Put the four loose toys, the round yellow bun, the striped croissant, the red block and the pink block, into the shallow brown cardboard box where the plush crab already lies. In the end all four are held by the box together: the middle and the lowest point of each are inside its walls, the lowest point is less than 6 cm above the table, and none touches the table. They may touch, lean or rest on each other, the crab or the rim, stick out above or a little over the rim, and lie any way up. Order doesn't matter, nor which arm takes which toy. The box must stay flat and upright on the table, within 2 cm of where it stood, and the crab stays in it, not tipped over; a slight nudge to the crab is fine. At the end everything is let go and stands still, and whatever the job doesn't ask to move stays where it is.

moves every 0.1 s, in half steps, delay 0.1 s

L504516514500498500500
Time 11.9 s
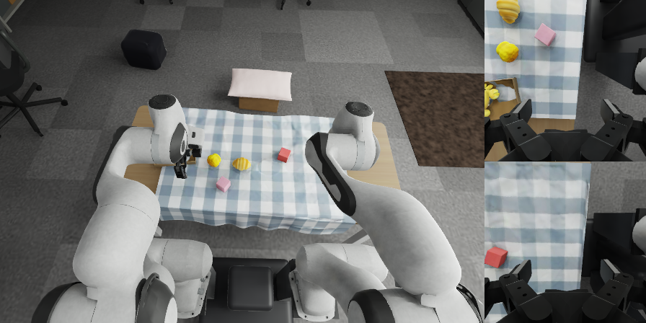C560 R577711361500600497498497400085e574625244 L451709364501600499499499400085e448625247

L509530525500496500500
L515552540500486500500
L521570552498476500500
L528582557496468501500
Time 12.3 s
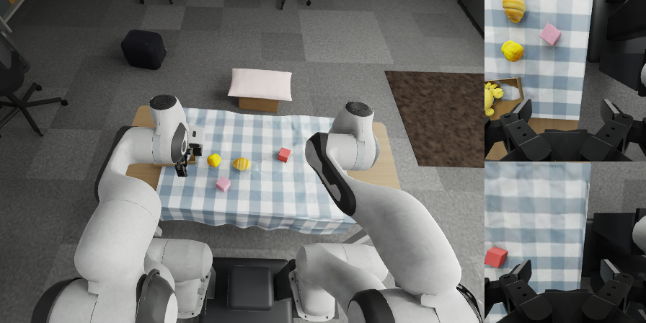C560 R577711361500600497498497400085e574625244 L452713368501600501504501400085e448623251

L530586559494462499500
L528586561494458499500
L526584561494456499500
L523578564496456499500
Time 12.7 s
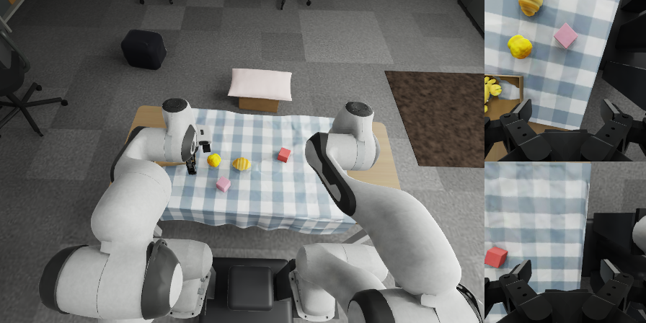C560 R577711361500600497498497400085e574625244 L456724376500600501522501402085e450619264

L525576565496456499500
L525576565496454499500
L525576567496454499500
L527578567496454497500
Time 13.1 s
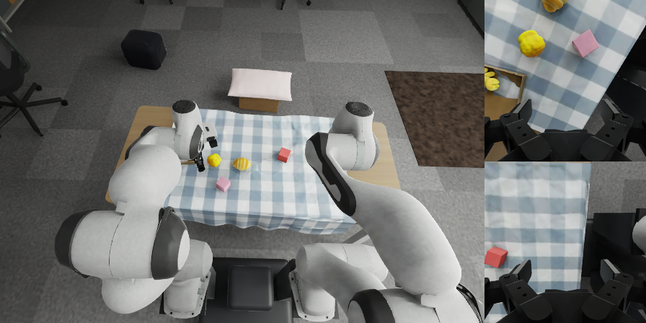C560 R577711361500600497498497400085e574625244 L459734384499600501543501410085e451617278

L525580567496456497500
L525580567498456498500
L525580567498456498500
L523580568498456500500
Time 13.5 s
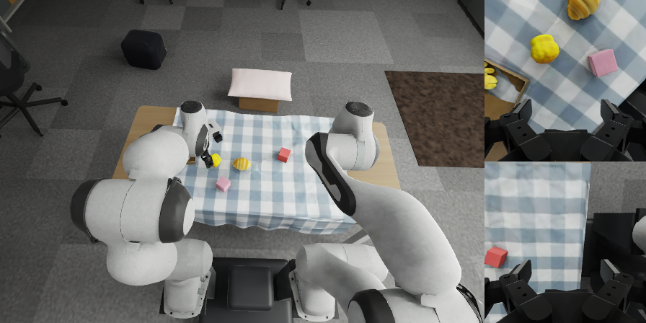C560 R577711361500600497498497400085e574625244 L462744393500600501562500421085e452618294

L521580568496456501500
L519578566496460501500
L516572560498464500500
L515562552498472500500
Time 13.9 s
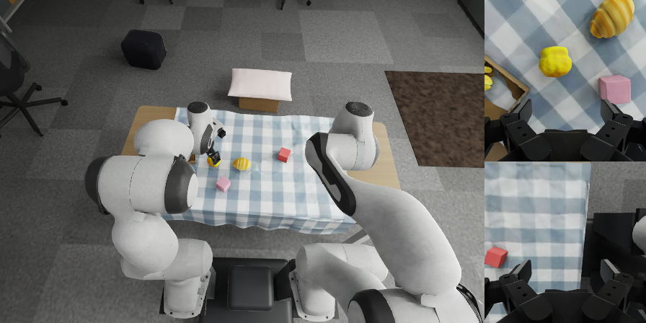C560 R577711361500600497498497400085e574625244 L465754401500600500577500436085e452621307

L514552543498478502500
L513542535498484502500
L512536531500488502500
L512532527500492502500
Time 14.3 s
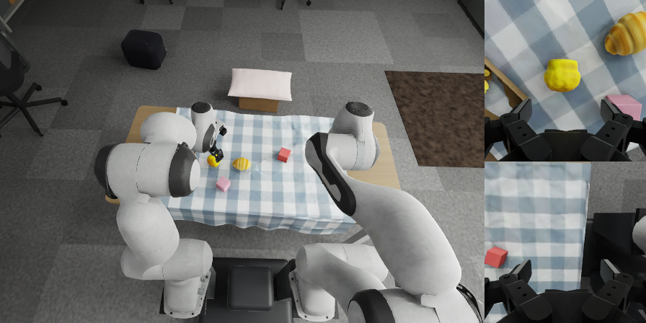C560 R577711361500600497498497400085e574625244 L466760406500600500582500443085e452624316

L509528521500494502500
L509526519
L507526519
L507526519
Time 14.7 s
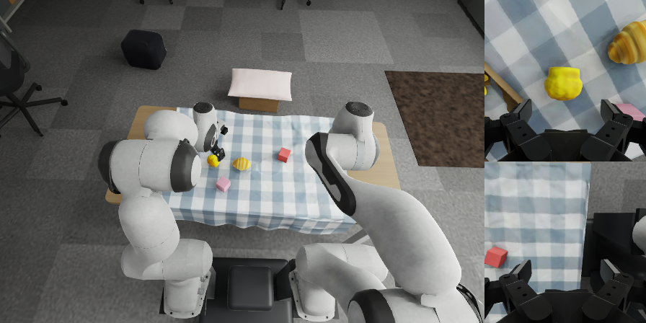C560 R577711361500600497498497400085e574625244 L468762408501600500583500444085e452626319

L506526517
L504522514
L504518512
L501514508
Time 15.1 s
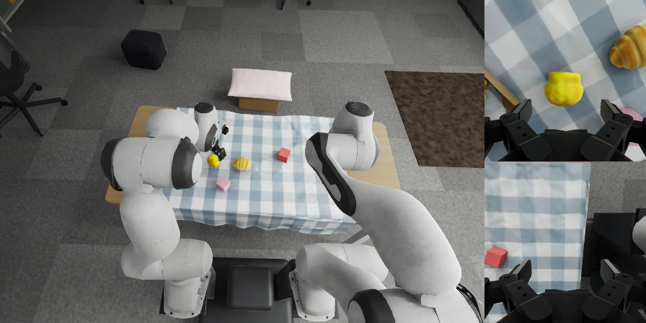C560 R577711361500600497498497400085e574625244 L468764410501600500583499444085e452627321

L501512508
L501512506
L501512506
L501512506
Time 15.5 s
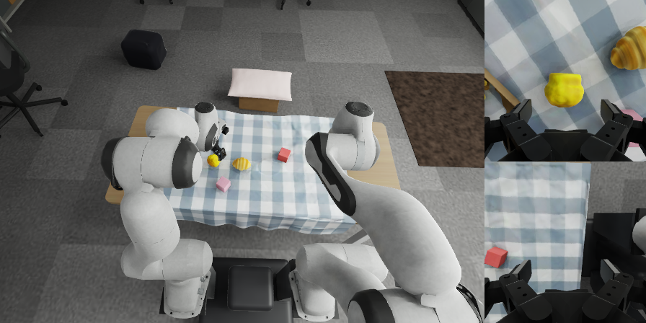C560 R577711361500600497498497400085e574625244 L468764410500600500583500445085e452627322

L501510504
L501506504
hold
hold
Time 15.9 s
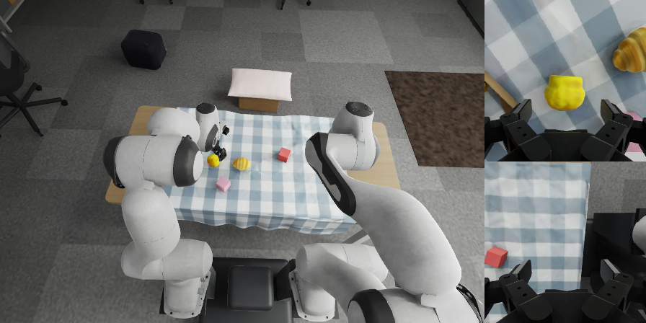C560 R577711361500600497498497400085e574625244 L468766411500600500584500445085e452628323

L498496498
L498496498
L499496496
L499496496
L499496496
L499496496
L499496496
L499496496
L499496496
L499496496
L499496496
L499498496
L499498496
L499498496
L499500496
L499500496
hold
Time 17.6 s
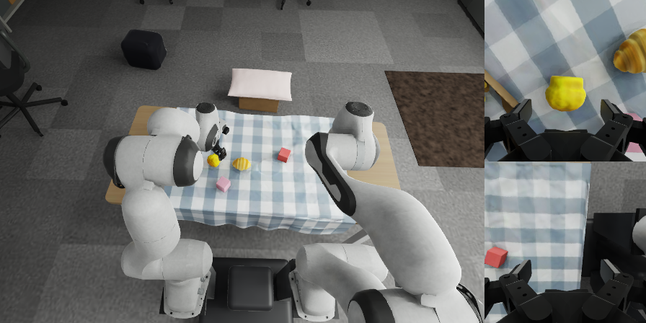C560 R577711361500600497498497400085e574625244 L468766411500600500584500445085e452628323

hold
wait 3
L500516502498502500500
L500532502498508498500
L501548504498510498500
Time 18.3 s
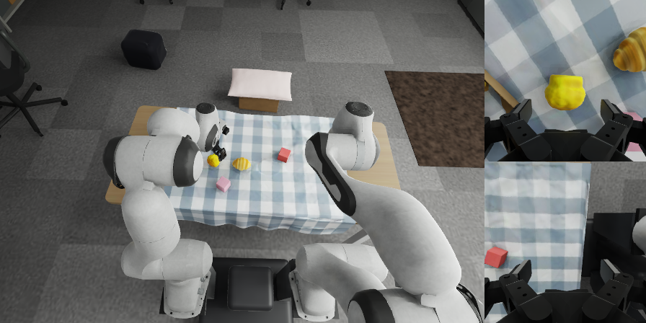C560 R577711361500600497498497400085e574625244 L468766410499600500583500445085e452628323

L501560506500512498500
L501560510500512498500
L500558512500510498500
L498550514500506498500
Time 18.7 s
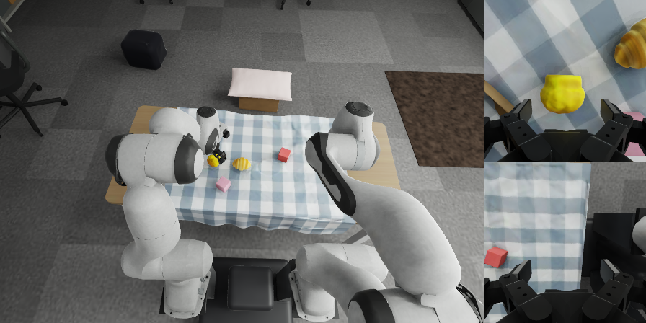C560 R577711361500600497498497400085e574625244 L468772409499600499581500442085e452630326

L498544516
L496534519
L498532518
L498532518
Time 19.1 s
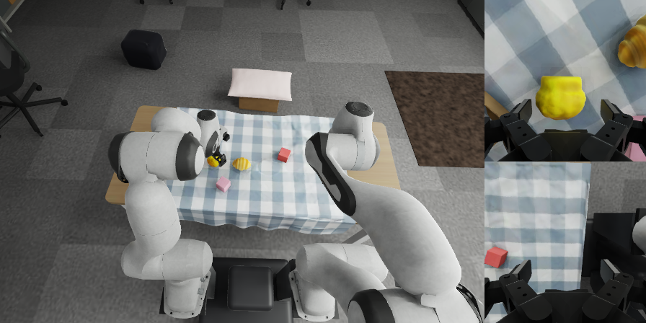C560 R577711361500600497498497400085e574625244 L468775408500600498581499442085e452631328

L499528520
L499526520
L499522520
L499520520502504500495
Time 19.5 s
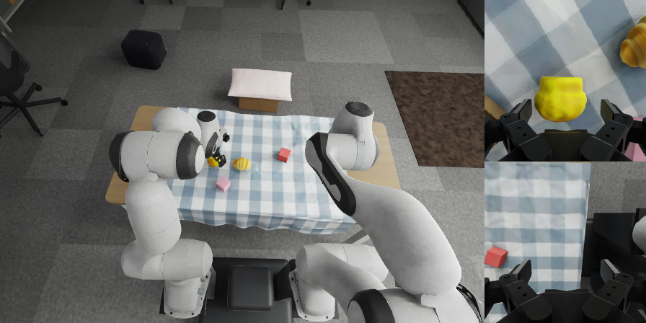C560 R577711361500600497498497400085e574625244 L468776408500600498581499442085e452632329

L501520520502504500495
L501520520502504500493
L500520518
L502516514500502500460
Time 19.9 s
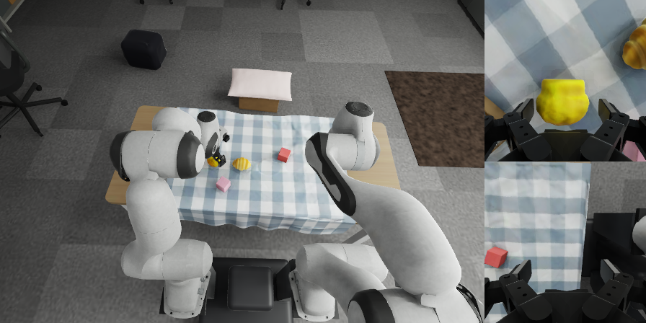C560 R577711361500600497498497400085e574625244 L468778410500600499580500441078e452633331

L501510508500502500460
L501502504500502500460
L500496500500500500460
L500500498500500500460
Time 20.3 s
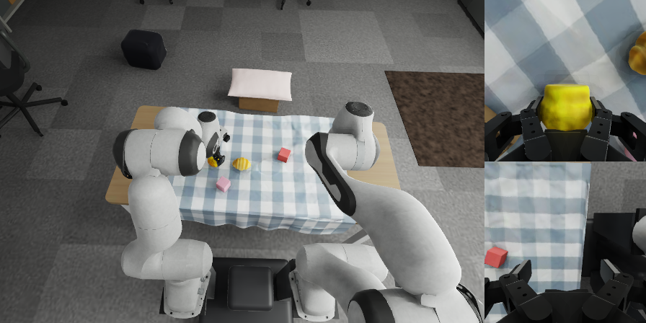C560 R577711361500600497498497400085e574625244 L468779411500600499580500440054e452634333

L499506496500500500460
L499506496500500500460
L499506496
L499504496
L499504496
L499504496
L499504496
L499502496
L499502496
L499502496
L499502496
L499502496
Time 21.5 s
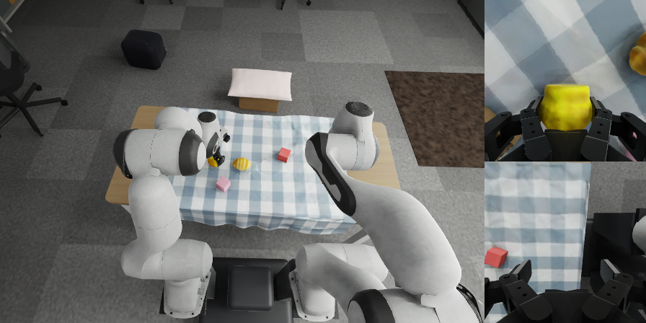C560 R577711361500600497498497400085e574625244 L468780411500600500580500440054e452634333

L499502496
L499502496
L499480496
L499458496
L497424496
L496394497
L482376502498506500490
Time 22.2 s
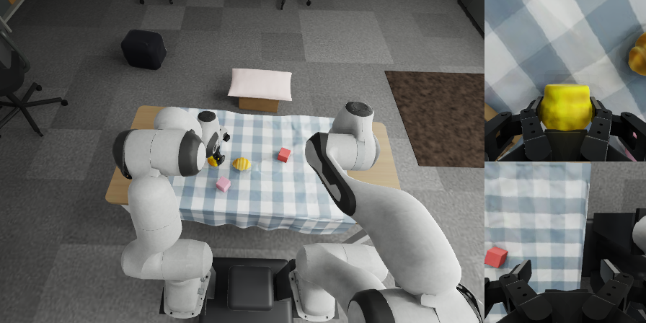C560 R577711361500600497498497400085e574625244 L468777412499600500580500439054e452633330

L469372508498512498490
L450392515497520496490
L434416523497524496490
L425446528497528496490
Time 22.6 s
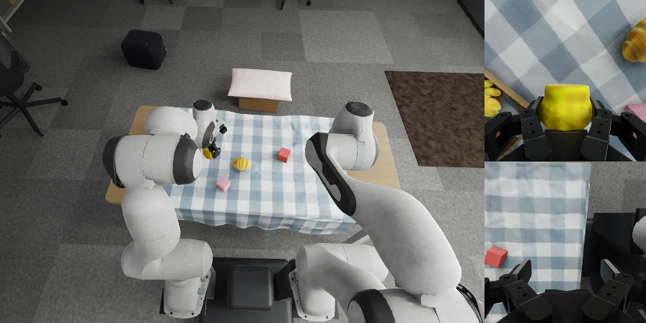C560 R577711361500600497498497400085e574625244 L461762415498600500573502432054e450628324

L424464532497528494490
L424476534497528494490
L425482540495528495490
L427486544495530495490
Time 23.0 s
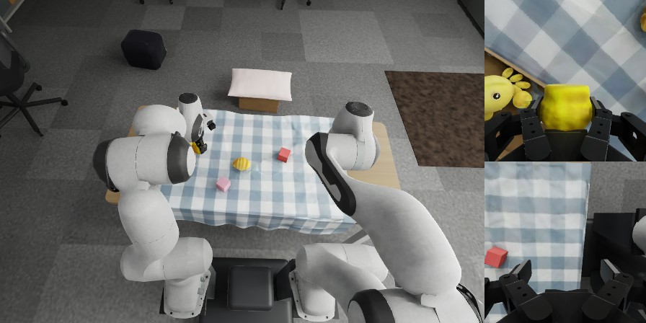C560 R577711361500600497498497400085e574625244 L447760419498600501561502421054e446628324

L428488548495530495490
L428488550497530494490
L426488548497530494490
L424486549497530494490
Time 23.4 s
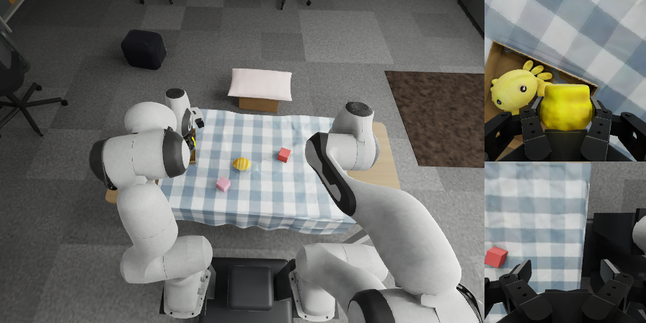C560 R577711361500600497498497400085e574625244 L435760425498600501547502412054e442631327

L424486549495530495490
L424484550495530495490
L424484550497530494490
L422484553497530494490
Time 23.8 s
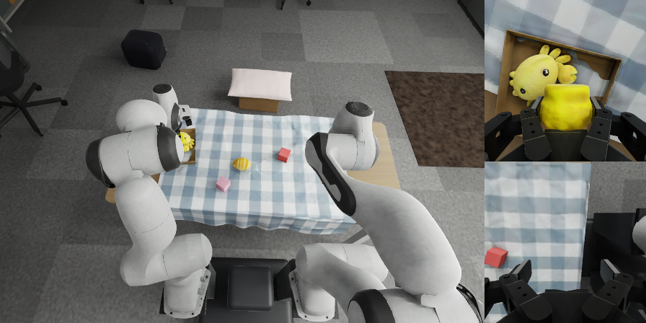C560 R577711361500600497498497400085e574625244 L422760431498600500531501405054e437634331

L422484551497530494490
L422488551497528494490
L422492553497526496490
L428506550497520496490
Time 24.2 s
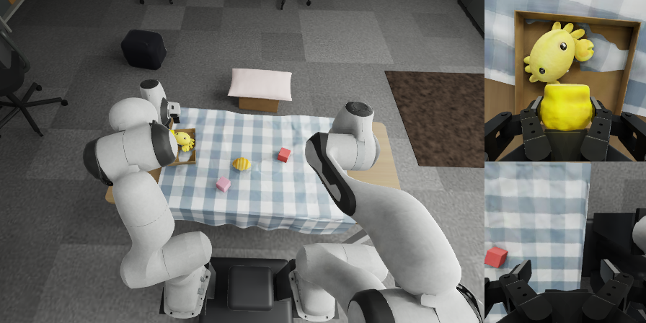C560 R577711361500600497498497400085e574625244 L409761436498600500516500401054e432639336

L434520547497514496490
L450536537497508496490
L466548529
L483530520
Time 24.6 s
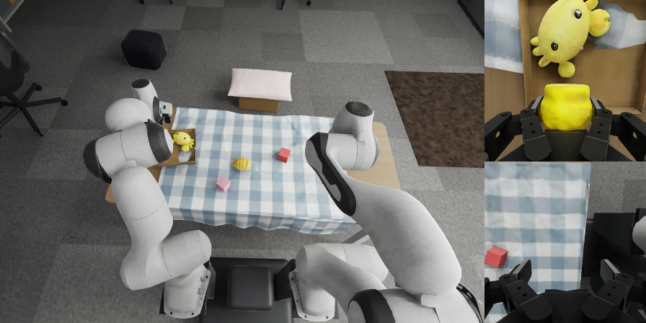C560 R577711361500600497498497400085e574625244 L401768440499600499510499401054e428646341

L492526519
L494518519
L496506517
L496506517
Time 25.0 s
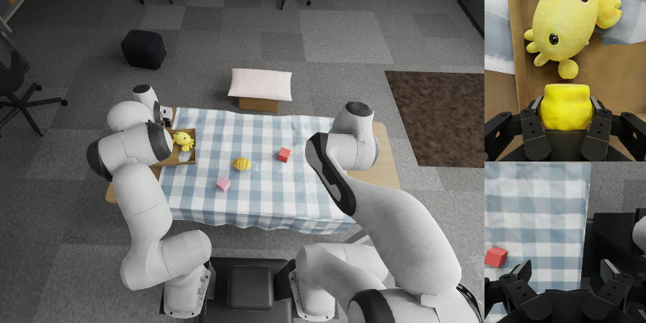C560 R577711361500600497498497400085e574625244 L401775441500600498510498401054e426650344

L494504517
L494502517
L494500517
L494500517
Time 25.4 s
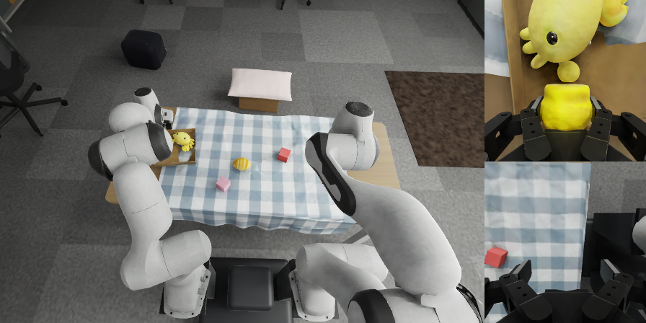C560 R577711361500600497498497400085e574625244 L401779441500600498510498401054e426652345

L494498517
L493502511
L491506507
L491506507
L491506507
L491506507
L491506507
L491506507
L491506507
L491506507
L491506507
L491506507
L493504507504500499518
L493502507504500499518
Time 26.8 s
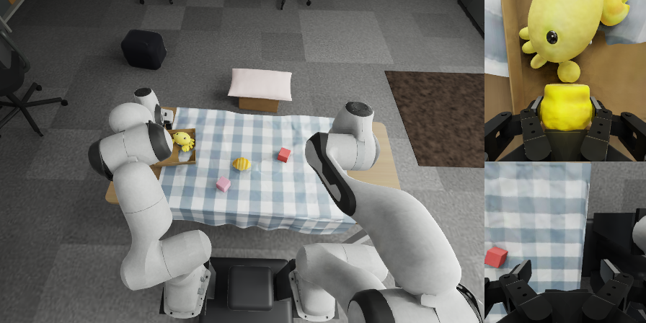C560 R577711361500600497498497400085e574625244 L401779441500600498510498401054e426653346

L493500507502500500518
L493496505502500500513
L495486507
L495474509
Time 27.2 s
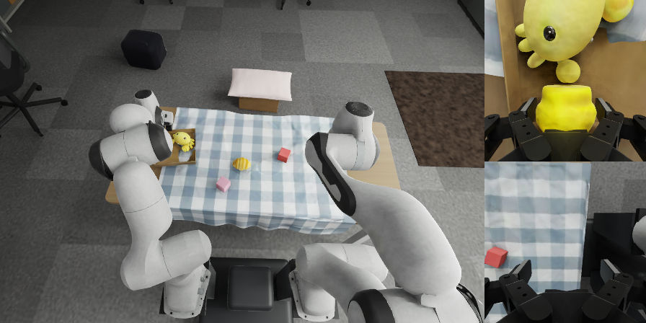C560 R577711361500600497498497400085e574625244 L400781440500600498510498401072e426653346

L495450511
L495430509
L501402506502500500513
L506378497502500498513
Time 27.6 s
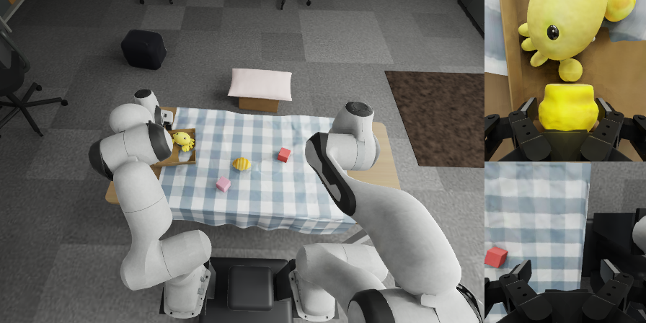C560 R577711361500600497498497400085e574625244 L400779442499600500510500401073e426652345

L527378478500500498512
L547390461499502496500
L569418444497506496500
L582442431497508496500
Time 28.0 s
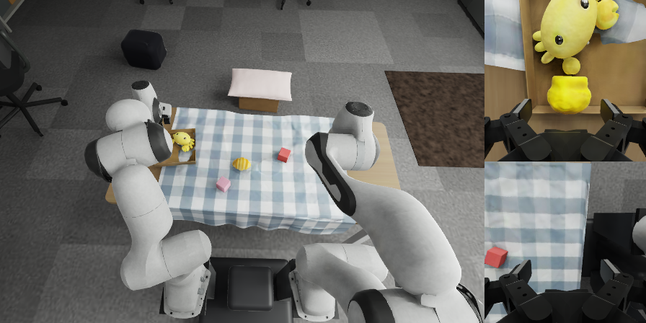C560 R577711361500600497498497400085e574625244 L402766440498600500508501400085e429645340

L587460426497512496500
L585468426499516496500
L581472429502518498500
L578472431502520498500
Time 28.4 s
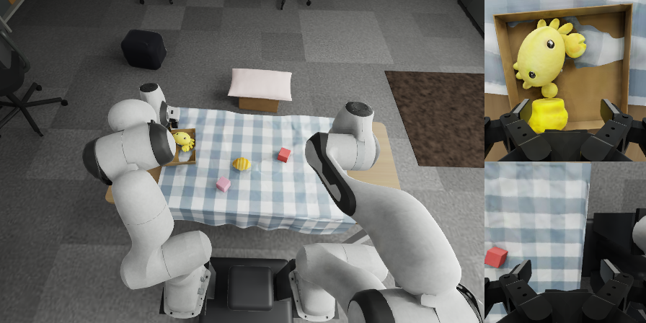C560 R577711361500600497498497400085e574625244 L414765432500600499501499400085e433638335

L576472431502520498500
L576470431502522500500
L574470432502522500500
L574470432502522500500
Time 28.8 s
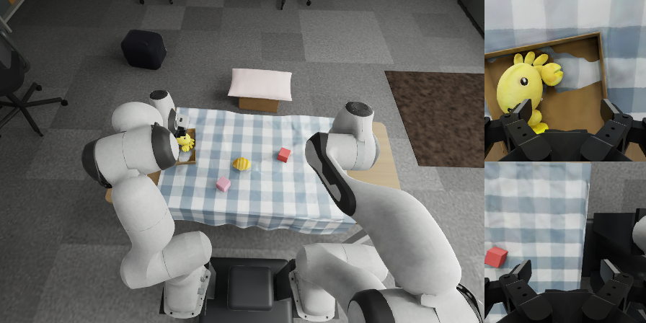C560 R577711361500600497498497400085e574625244 L426766423500600499490499400085e436634330

L574472432502522500500
L572472432502522500500
L572472434502522502500
L570472434502522502500
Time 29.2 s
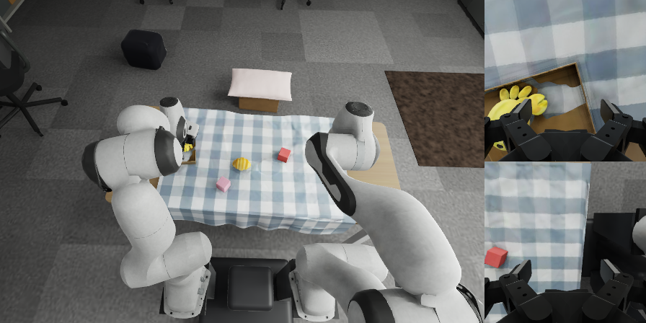C560 R577711361500600497498497400085e574625244 L437767415501600498479499402085e440630325

L570472434502522502500
L568474434502522502500
L568474434502522502500
L566476435502522502500
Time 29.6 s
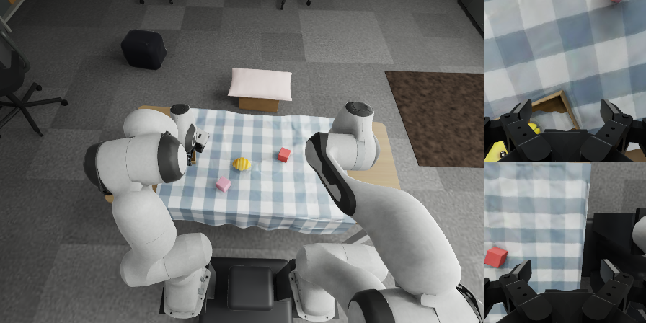C560 R577711361500600497498497400085e574625244 L448767406501600498468498405085e444627321

L566476435502522502500
L566476437502522502500
L566476437504522501500
L566476437504522499500
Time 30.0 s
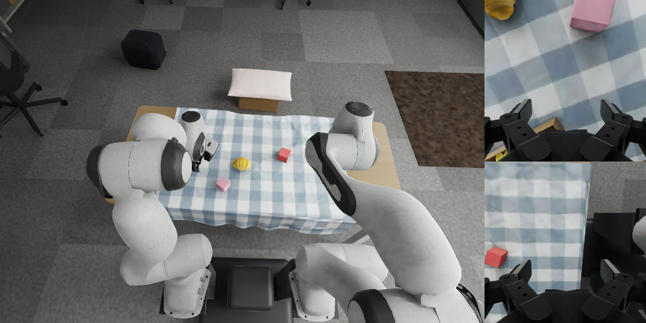C560 R577711361500600497498497400085e574625244 L459768398500600498457498410085e447624316

L566476437502520500500
L566478435502520500500
L564478439502516500500
L557478444502514500500
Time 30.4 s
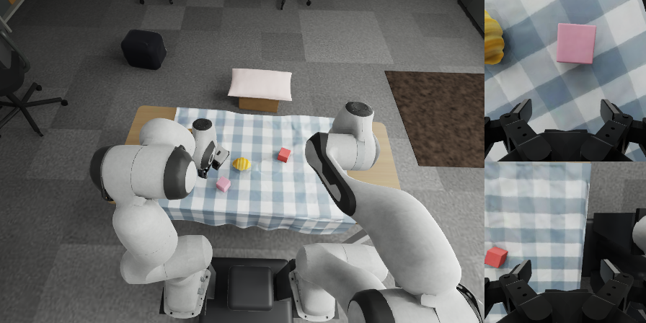C560 R577711361500600497498497400085e574625244 L469768390500600498447498415085e451623313

L546478453502510500500
L535476461504506499500
L528476468
L523478473
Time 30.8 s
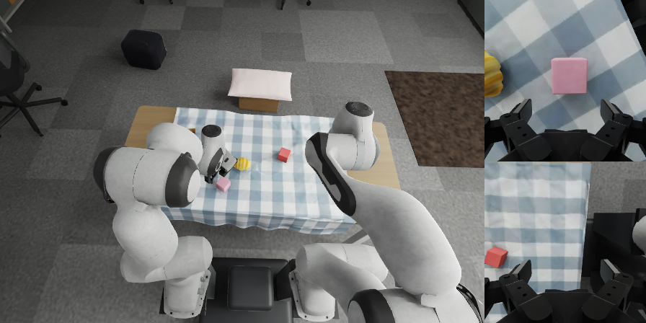C560 R577711361500600497498497400085e574625244 L476768384500600498442499419085e453622310

L519478475
L515478480
L516478482502496500500
L516478482
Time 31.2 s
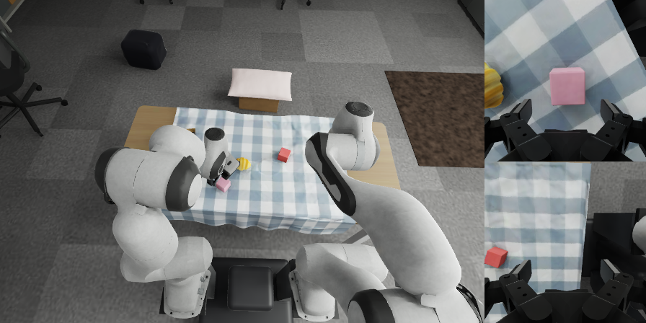C560 R577711361500600497498497400085e574625244 L479768382500600499440499420085e454621308

L518478481
L514478482
L510478485502494502500
L505478489502492502500
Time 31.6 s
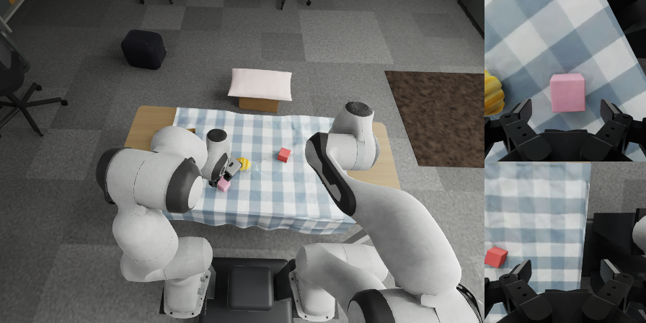C560 R577711361500600497498497400085e574625244 L481768380501600498439499420085e455621308

L503478492502492502500
L501478492502492502500
L501478492502494502500
L499480492502494500500
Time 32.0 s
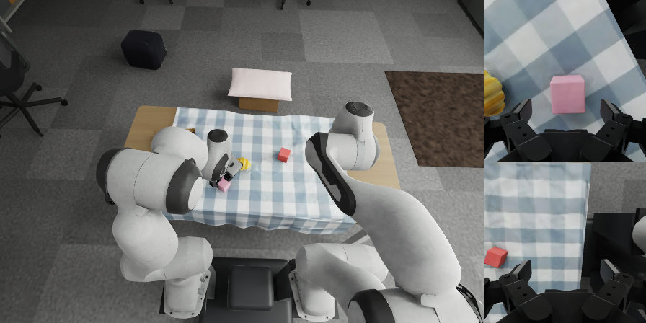C560 R577711361500600497498497400085e574625244 L481768380500600499440499420085e455621307

L499484492
L495490495
L496496497
hold
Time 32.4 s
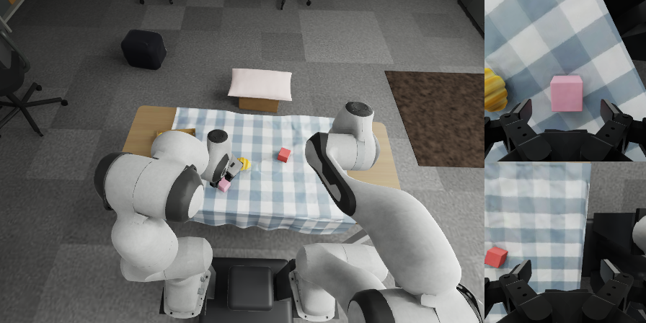C560 R577711361500600497498497400085e574625244 L481765379500600500442500418085e456620303

L500504502
L500506502
L501504504
L501504504
L503504504
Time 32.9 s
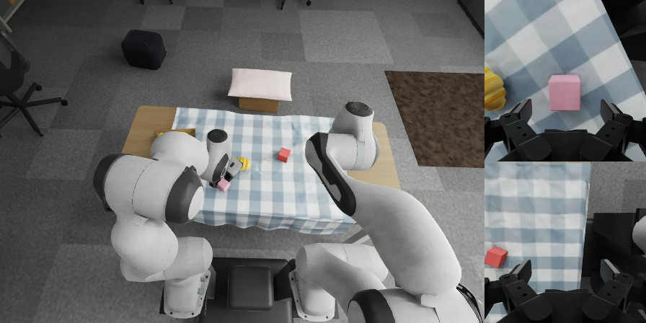C560 R577711361500600497498497400085e574625244 L481765379500600500443500418085e456620303

L503504504
L503504504
L503504504
L503504504
L503504504
L503504504
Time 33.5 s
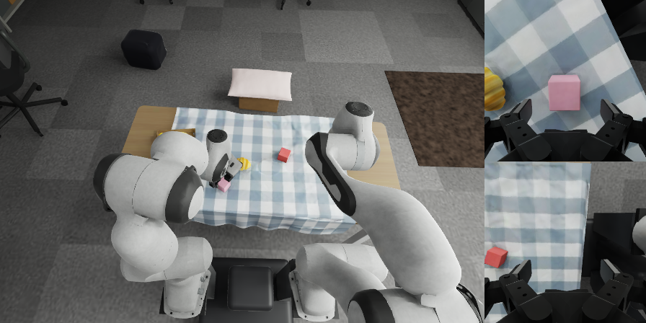C560 R577711361500600497498497400085e574625244 L481765379500600500442500418085e456620303

L503502504
hold
hold
hold
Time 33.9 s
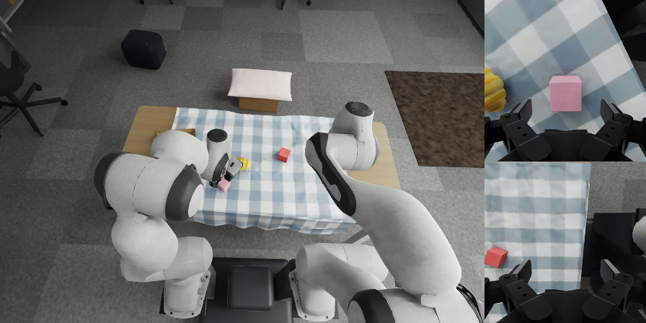C560 R577711361500600497498497400085e574625244 L481766379501600499442500418085e455620304

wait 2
L498514500
L498530502500498502500
L498544502
L499550506502494502500
L499544508502494502500
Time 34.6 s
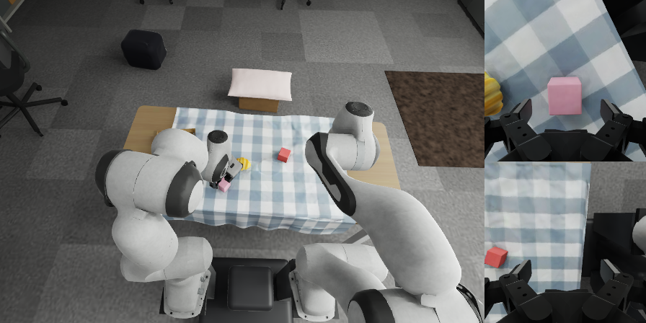C560 R577711361500600497498497400085e574625244 L481769379500600499442499419085e455621308

L499538508502494502500
L501532508502494502500
L501526508504494501500
L503522508504496501500
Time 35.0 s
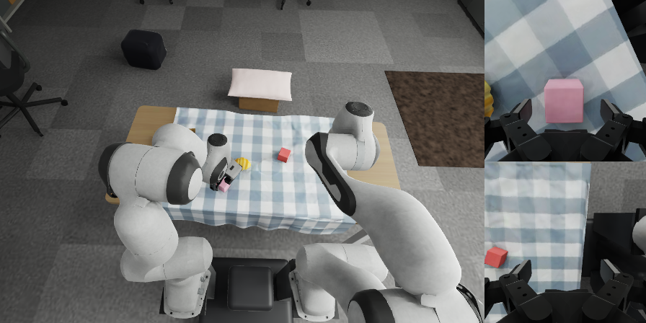C560 R577711361500600497498497400085e574625244 L481775379501600498443498418085e453623314

L505522505
L505516505504498501493
L504510503504498501493
L504506503504498501487
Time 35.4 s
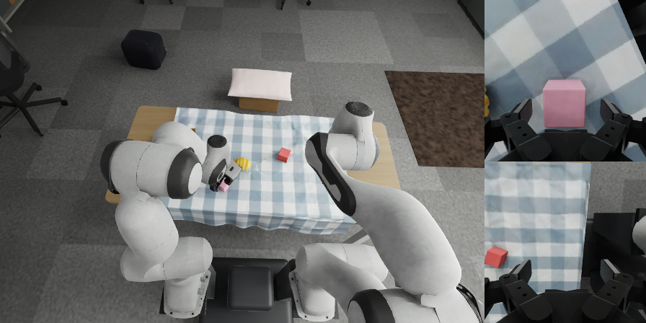C560 R577711361500600497498497400085e574625244 L481777379501600497444499417078e453624316

L504504503504498503493
L505502505504498503487
L505502505504498503492
L504502503504496501460
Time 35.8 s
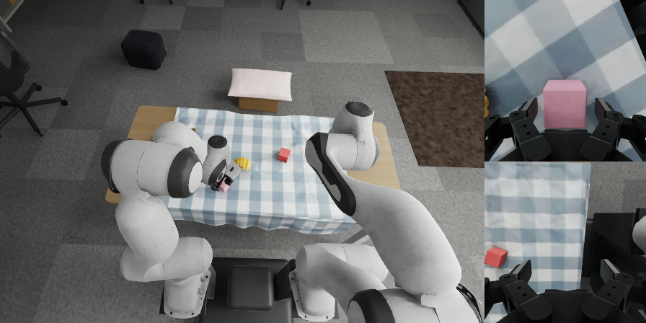C560 R577711361500600497498497400085e574625244 L481777379500600499444499417064e453624317

L502504502502498500460
L500504500502498500460
L498502498500500500460
L498506498500500500460
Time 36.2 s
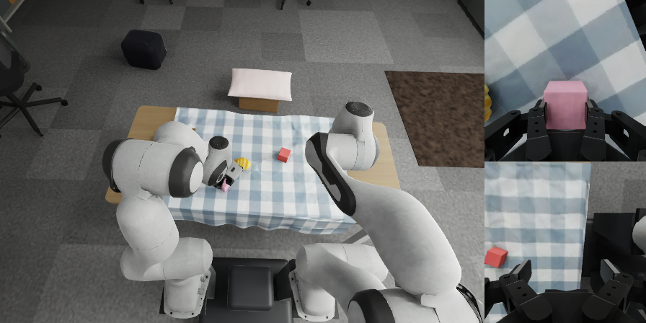C560 R577711361500600497498497400085e574625244 L481777380500600500445500417040e454625317

L498510498500500500460
L500510498500500500460
L500508498
L500506498
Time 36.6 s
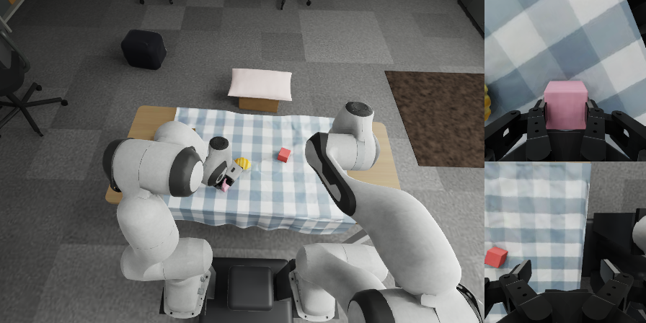C560 R577711361500600497498497400085e574625244 L481778380500600500444500417040e454625317

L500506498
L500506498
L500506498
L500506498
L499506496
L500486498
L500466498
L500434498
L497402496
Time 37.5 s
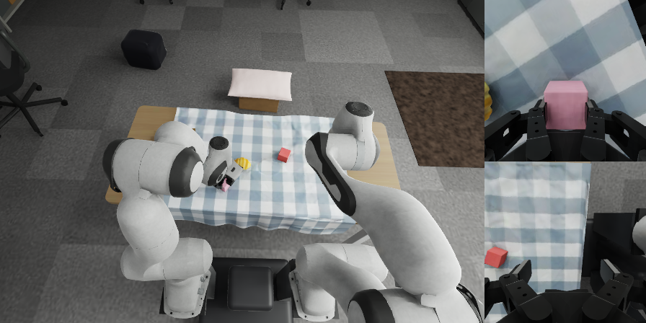C560 R577711361500600497498497400085e574625244 L482777380501600500446500416040e454624315

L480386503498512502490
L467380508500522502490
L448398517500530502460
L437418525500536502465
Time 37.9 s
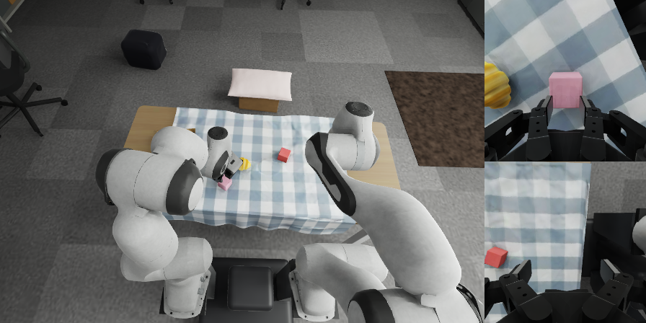C560 R577711361500600497498497400085e574625244 L480763384500600500440500420023e455620305

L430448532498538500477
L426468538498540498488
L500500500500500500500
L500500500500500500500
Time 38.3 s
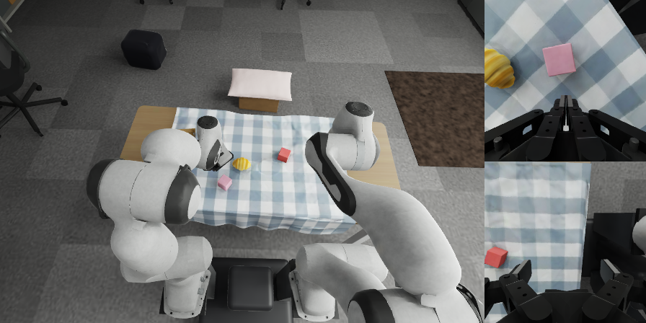C560 R577711361500600497498497400085e574625244 L470757390499600502429501430002e454619301

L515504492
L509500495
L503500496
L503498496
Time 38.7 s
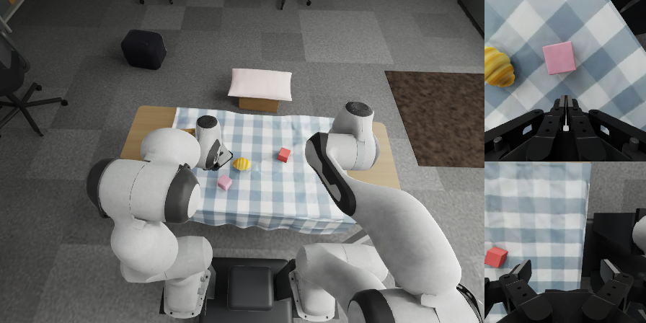C560 R577711361500600497498497400085e574625244 L471757389499600502430500429002e454619301

L503498496
L513506490500500500540
L520512485500498500540
L528520480500494500540
L531526476500492500540
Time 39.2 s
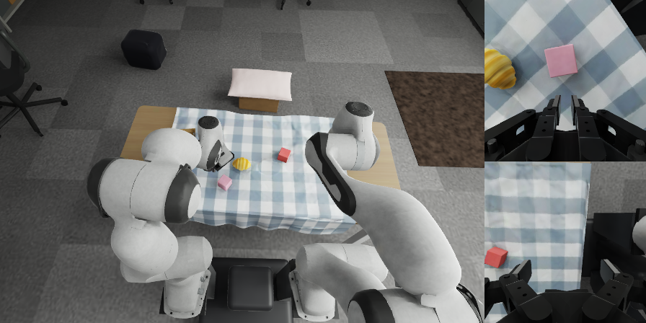C560 R577711361500600497498497400085e574625244 L474758388499600502430501428027e454619302

L535530473498490500540
L538532471498488498540
L535536473498486498534
L531540476500486498522
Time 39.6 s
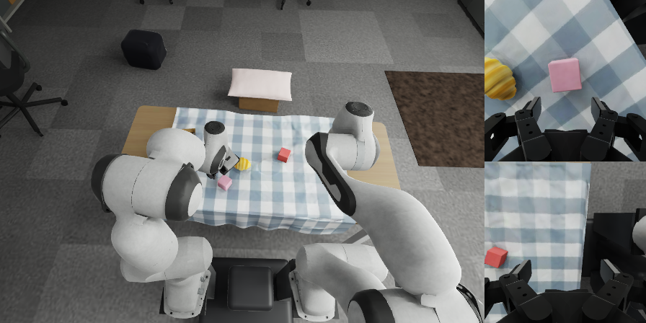C560 R577711361500600497498497400085e574625244 L479762385499600501435500424075e455620304

L523542479498486498510
L520544481498488498500
L514544486498488498500
L511544490498488500500
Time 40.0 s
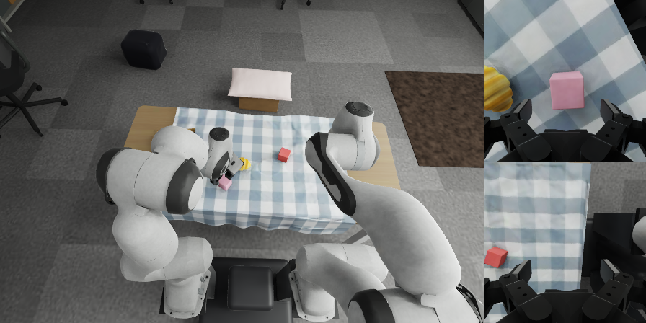C560 R577711361500600497498497400085e574625244 L483768382500600501440500420085e455621309

L505532493500492500500
L501528496500494500500
L498524500500494500500
L496524501
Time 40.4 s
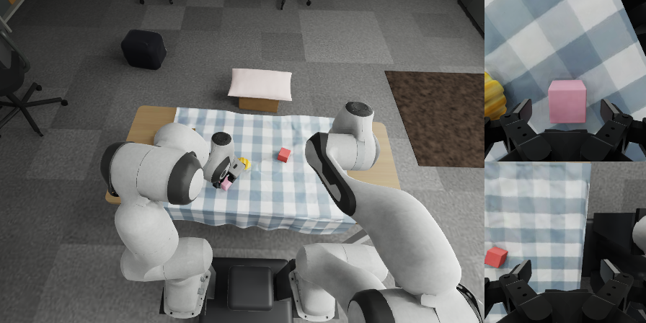C560 R577711361500600497498497400085e574625244 L484773381500600500443500418085e454623314

L496518501
L498518502
L498518502
L499514504
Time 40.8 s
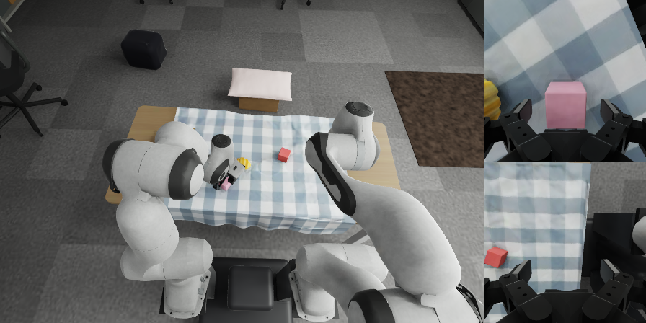C560 R577711361500600497498497400085e574625244 L483776381500600500444500417085e454624316

L499508504500498500493
L499504506500498500493
L499502506500498500487
L499500506500500500493
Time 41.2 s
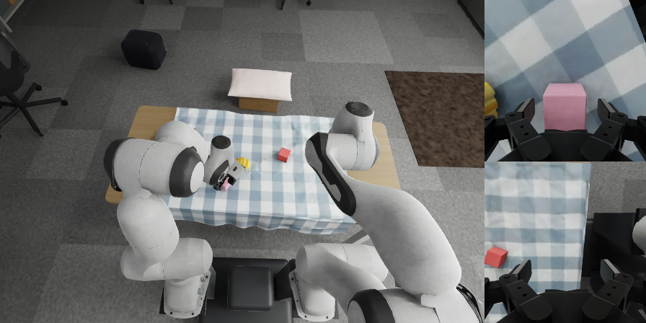C560 R577711361500600497498497400085e574625244 L483777381500600500444500417077e454625318

L499500506500500500487
L499502504500500500492
L498502502498500500460
L500502500498500500460
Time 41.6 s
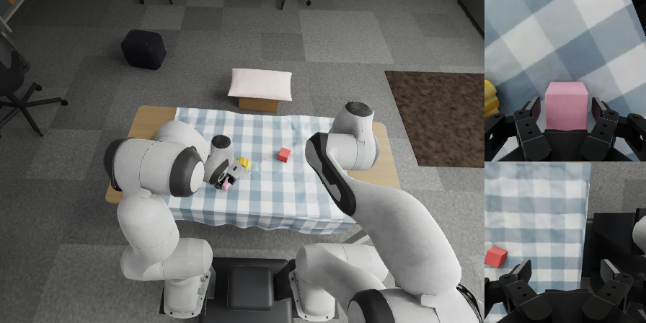C560 R577711361500600497498497400085e574625244 L483777382500600500445500417064e454625318

L500502500498500500460
L500502500500500500460
L500504498500500500461
L500508498500500500460
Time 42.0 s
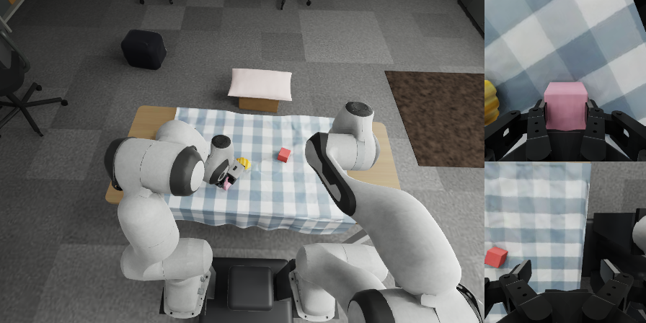C560 R577711361500600497498497400085e574625244 L483777382500600500445500417040e454625318

L500508498500500500460
L500508498
L500506498
L500506498
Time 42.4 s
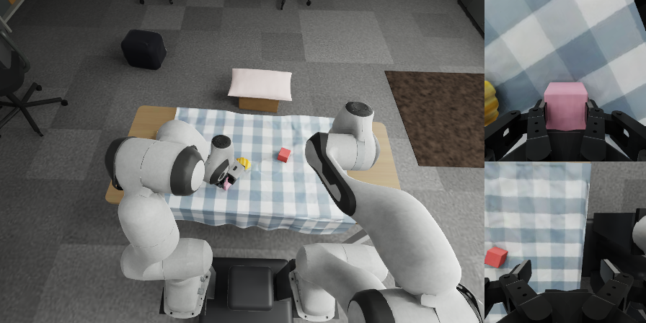C560 R577711361500600497498497400085e574625244 L483778382500600500444500417040e454625319

L500506498
L500506498
L500506498
L500506498
L500486498
L500464498
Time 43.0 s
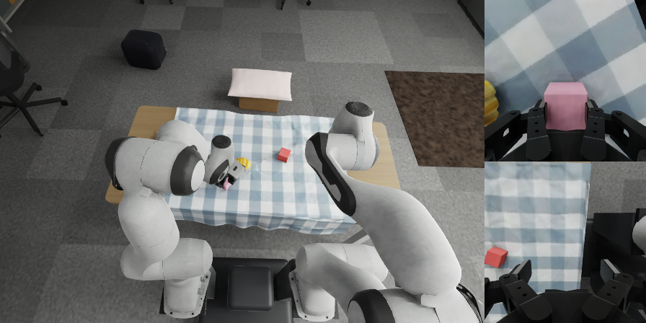C560 R577711361500600497498497400085e574625244 L483778382500600500444500417040e454625318

L498432498
L498400498500502500490
L482382504500512502490
L467376508502522502490
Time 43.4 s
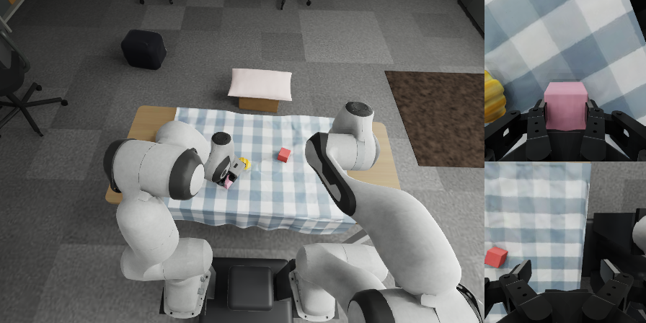C560 R577711361500600497498497400085e574625244 L485771383501600499445500417040e454623313

L446392517502530502490
L434414523500536502490
L425442530500538502490
L424462536498540500490
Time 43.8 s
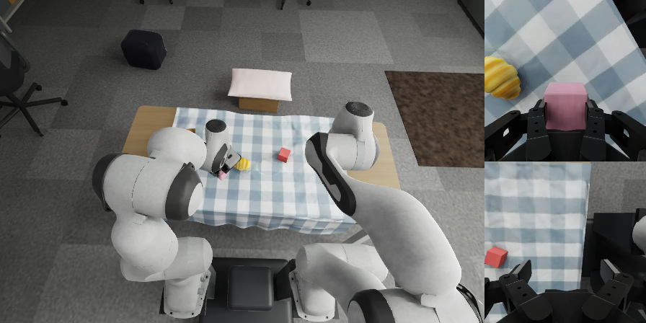C560 R577711361500600497498497400085e574625244 L477759388499600501432500427040e454620303

L425476540498540498490
L425484542496540499490
L427490544496542499490
L428494548496542499490
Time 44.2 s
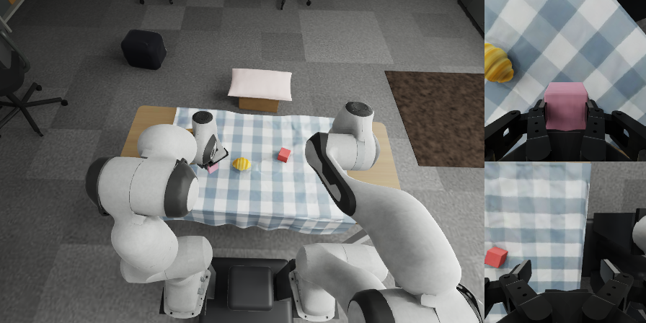C560 R577711361500600497498497400085e574625244 L465756395499600501419500441040e452620305

L428496550496544499490
L428494552496544499490
L428494552496544501490
L428492552498544500490
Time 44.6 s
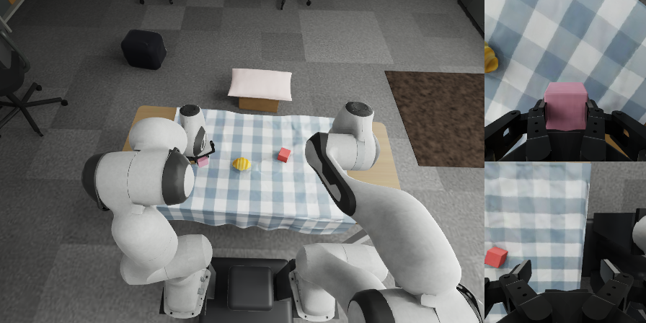C560 R577711361500600497498497400085e574625244 L453757403500600501409500458040e448622310

L430492552498544500490
L430490552498544498490
L430496550496540499490
L430500552496538499490
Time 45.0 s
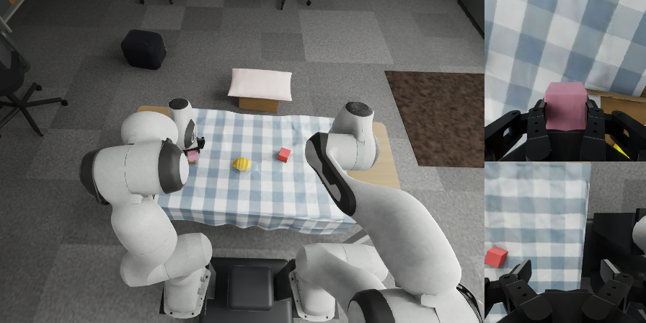C560 R577711361500600497498497400085e574625244 L444757409499600501403500475040e445624315

L438518547498528498490
L445532544498520498490
L464546531498514498490
L479552525500510498490
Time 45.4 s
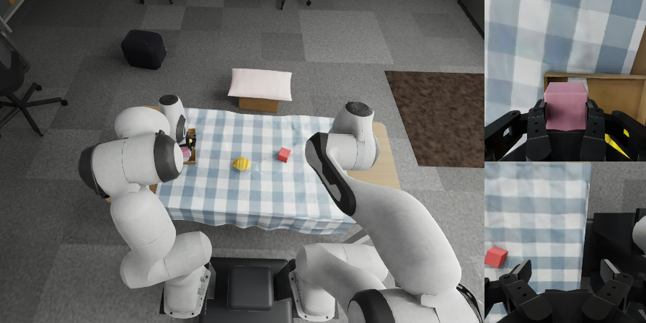C560 R577711361500600497498497400085e574625244 L433762416499600499401499487040e440628323

L492534519502508498490
L498530514502506498490
L499522510502506500490
L499510510502506500490
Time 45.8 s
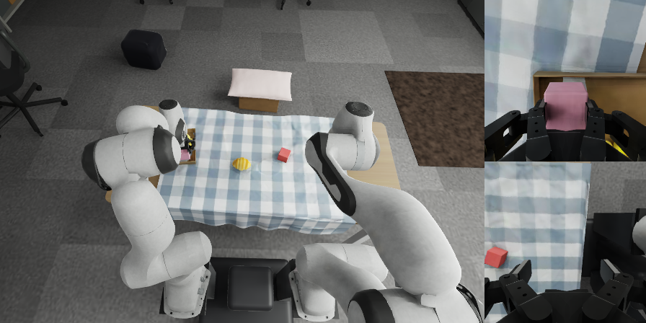C560 R577711361500600497498497400085e574625244 L432771417500600499401500488040e437632329

L499510508
L501508510
L501506510
L501506510
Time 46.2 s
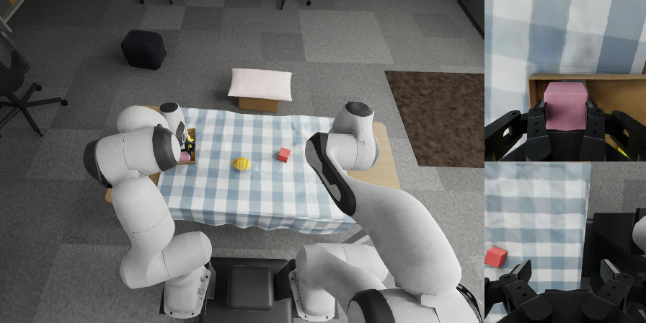C560 R577711361500600497498497400085e574625244 L432775417500600498401500489040e437634331

L503504510
L503500510
L501498506
L498500502
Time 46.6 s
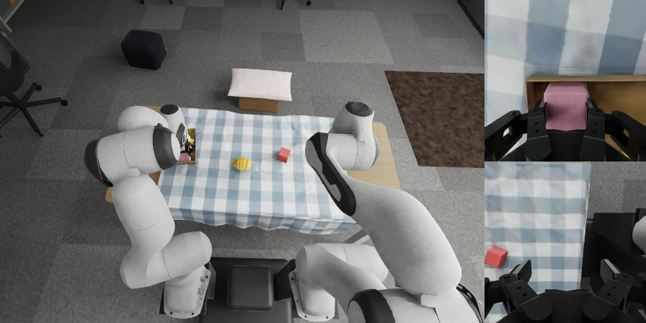C560 R577711361500600497498497400085e574625244 L431777417500600498401500489040e436635332

L498502500
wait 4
L498498500504502499521
L498496500504502499521
L498494500504502499521
L498492500502502500515
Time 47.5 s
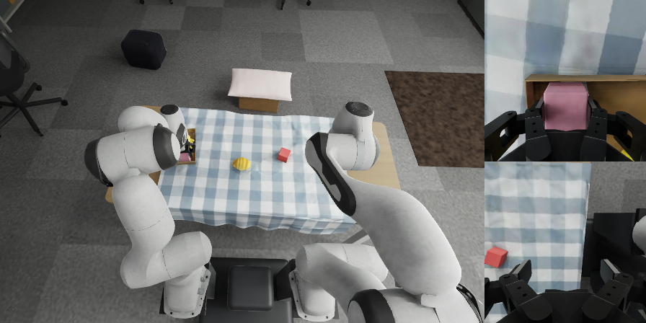C560 R577711361500600497498497400085e574625244 L431777417500600499401500489058e436635332

L500486500
L502478502
L502456502
L502434502
L514408500502502500524
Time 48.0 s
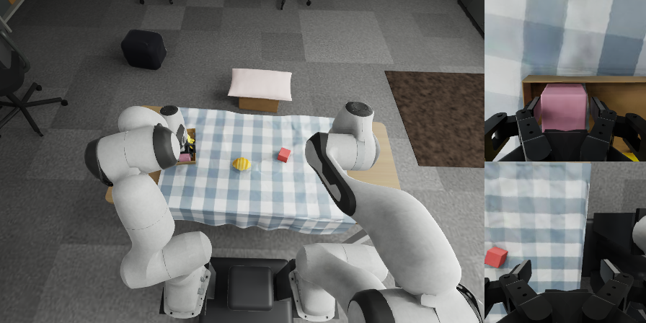C560 R577711361500600497498497400085e574625244 L431778417500600499401500489061e436635332

L526384495502502500524
L553390487502498498523
L576404480502492498510
L593434471499476496500
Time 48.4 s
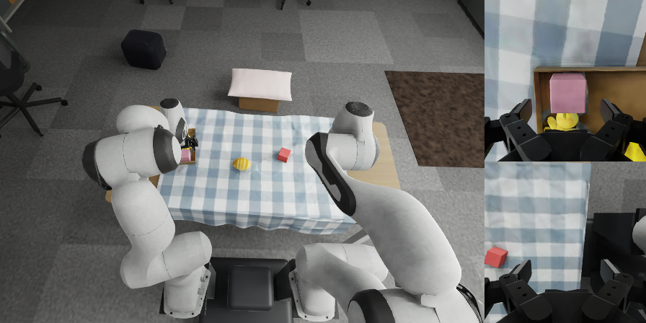C560 R577711361500600497498497400085e574625244 L434766419498600501401499489085e439631327

L600458466499462496500
L598474465497454496500
L592480466499450496500
L587480468499448496500
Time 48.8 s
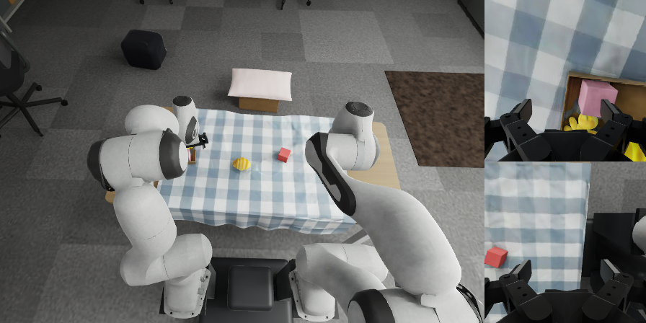C560 R577711361500600497498497400085e574625244 L448764417498600500405498469085e444629325

L583478471501446496500
L583476473501446496500
L581476475502446498500
L581476475504446497500
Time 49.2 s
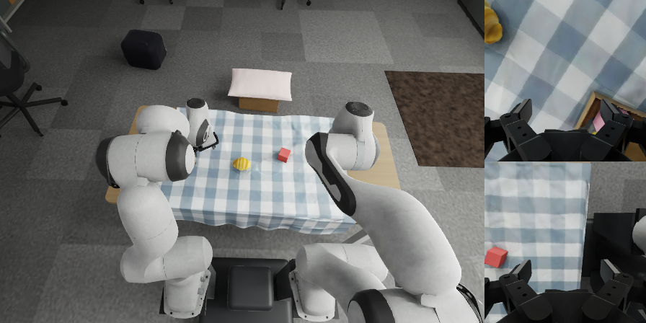C560 R577711361500600497498497400085e574625244 L461766415498600499417498444085e448629325

L581478475504446497500
L579478475504446497500
L577480476503446496500
L578480478503446496500
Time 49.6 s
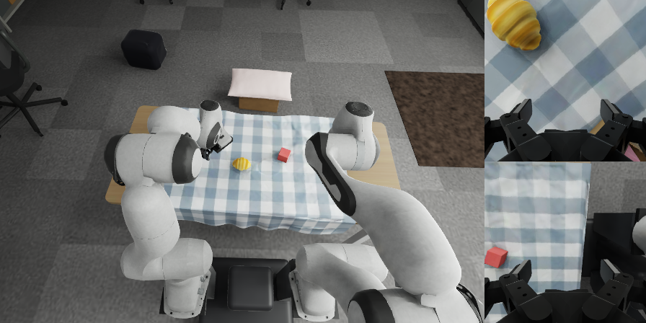C560 R577711361500600497498497400085e574625244 L473766413498600499436498423085e452629325

L578482478503446496500
L578484480501446496500
L580486479501446496500
L580488481501446496500
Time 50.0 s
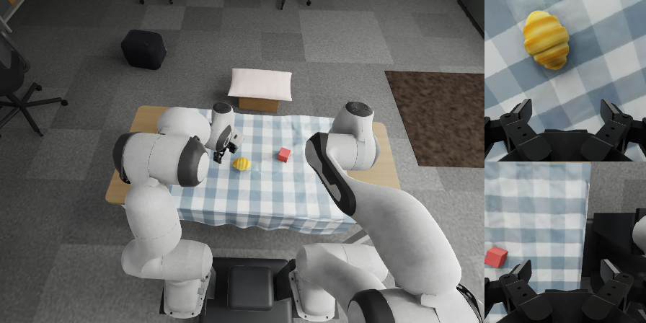C560 R577711361500600497498497400085e574625244 L484766410498600500459499409085e456629325

L575490486501450496500
L561490492501462496500
L552490497501472494500
L544490500501480494500
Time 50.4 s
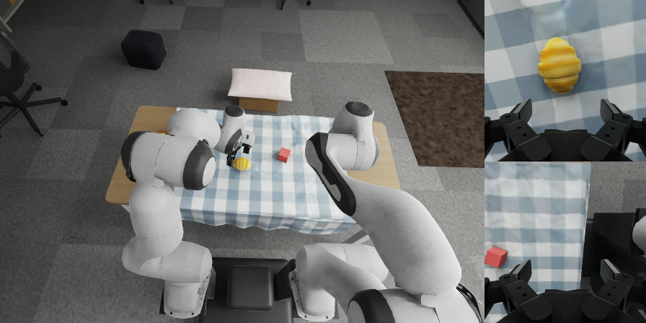C560 R577711361500600497498497400085e574625244 L493767408497600500478499403085e460629325

L540488501501484494500
L536488501499486494500
L534488499499488494500
L532488500499490496500
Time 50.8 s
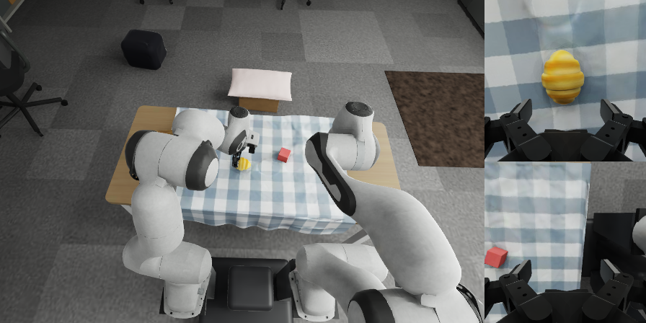C560 R577711361500600497498497400085e574625244 L498767407498600500486500401085e462630325

L530486498499494496500
L530486498499494496500
L528486498
L520484499
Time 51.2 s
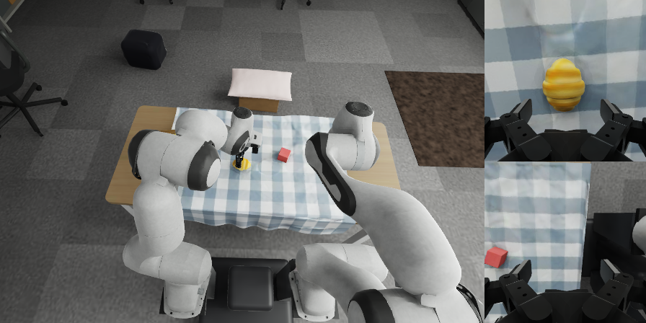C560 R577711361500600497498497400085e574625244 L501768407498600500488500401085e463631326

L516484500
L512484500
L510484501
L510484501
L510484501
L510484499
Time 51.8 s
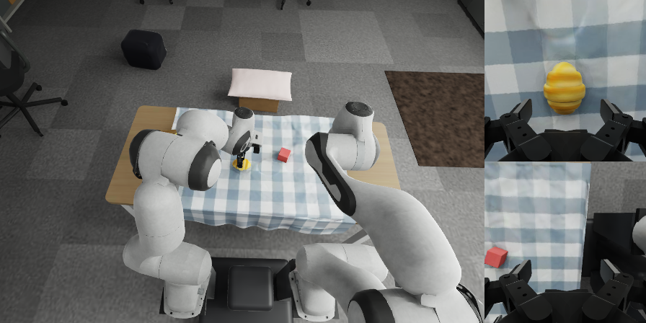C560 R577711361500600497498497400085e574625244 L502767408499600500489500401085e463631326

L506488497
L501490494
L499492494
L497492494
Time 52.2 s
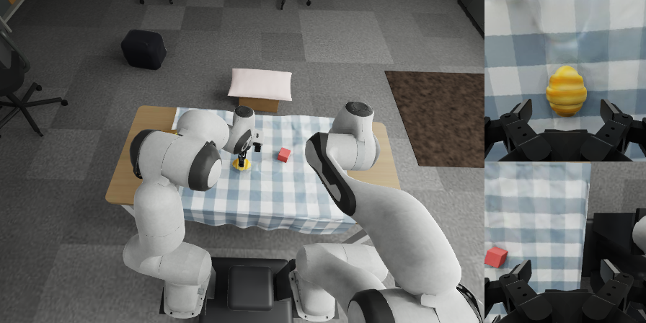C560 R577711361500600497498497400085e574625244 L503767408500600500490500400085e463631326

L497492494
L497494496
L497496496
L499498496
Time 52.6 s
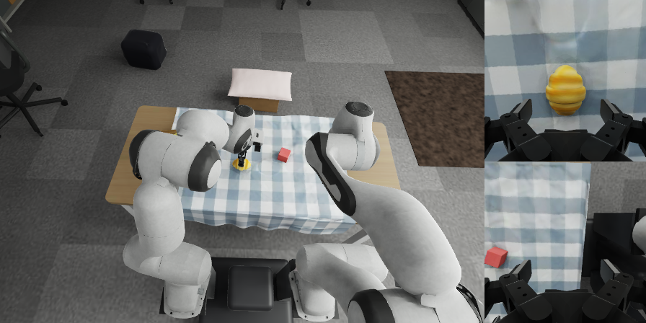C560 R577711361500600497498497400085e574625244 L503765408499600500490500401085e463630325

L499502496
L499502496
L499502496
L499502496
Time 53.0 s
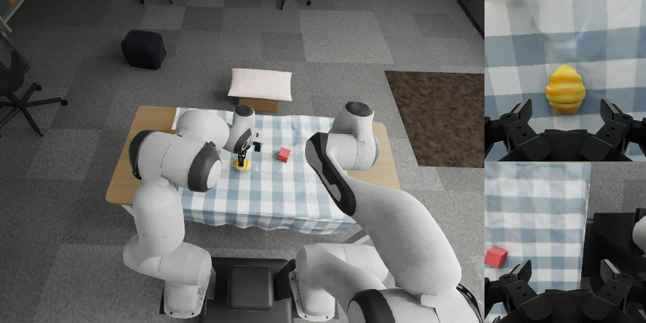C560 R577711361500600497498497400085e574625244 L503766407499600500489500401085e463630325

hold
hold
hold
hold
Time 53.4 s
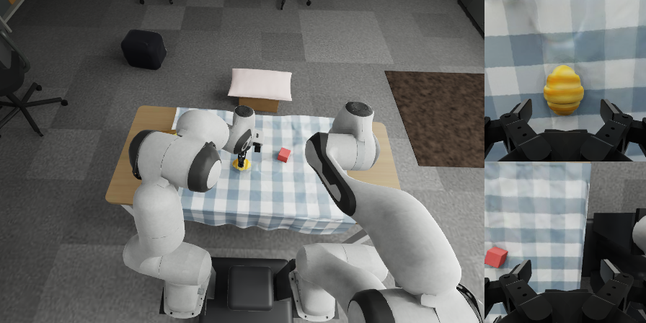C560 R577711361500600497498497400085e574625244 L503766407499600499489499401085e463630325

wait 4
L499520506
L499538510
L499558510
L500570512
L500568514
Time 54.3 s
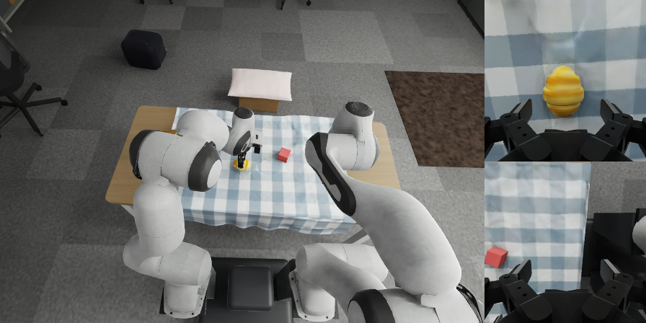C560 R577711361500600497498497400085e574625244 L503769407500600500489500401085e463631327

L498564514
L498556516
L498546518
L501536520
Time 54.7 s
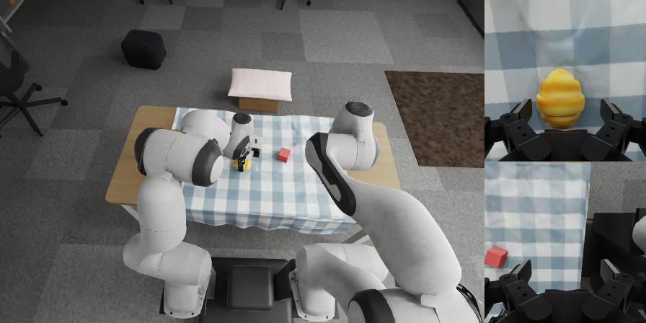C560 R577711361500600497498497400085e574625244 L503776406501600499490499401085e464634330

L501532520
L501532522
L501532522
L499528522
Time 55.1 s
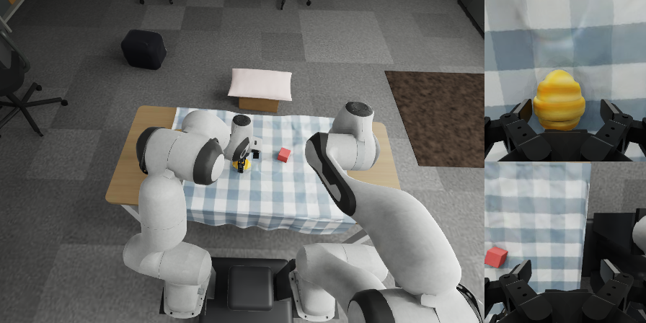C560 R577711361500600497498497400085e574625244 L503778406502600499490499401085e464635332

L499526522
L501522522
L501520522
L501520522
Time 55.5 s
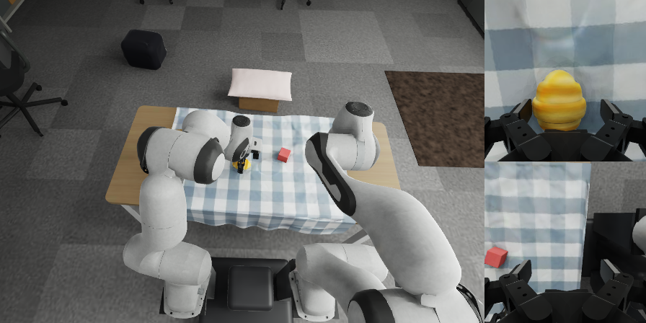C560 R577711361500600497498497400085e574625244 L503779406502600499490499400085e465636333

L501520520
L502518518503502504460
L504516512502500502460
L503510506500498502460
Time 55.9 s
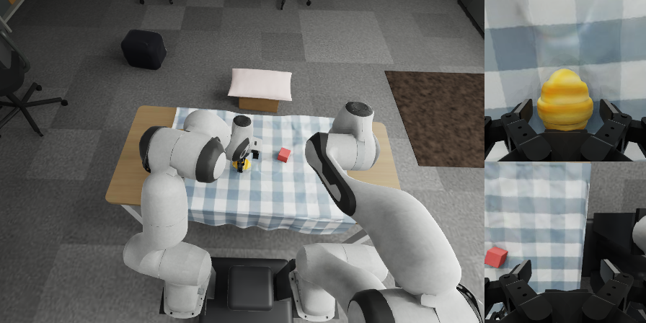C560 R577711361500600497498497400085e574625244 L503781408500600500488500401068e465637334

L502502502500498500460
L500504498500498500460
L497508496500498500460
L497510496500500500460
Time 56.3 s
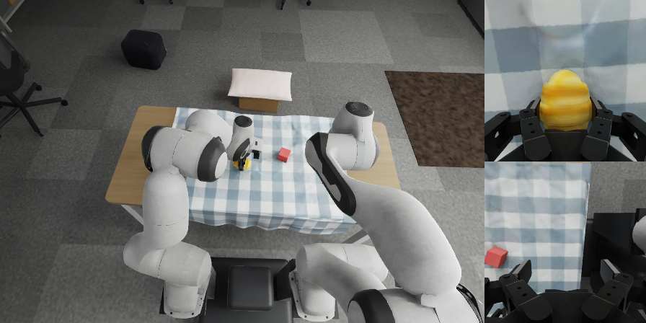C560 R577711361500600497498497400085e574625244 L503782409500600500489500401056e466638335

L497508496
L497508496
L497508496
L497508496
L497508496
L497508496
L497506496
L497486496
L497464496
L497430496
L495398495
L481380492498504500490
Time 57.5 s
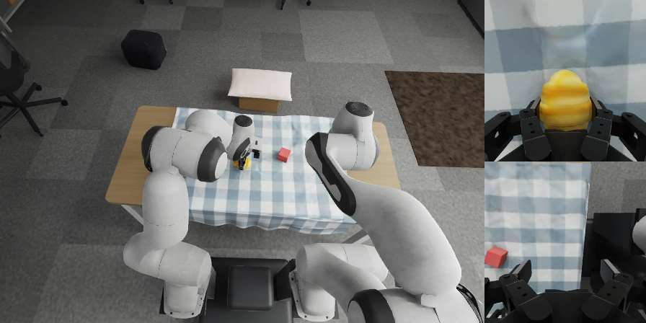C560 R577711361500600497498497400085e574625244 L503779410500600501489501401056e465637333

L466372490498506498490
L444390489496512499490
L425414486496516497490
L411444482496518497490
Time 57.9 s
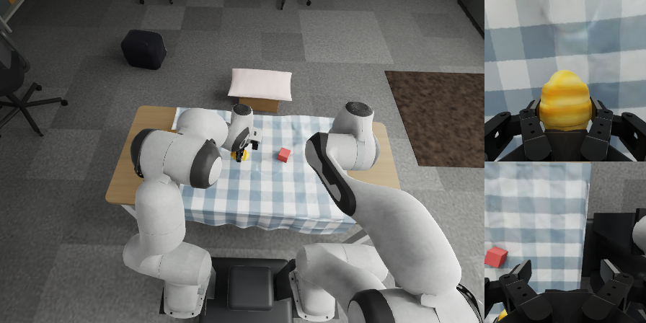C560 R577711361500600497498497400085e574625244 L498764413498600503485502401056e462631327

L407464480493520495490
L406476478493522495490
L409478480495522495490
L411478482496522497490
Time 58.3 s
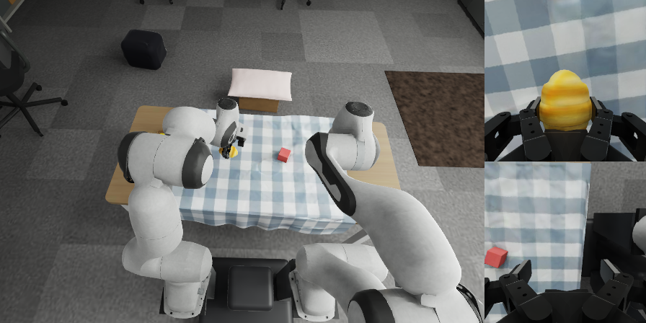C560 R577711361500600497498497400085e574625244 L483763415498600501476501403056e457629325

L411476484497522496490
L411474486497522496490
L412474488497522494490
L412474488497522494490
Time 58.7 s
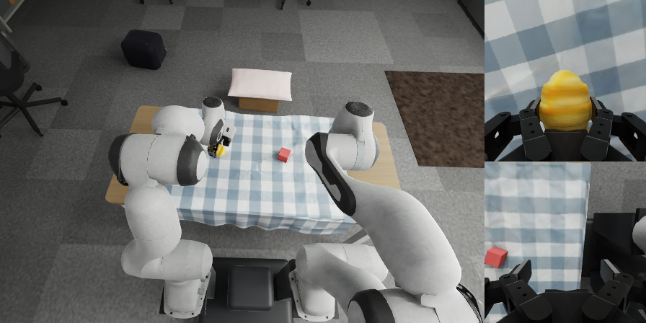C560 R577711361500600497498497400085e574625244 L469763416498600501466500406056e453629325

L412476488497522494490
L414476487499522494490
L416476487499520494490
L416476489499520494490
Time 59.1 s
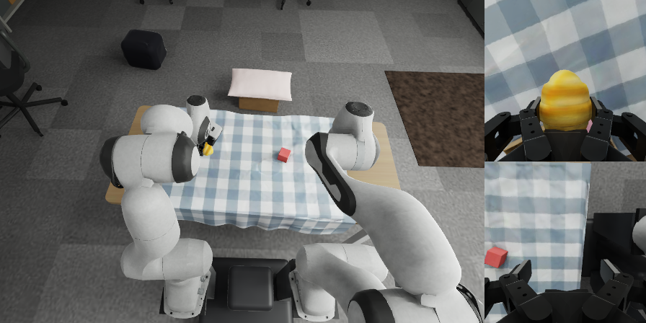C560 R577711361500600497498497400085e574625244 L456763418498600500458499409056e449629325

L416474493499522494490
L417474497499522494490
L419474499499522494490
L419478501499522494490
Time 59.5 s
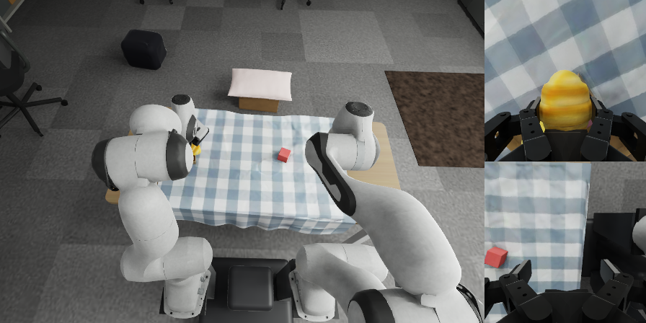C560 R577711361500600497498497400085e574625244 L441762418497600501450499414056e445629325

L420480503497522494490
L420484503497522492490
L420488507497520492490
L420494509497518492490
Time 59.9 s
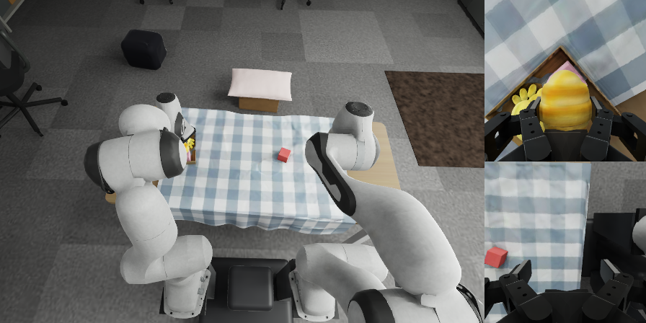C560 R577711361500600497498497400085e574625244 L427761419497600501441499419056e441629325

L420500509497516492490
L429516510497512492490
L435530509497510492490
L457546508497508492490
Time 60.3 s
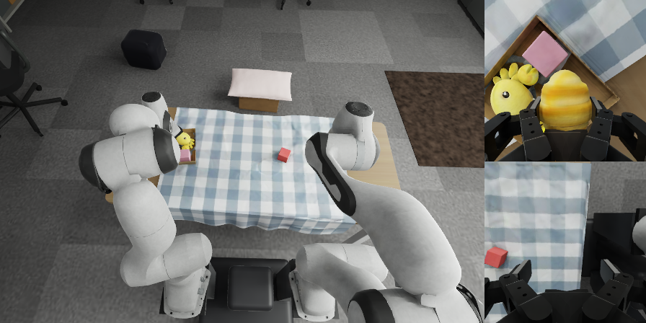C560 R577711361500600497498497400085e574625244 L412763421497600501436498423056e437632328

L475556507499506492490
L493540509501504492490
L503538508501504494490
L505530507503504494490
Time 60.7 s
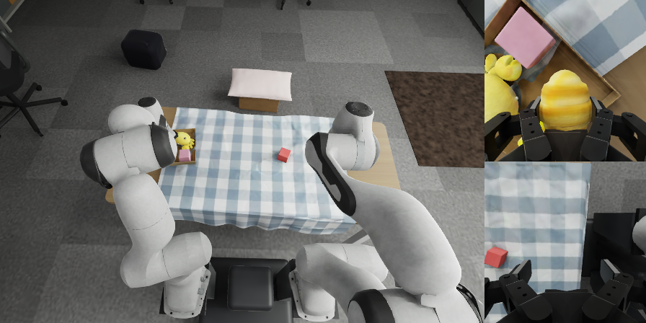C560 R577711361500600497498497400085e574625244 L409773421497600499435498424056e434636333

L505518505503504494490
L505516505503504494490
L504514503501504494490
L503512504501502494490
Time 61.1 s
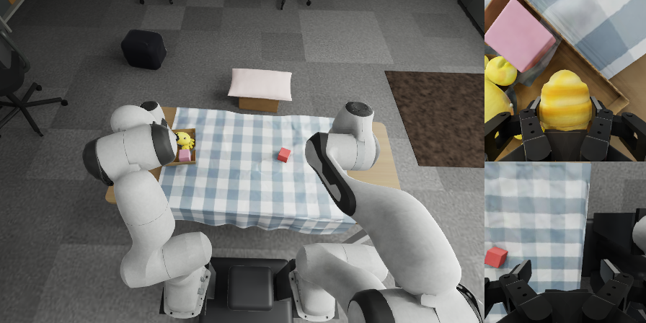C560 R577711361500600497498497400085e574625244 L409778421498600499435498424056e433639336

L503510506501502494490
L503508506503502496490
L503504506503502496490
L500502500503502496490
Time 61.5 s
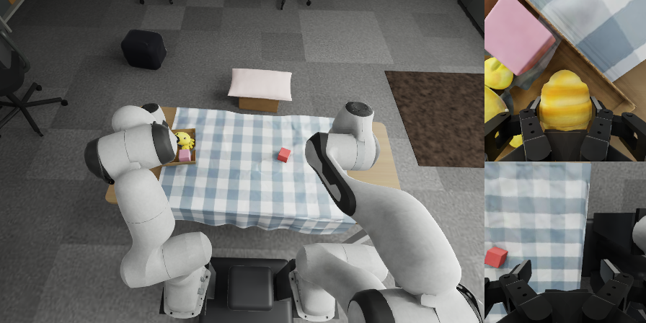C560 R577711361500600497498497400085e574625244 L409781421498600499435498424055e432641337

L499502494503502496490
L499500494501502496490
L499500494501502496490
L499500494501502496490
L499500494501502496490
L499500494501502496490
L499500494501502496490
L499500494501502496490
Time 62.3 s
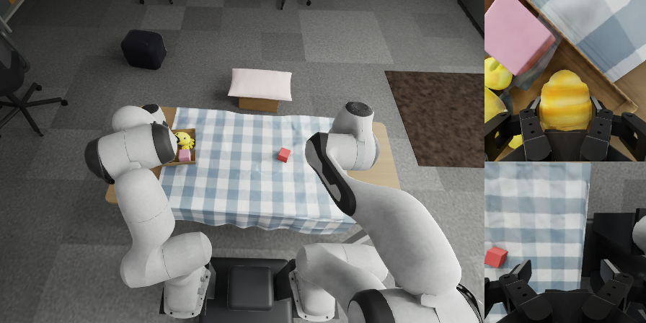C560 R577711361500600497498497400085e574625244 L409781421498600499435498424055e432641337

L499500494
L499500494
L499500494
L499500494
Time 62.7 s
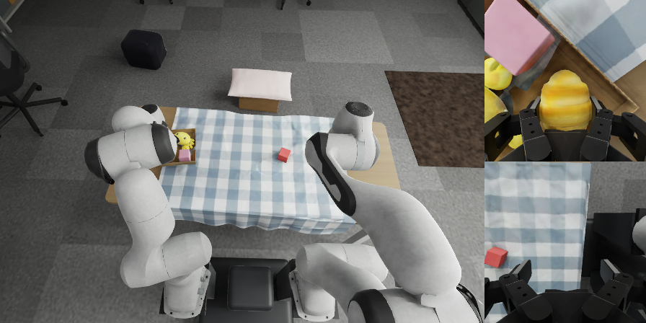C560 R577711361500600497498497400085e574625244 L409781421499600500434499425055e432641337

L499498494502500498525
L499496494502500498525
L499494494502500498525
L501490494500500498518
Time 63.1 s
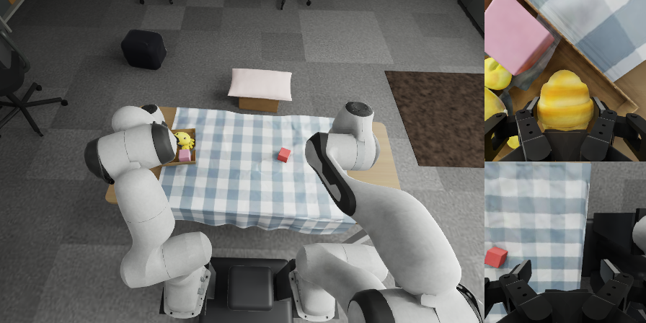C560 R577711361500600497498497400085e574625244 L408781421499600500434499424074e432641337

L504486497500502498506
L506480499
L508460499
L508438499
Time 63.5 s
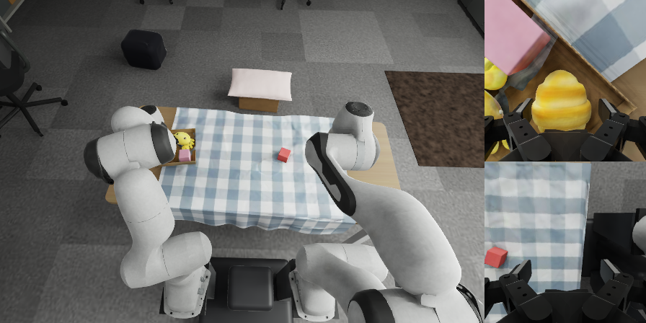C560 R577711361500600497498497400085e574625244 L408782421499600500434499425080e432640337

L510404499500500498505
L516376496500500498505
L537374493500500498505
L561384490
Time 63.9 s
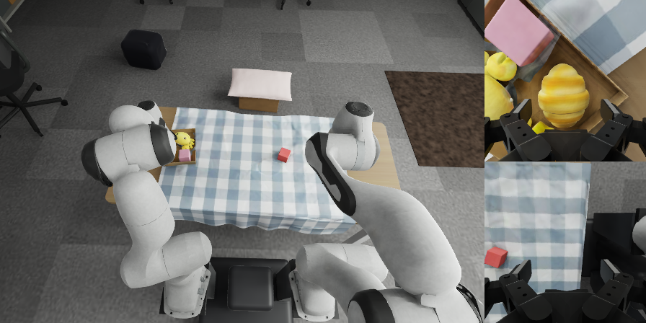C560 R577711361500600497498497400085e574625244 L408771422499600501434500425085e433637333

L587416484
L604444480497496496500
L610466479496492497500
L610478479496492499500
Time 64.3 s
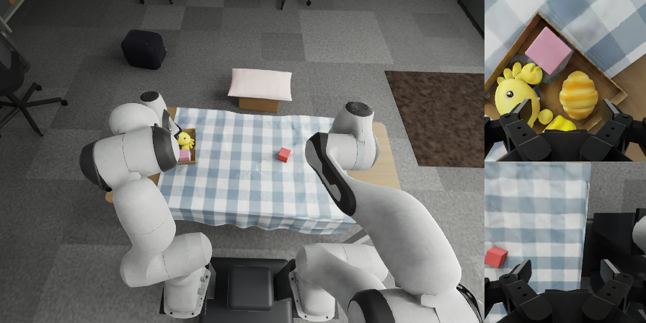C560 R577711361500600497498497400085e574625244 L419763423500600502433501426085e438632328

L606482480496490499500
L602480480496490499500
L601478483498490500500
L599476483498490500500
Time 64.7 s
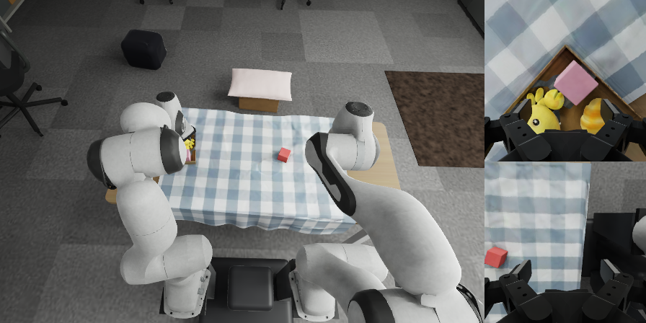C560 R577711361500600497498497400085e574625244 L434764423501600500435501424085e442631328

L599476483500490502500
L599476483500490502500
L597476483500490502500
L595478485500490502500
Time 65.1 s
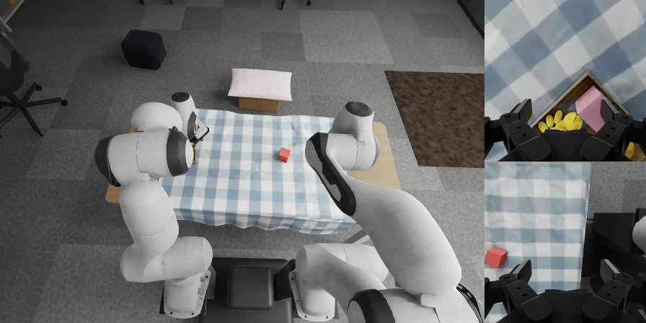C560 R577711361500600497498497400085e574625244 L449764422501600500438501422085e446631328

L593478486501490504500
L591478488501490504500
L591480488501492504500
L591482490501492504500
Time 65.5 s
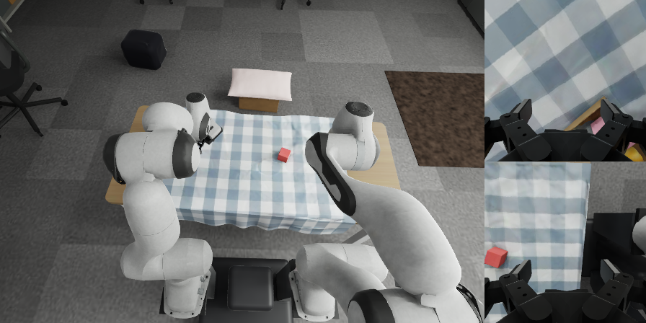C560 R577711361500600497498497400085e574625244 L463764422502600500441501419085e450631329

L590482492501492504500
L590484494501492504500
L591486498501492506500
L591488502501492506500
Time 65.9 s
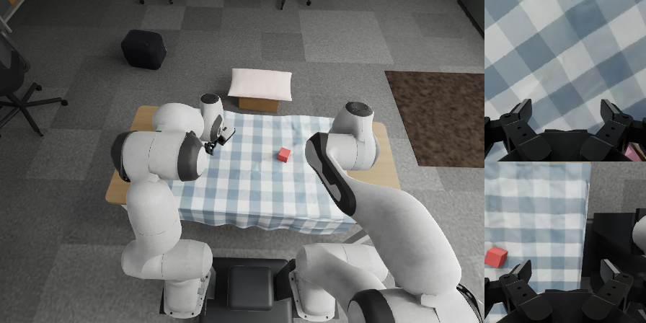C560 R577711361500600497498497400085e574625244 L477764420502600500443501418085e454631329

L593490504501492504500
L594494506501492504500
L592494506499492504500
L592494506499492504500
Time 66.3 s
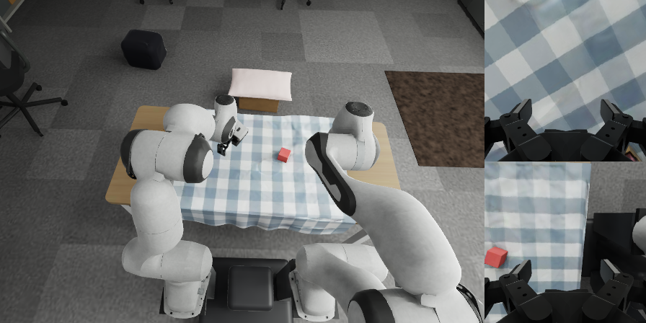C560 R577711361500600497498497400085e574625244 L491764420502600501446502416085e459633330

L592494506499492506500
L593494504499490506500
L593492504499490506500
L593492504499492504500
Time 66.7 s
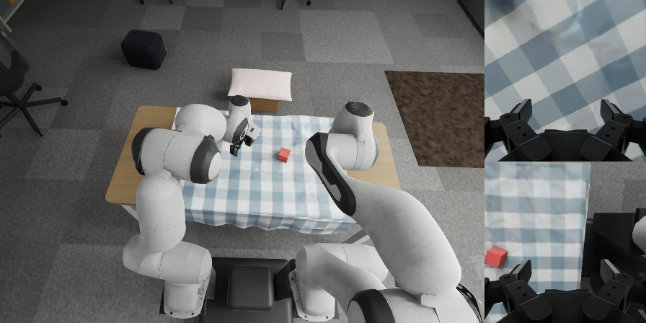C560 R577711361500600497498497400085e574625244 L505765420502600501448502414085e464635332

L591492504499492506500
L592492506499492506500
L592492506497492506500
L594490506499492506500
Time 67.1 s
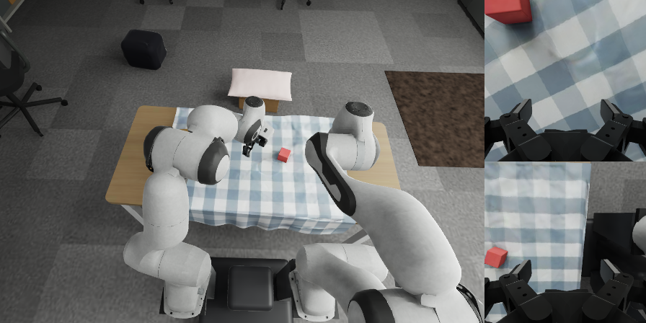C560 R577711361500600497498497400085e574625244 L519766420502600501451502413085e469638334

L594490506499490506500
L594490506499490506500
L594490506499492506500
L594490508499492506500
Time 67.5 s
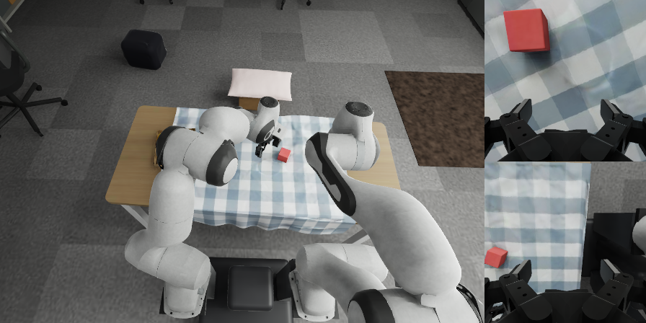C560 R577711361500600497498497400085e574625244 L533766420502600500453501412085e474642336

L590490508501492504500
L582490507501492504500
L568490507501494506500
L555488507499496506500
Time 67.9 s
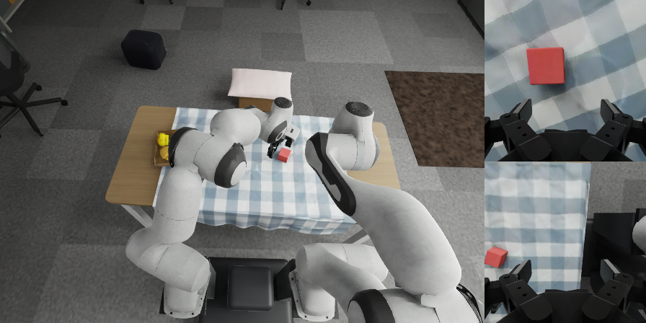C560 R577711361500600497498497400085e574625244 L544767420503600500455501411085e479646337

L545486508501496506500
L537484507501496506500
L531482506501496506500
L527482504501496506500
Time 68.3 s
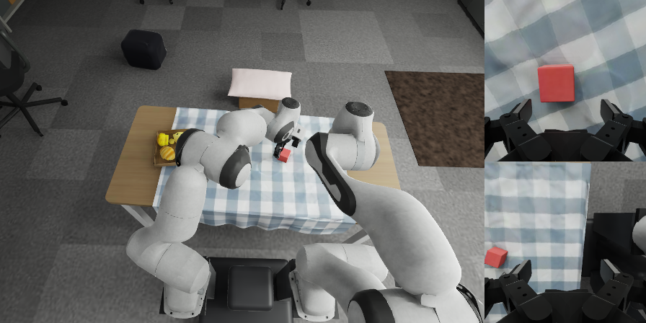C560 R577711361500600497498497400085e574625244 L551768420502600500455501411085e483650339

L525482503501496506500
L525482503501496506500
L524482501501496506500
L522482501501496506500
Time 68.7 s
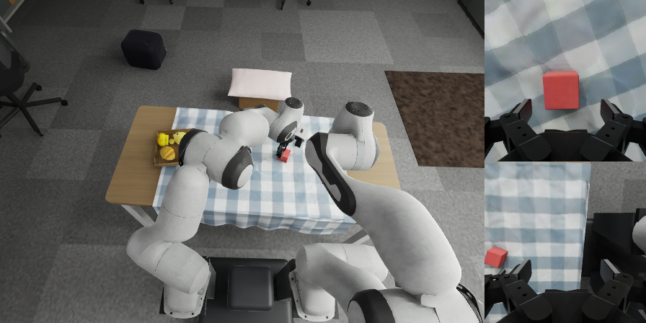C560 R577711361500600497498497400085e574625244 L554768421503600500455501411085e484652339

L516480502501496506500
L510480503501496506500
L506480503501496506500
L504480501501496506500
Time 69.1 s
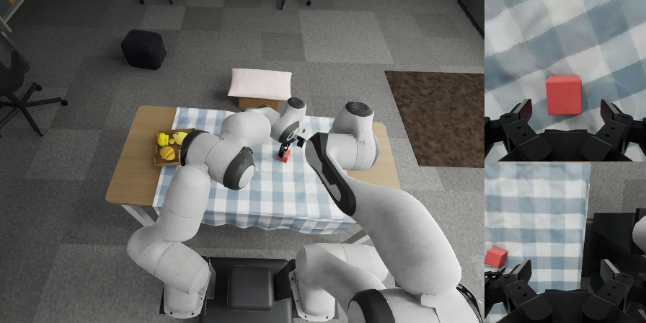C560 R577711361500600497498497400085e574625244 L555768421503600500455501411085e485652339

L504480501501496506500
L506482499
L506488499
L502494498
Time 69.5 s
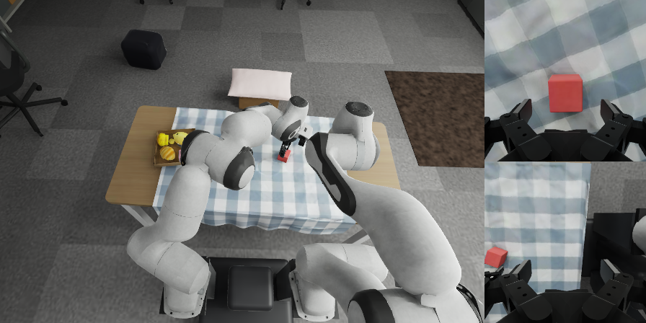C560 R577711361500600497498497400085e574625244 L556766421500600500457500410085e485653339

hold
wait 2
L498516500
L498530502
L499544504500498500500
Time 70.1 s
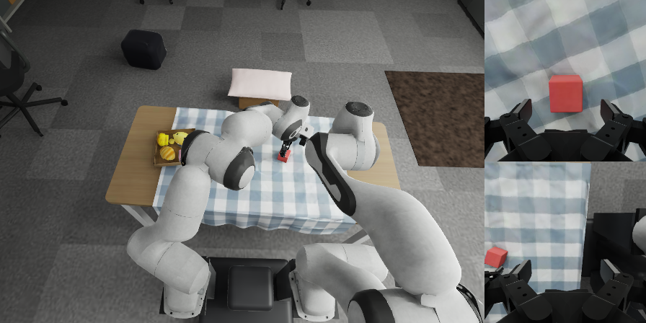C560 R577711361500600497498497400085e574625244 L556767421500600500457500410085e485653340

L499550506
L501542510
L504536514504496497500
L504528516
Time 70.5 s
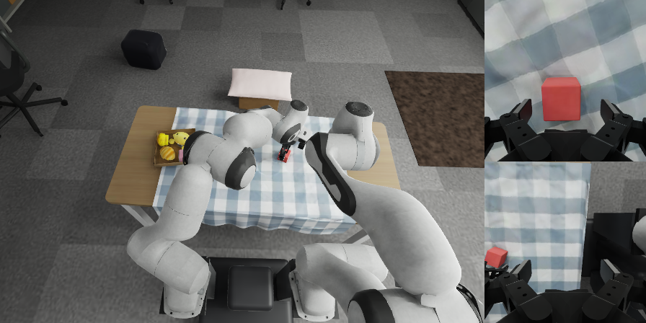C560 R577711361500600497498497400085e574625244 L555773420499600498458498409085e486656341

L504522516
L504520514
L504520514
L504516514504500497494
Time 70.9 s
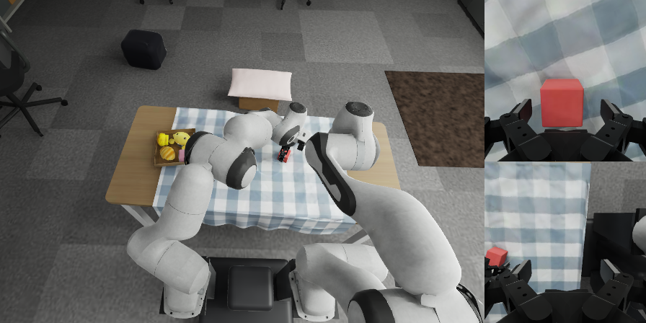C560 R577711361500600497498497400085e574625244 L555776420499600498459498409085e487657342

L504510514504500499494
L506506513504500499488
L506504511504500497493
L504504512504500497487
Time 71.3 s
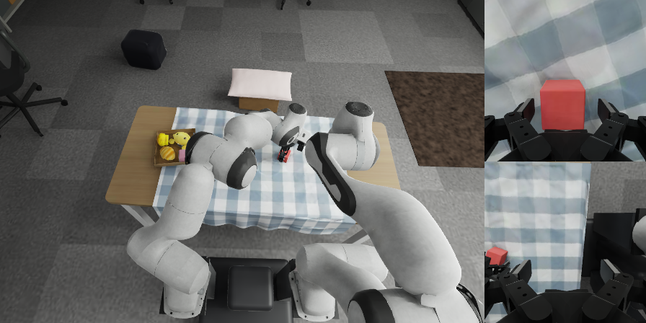C560 R577711361500600497498497400085e574625244 L556777420499600498459498409073e487658342

L503504510504500499493
L503504508504500499460
L503504506502500500460
L503504504502500500460
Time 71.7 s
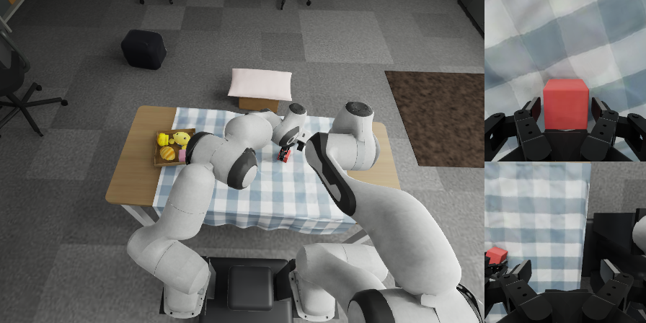C560 R577711361500600497498497400085e574625244 L556777421499600500459500409049e487658342

L502502502500500498460
L500506500500500498460
L500510500500500500460
L500510500500500500460
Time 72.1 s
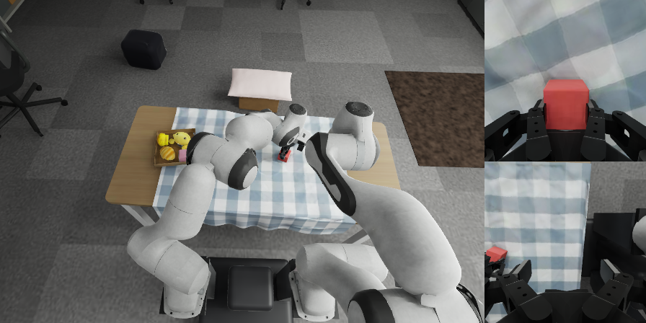C560 R577711361500600497498497400085e574625244 L556778422499600500459500409041e488659342

L500508500
L500508500
L500508500
L500508500
L500506500
L500506500
L500506500
L500486500
L500464500
L500430498
L497398496
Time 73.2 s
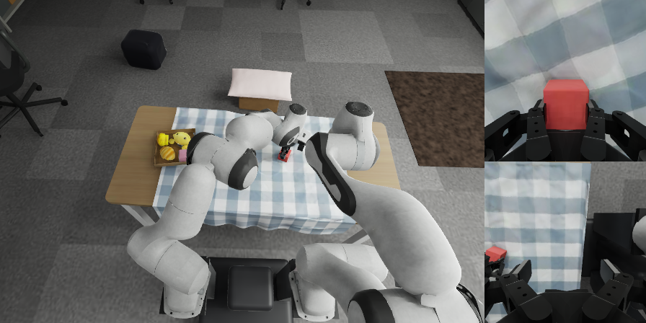C560 R577711361500600497498497400085e574625244 L556777422500600501459501409041e487658342

L487378490496498501490
L478366483
L457380478494494501490
L438398474494492499490
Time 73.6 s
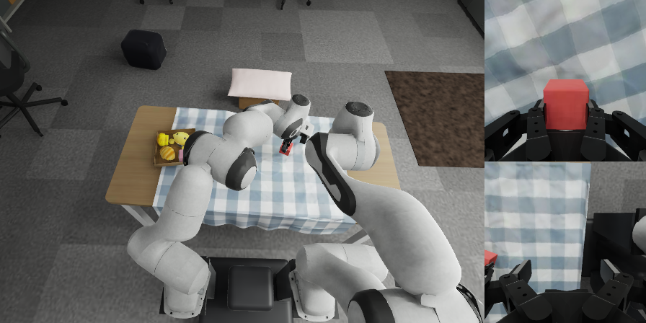C560 R577711361500600497498497400085e574625244 L556761425499600503459503409041e485652339

L415430469492490499490
L400452463492488499490
L392468460492488499490
L392476460494488497490
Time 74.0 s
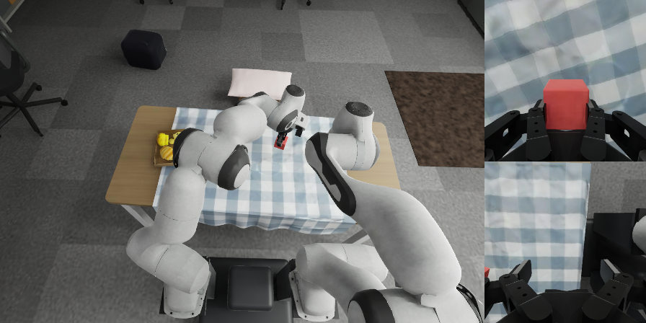C560 R577711361500600497498497400085e574625244 L545754426498600502465502406041e480645336

L394478462494490497490
L394480462496490497490
L396480461496492497490
L398478461495492495490
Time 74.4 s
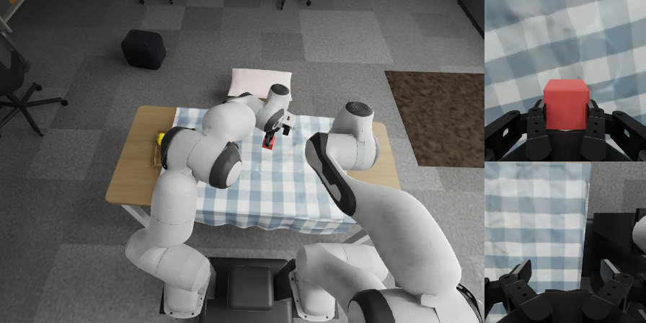C560 R577711361500600497498497400085e574625244 L531755425497600502472501404041e474640334

L398478461495494495490
L398478463497494494490
L398478463497494494490
L400480463497494494490
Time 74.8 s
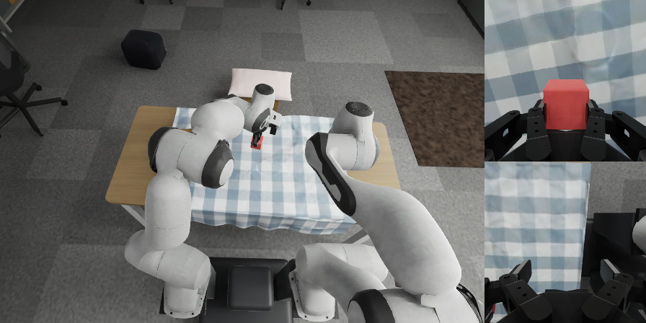C560 R577711361500600497498497400085e574625244 L516754425498600501477501403041e469636331

L402480461497494494490
L402480461497494494490
L404480460497492494490
L404480462497492494490
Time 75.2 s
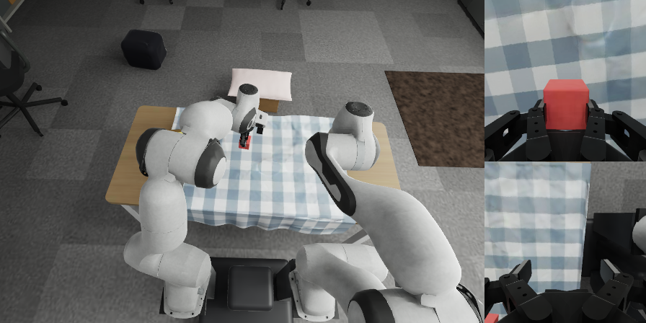C560 R577711361500600497498497400085e574625244 L502754424498600501483501401041e464633328

L404480462497492494490
L404480462497494494490
L406482462497494494490
L408482464497494494490
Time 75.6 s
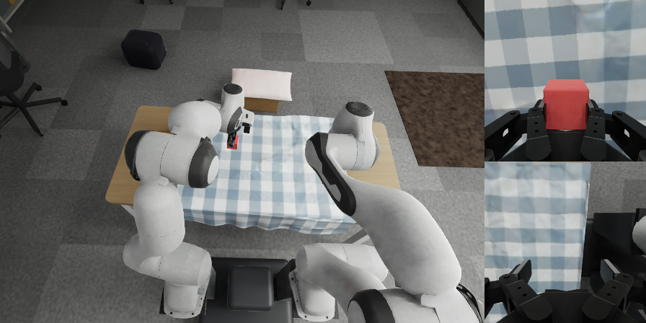C560 R577711361500600497498497400085e574625244 L488754424498600501489500401041e460630326

L408482464499494494490
L410482464499492494490
L410484464499492494490
L412484463499492494490
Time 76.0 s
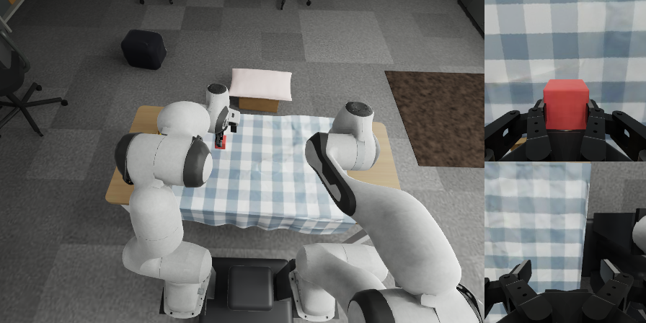C560 R577711361500600497498497400085e574625244 L473754423497600501495501400041e457629324

L412484463499494494490
L414484463499494494490
L414484463499494494490
L415484465499492492490
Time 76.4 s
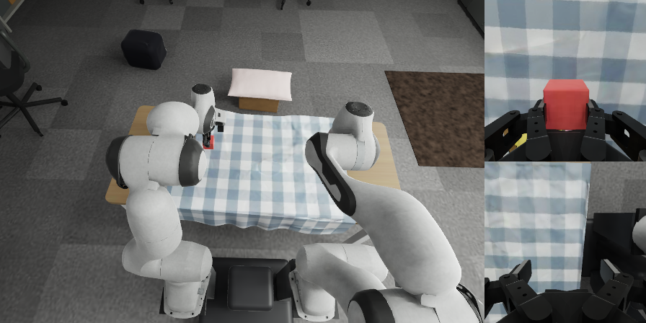C560 R577711361500600497498497400085e574625244 L459754423497600501500501400041e453628323

L417484465499492492490
L417484465499494492490
L419488466499496494490
L423490466499498494490
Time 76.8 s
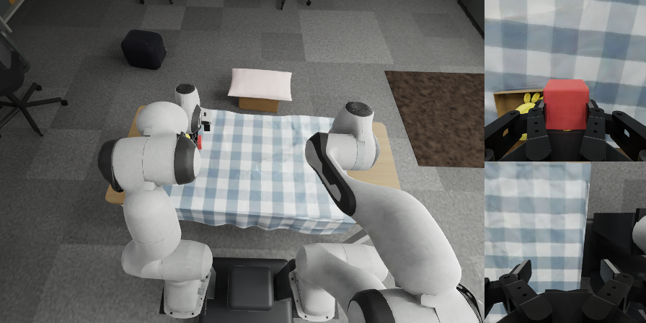C560 R577711361500600497498497400085e574625244 L444754422497600500506500400041e450627322

L431500467499500494490
L439510468499500492490
L458524471501502492490
L474534475501502492490
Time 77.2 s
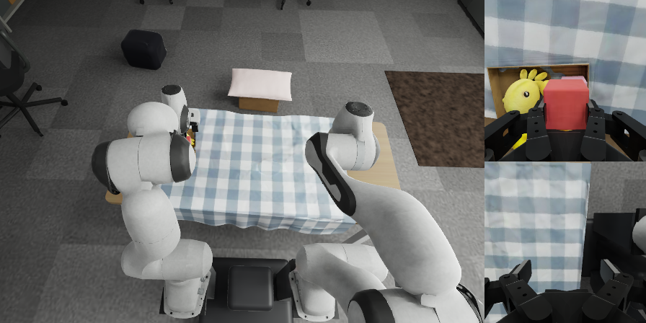C560 R577711361500600497498497400085e574625244 L433755421497600500508500400041e447628323

L491530477499504494490
L501532480499504494490
L506528483499504494490
L508524483499504494490
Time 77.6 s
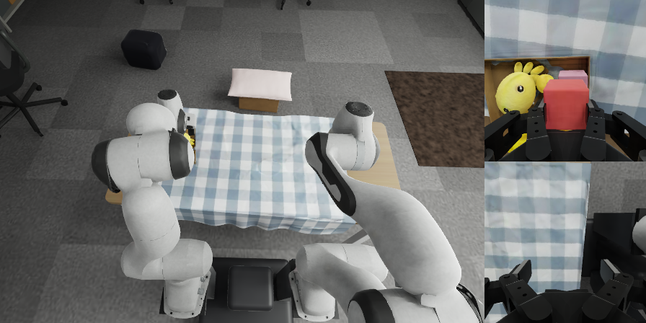C560 R577711361500600497498497400085e574625244 L431760420497600500508501400041e446629325

L508520483499504492490
L508518483499504492490
L508514483499504492490
L506510481499502494490
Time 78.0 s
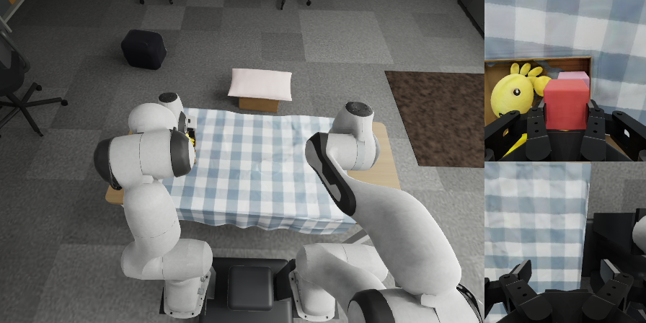C560 R577711361500600497498497400085e574625244 L431763420497600500508500400041e446630327

L506510481499502494490
L506508481499502494490
L505510479499502494490
L505506479499502494490
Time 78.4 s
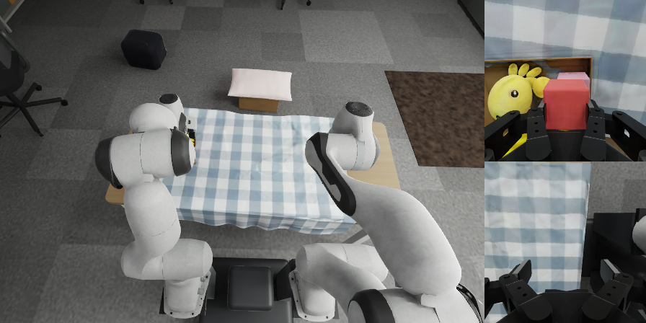C560 R577711361500600497498497400085e574625244 L431764420497600500508500400041e446631328

L505504479499502494490
L505502479499502494490
L505502479499502494490
L505502479499502494490
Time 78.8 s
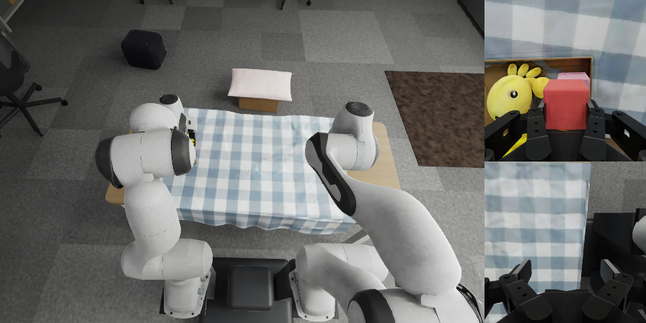C560 R577711361500600497498497400085e574625244 L431765420497600500508500400041e446631328

L505500479499502494490
L504498481
L506498481
L504498485
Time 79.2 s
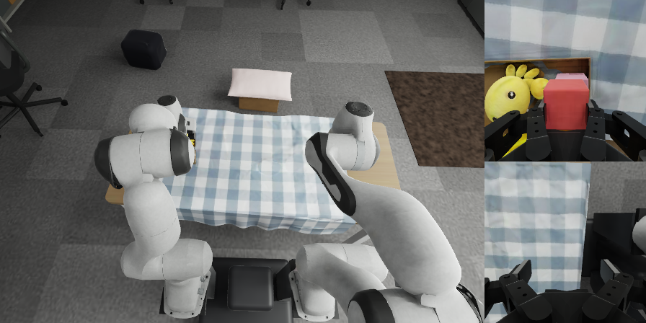C560 R577711361500600497498497400085e574625244 L431765419499600500507500400041e446630327

L505498489
L503498494
hold
hold
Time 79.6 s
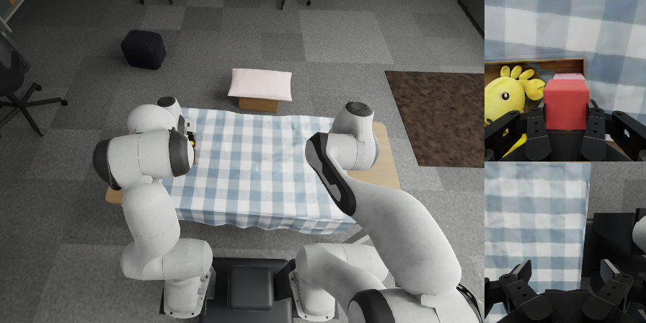C560 R577711361500600497498497400085e574625244 L431765417500600500507500400041e446630326

L501498504
L501498504
L501498504
L501498504
L501498504
L501498504
L501498504
L501498504
L501498504
L501498504
L501498504
hold
L501498504500500500522
L498496502500500500522
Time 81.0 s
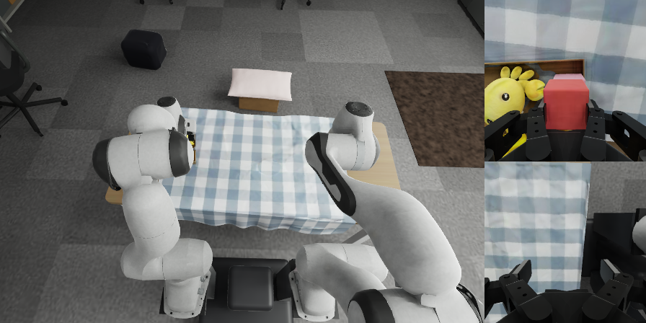C560 R577711361500600497498497400085e574625244 L432765417500600500507500400041e446630326

L498494502500500500522
L498494502500500500515
L498490500
L498488500
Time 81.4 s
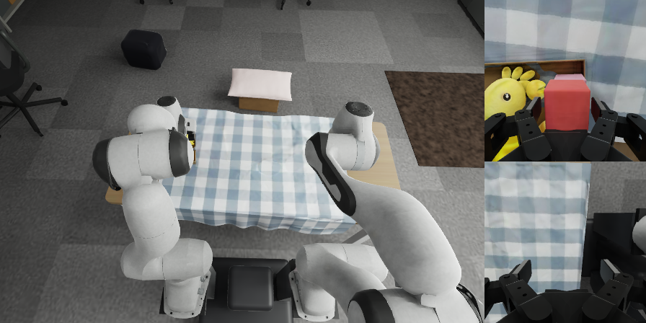C560 R577711361500600497498497400085e574625244 L432765417500600500507500400063e446630326

L498472500
L498456498
L494428499502500500522
L490406497502500500522
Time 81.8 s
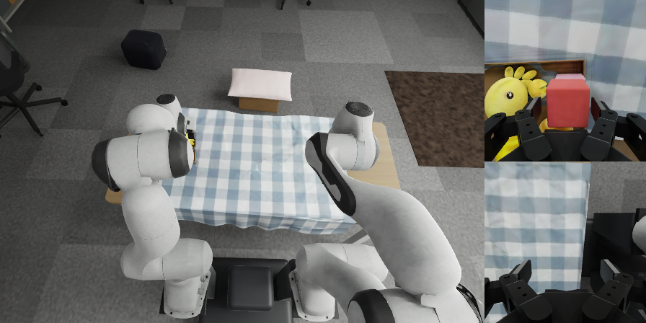C560 R577711361500600497498497400085e574625244 L432760418500600499507499400064e446628323

L475396497502500502521
L461396495500500502509
L447408495
L441422494
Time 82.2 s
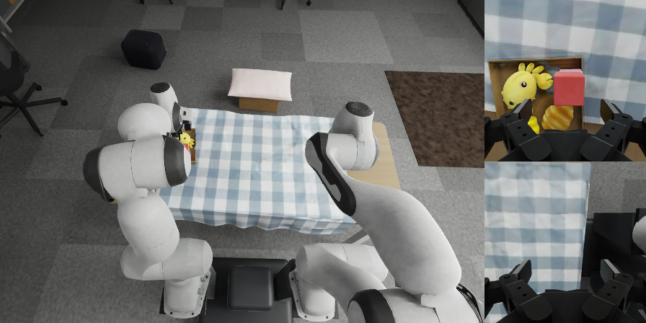C560 R577711361500600497498497400085e574625244 L430745418502600500507500400085e445624316

L443442496
L451456496
L465476497
L475490497
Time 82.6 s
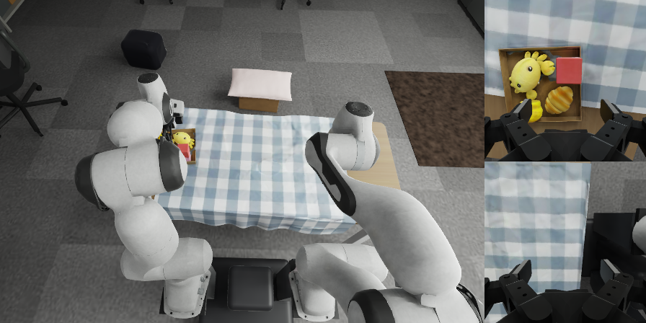C560 R577711361500600497498497400085e574625244 L424737418502600500508500400085e445623312

L483498496
L485500496
L485500496
L485500496
L485500496
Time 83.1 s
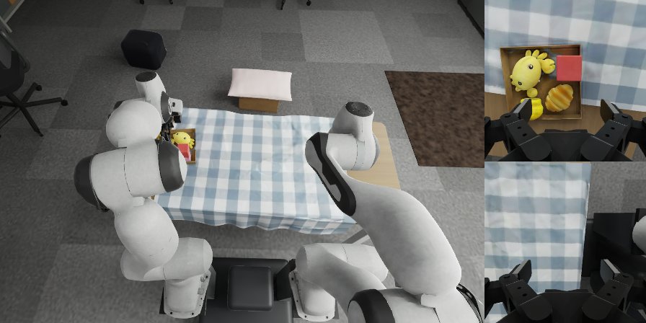C560 R577711361500600497498497400085e574625244 L423736418502600500507500400085e444623312

L488500498
L494500499
hold
hold
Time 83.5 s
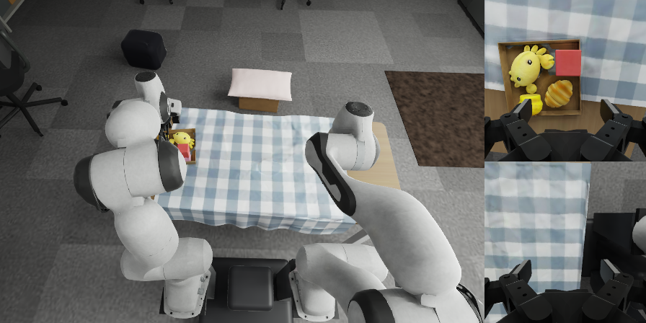C560 R577711361500600497498497400085e574625244 L421736417500600500507500400085e444623312

hold
hold
hold
hold
hold
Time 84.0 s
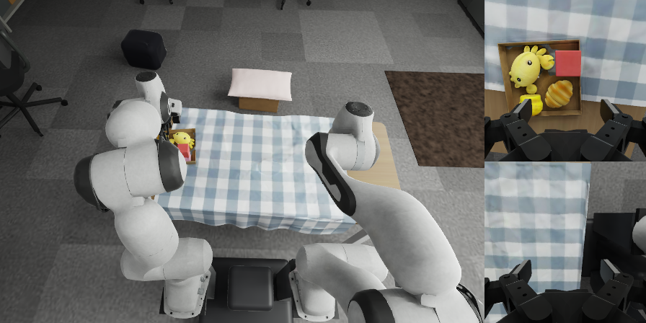C560 R577711361500600497498497400085e574625244 L421736417500600500506500400085e444623312

hold
hold
hold
hold
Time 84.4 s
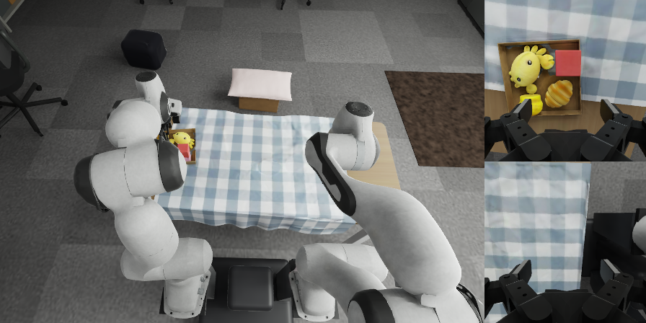C560 R577711361500600497498497400085e574625244 L421736417500600500506500400085e444623312

hold
hold
hold
hold
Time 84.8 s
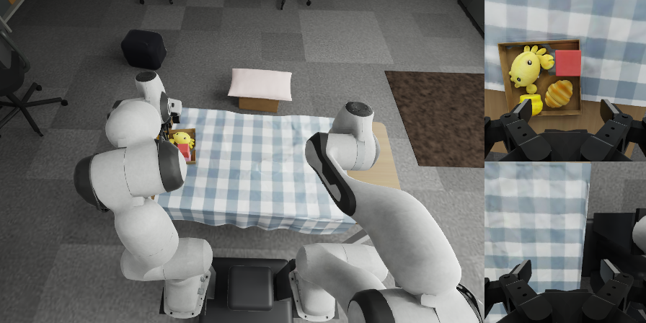C560 R577711361500600497498497400085e574625244 L421736417500600500506500400085e444623312

hold
hold
hold
hold
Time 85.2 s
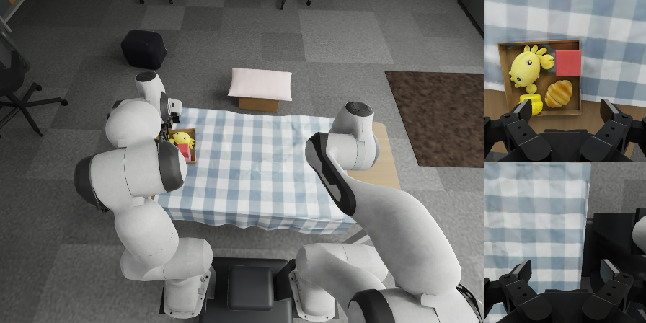C560 R577711361500600497498497400085e574625244 L421736417500600500507500400085e444623312

done
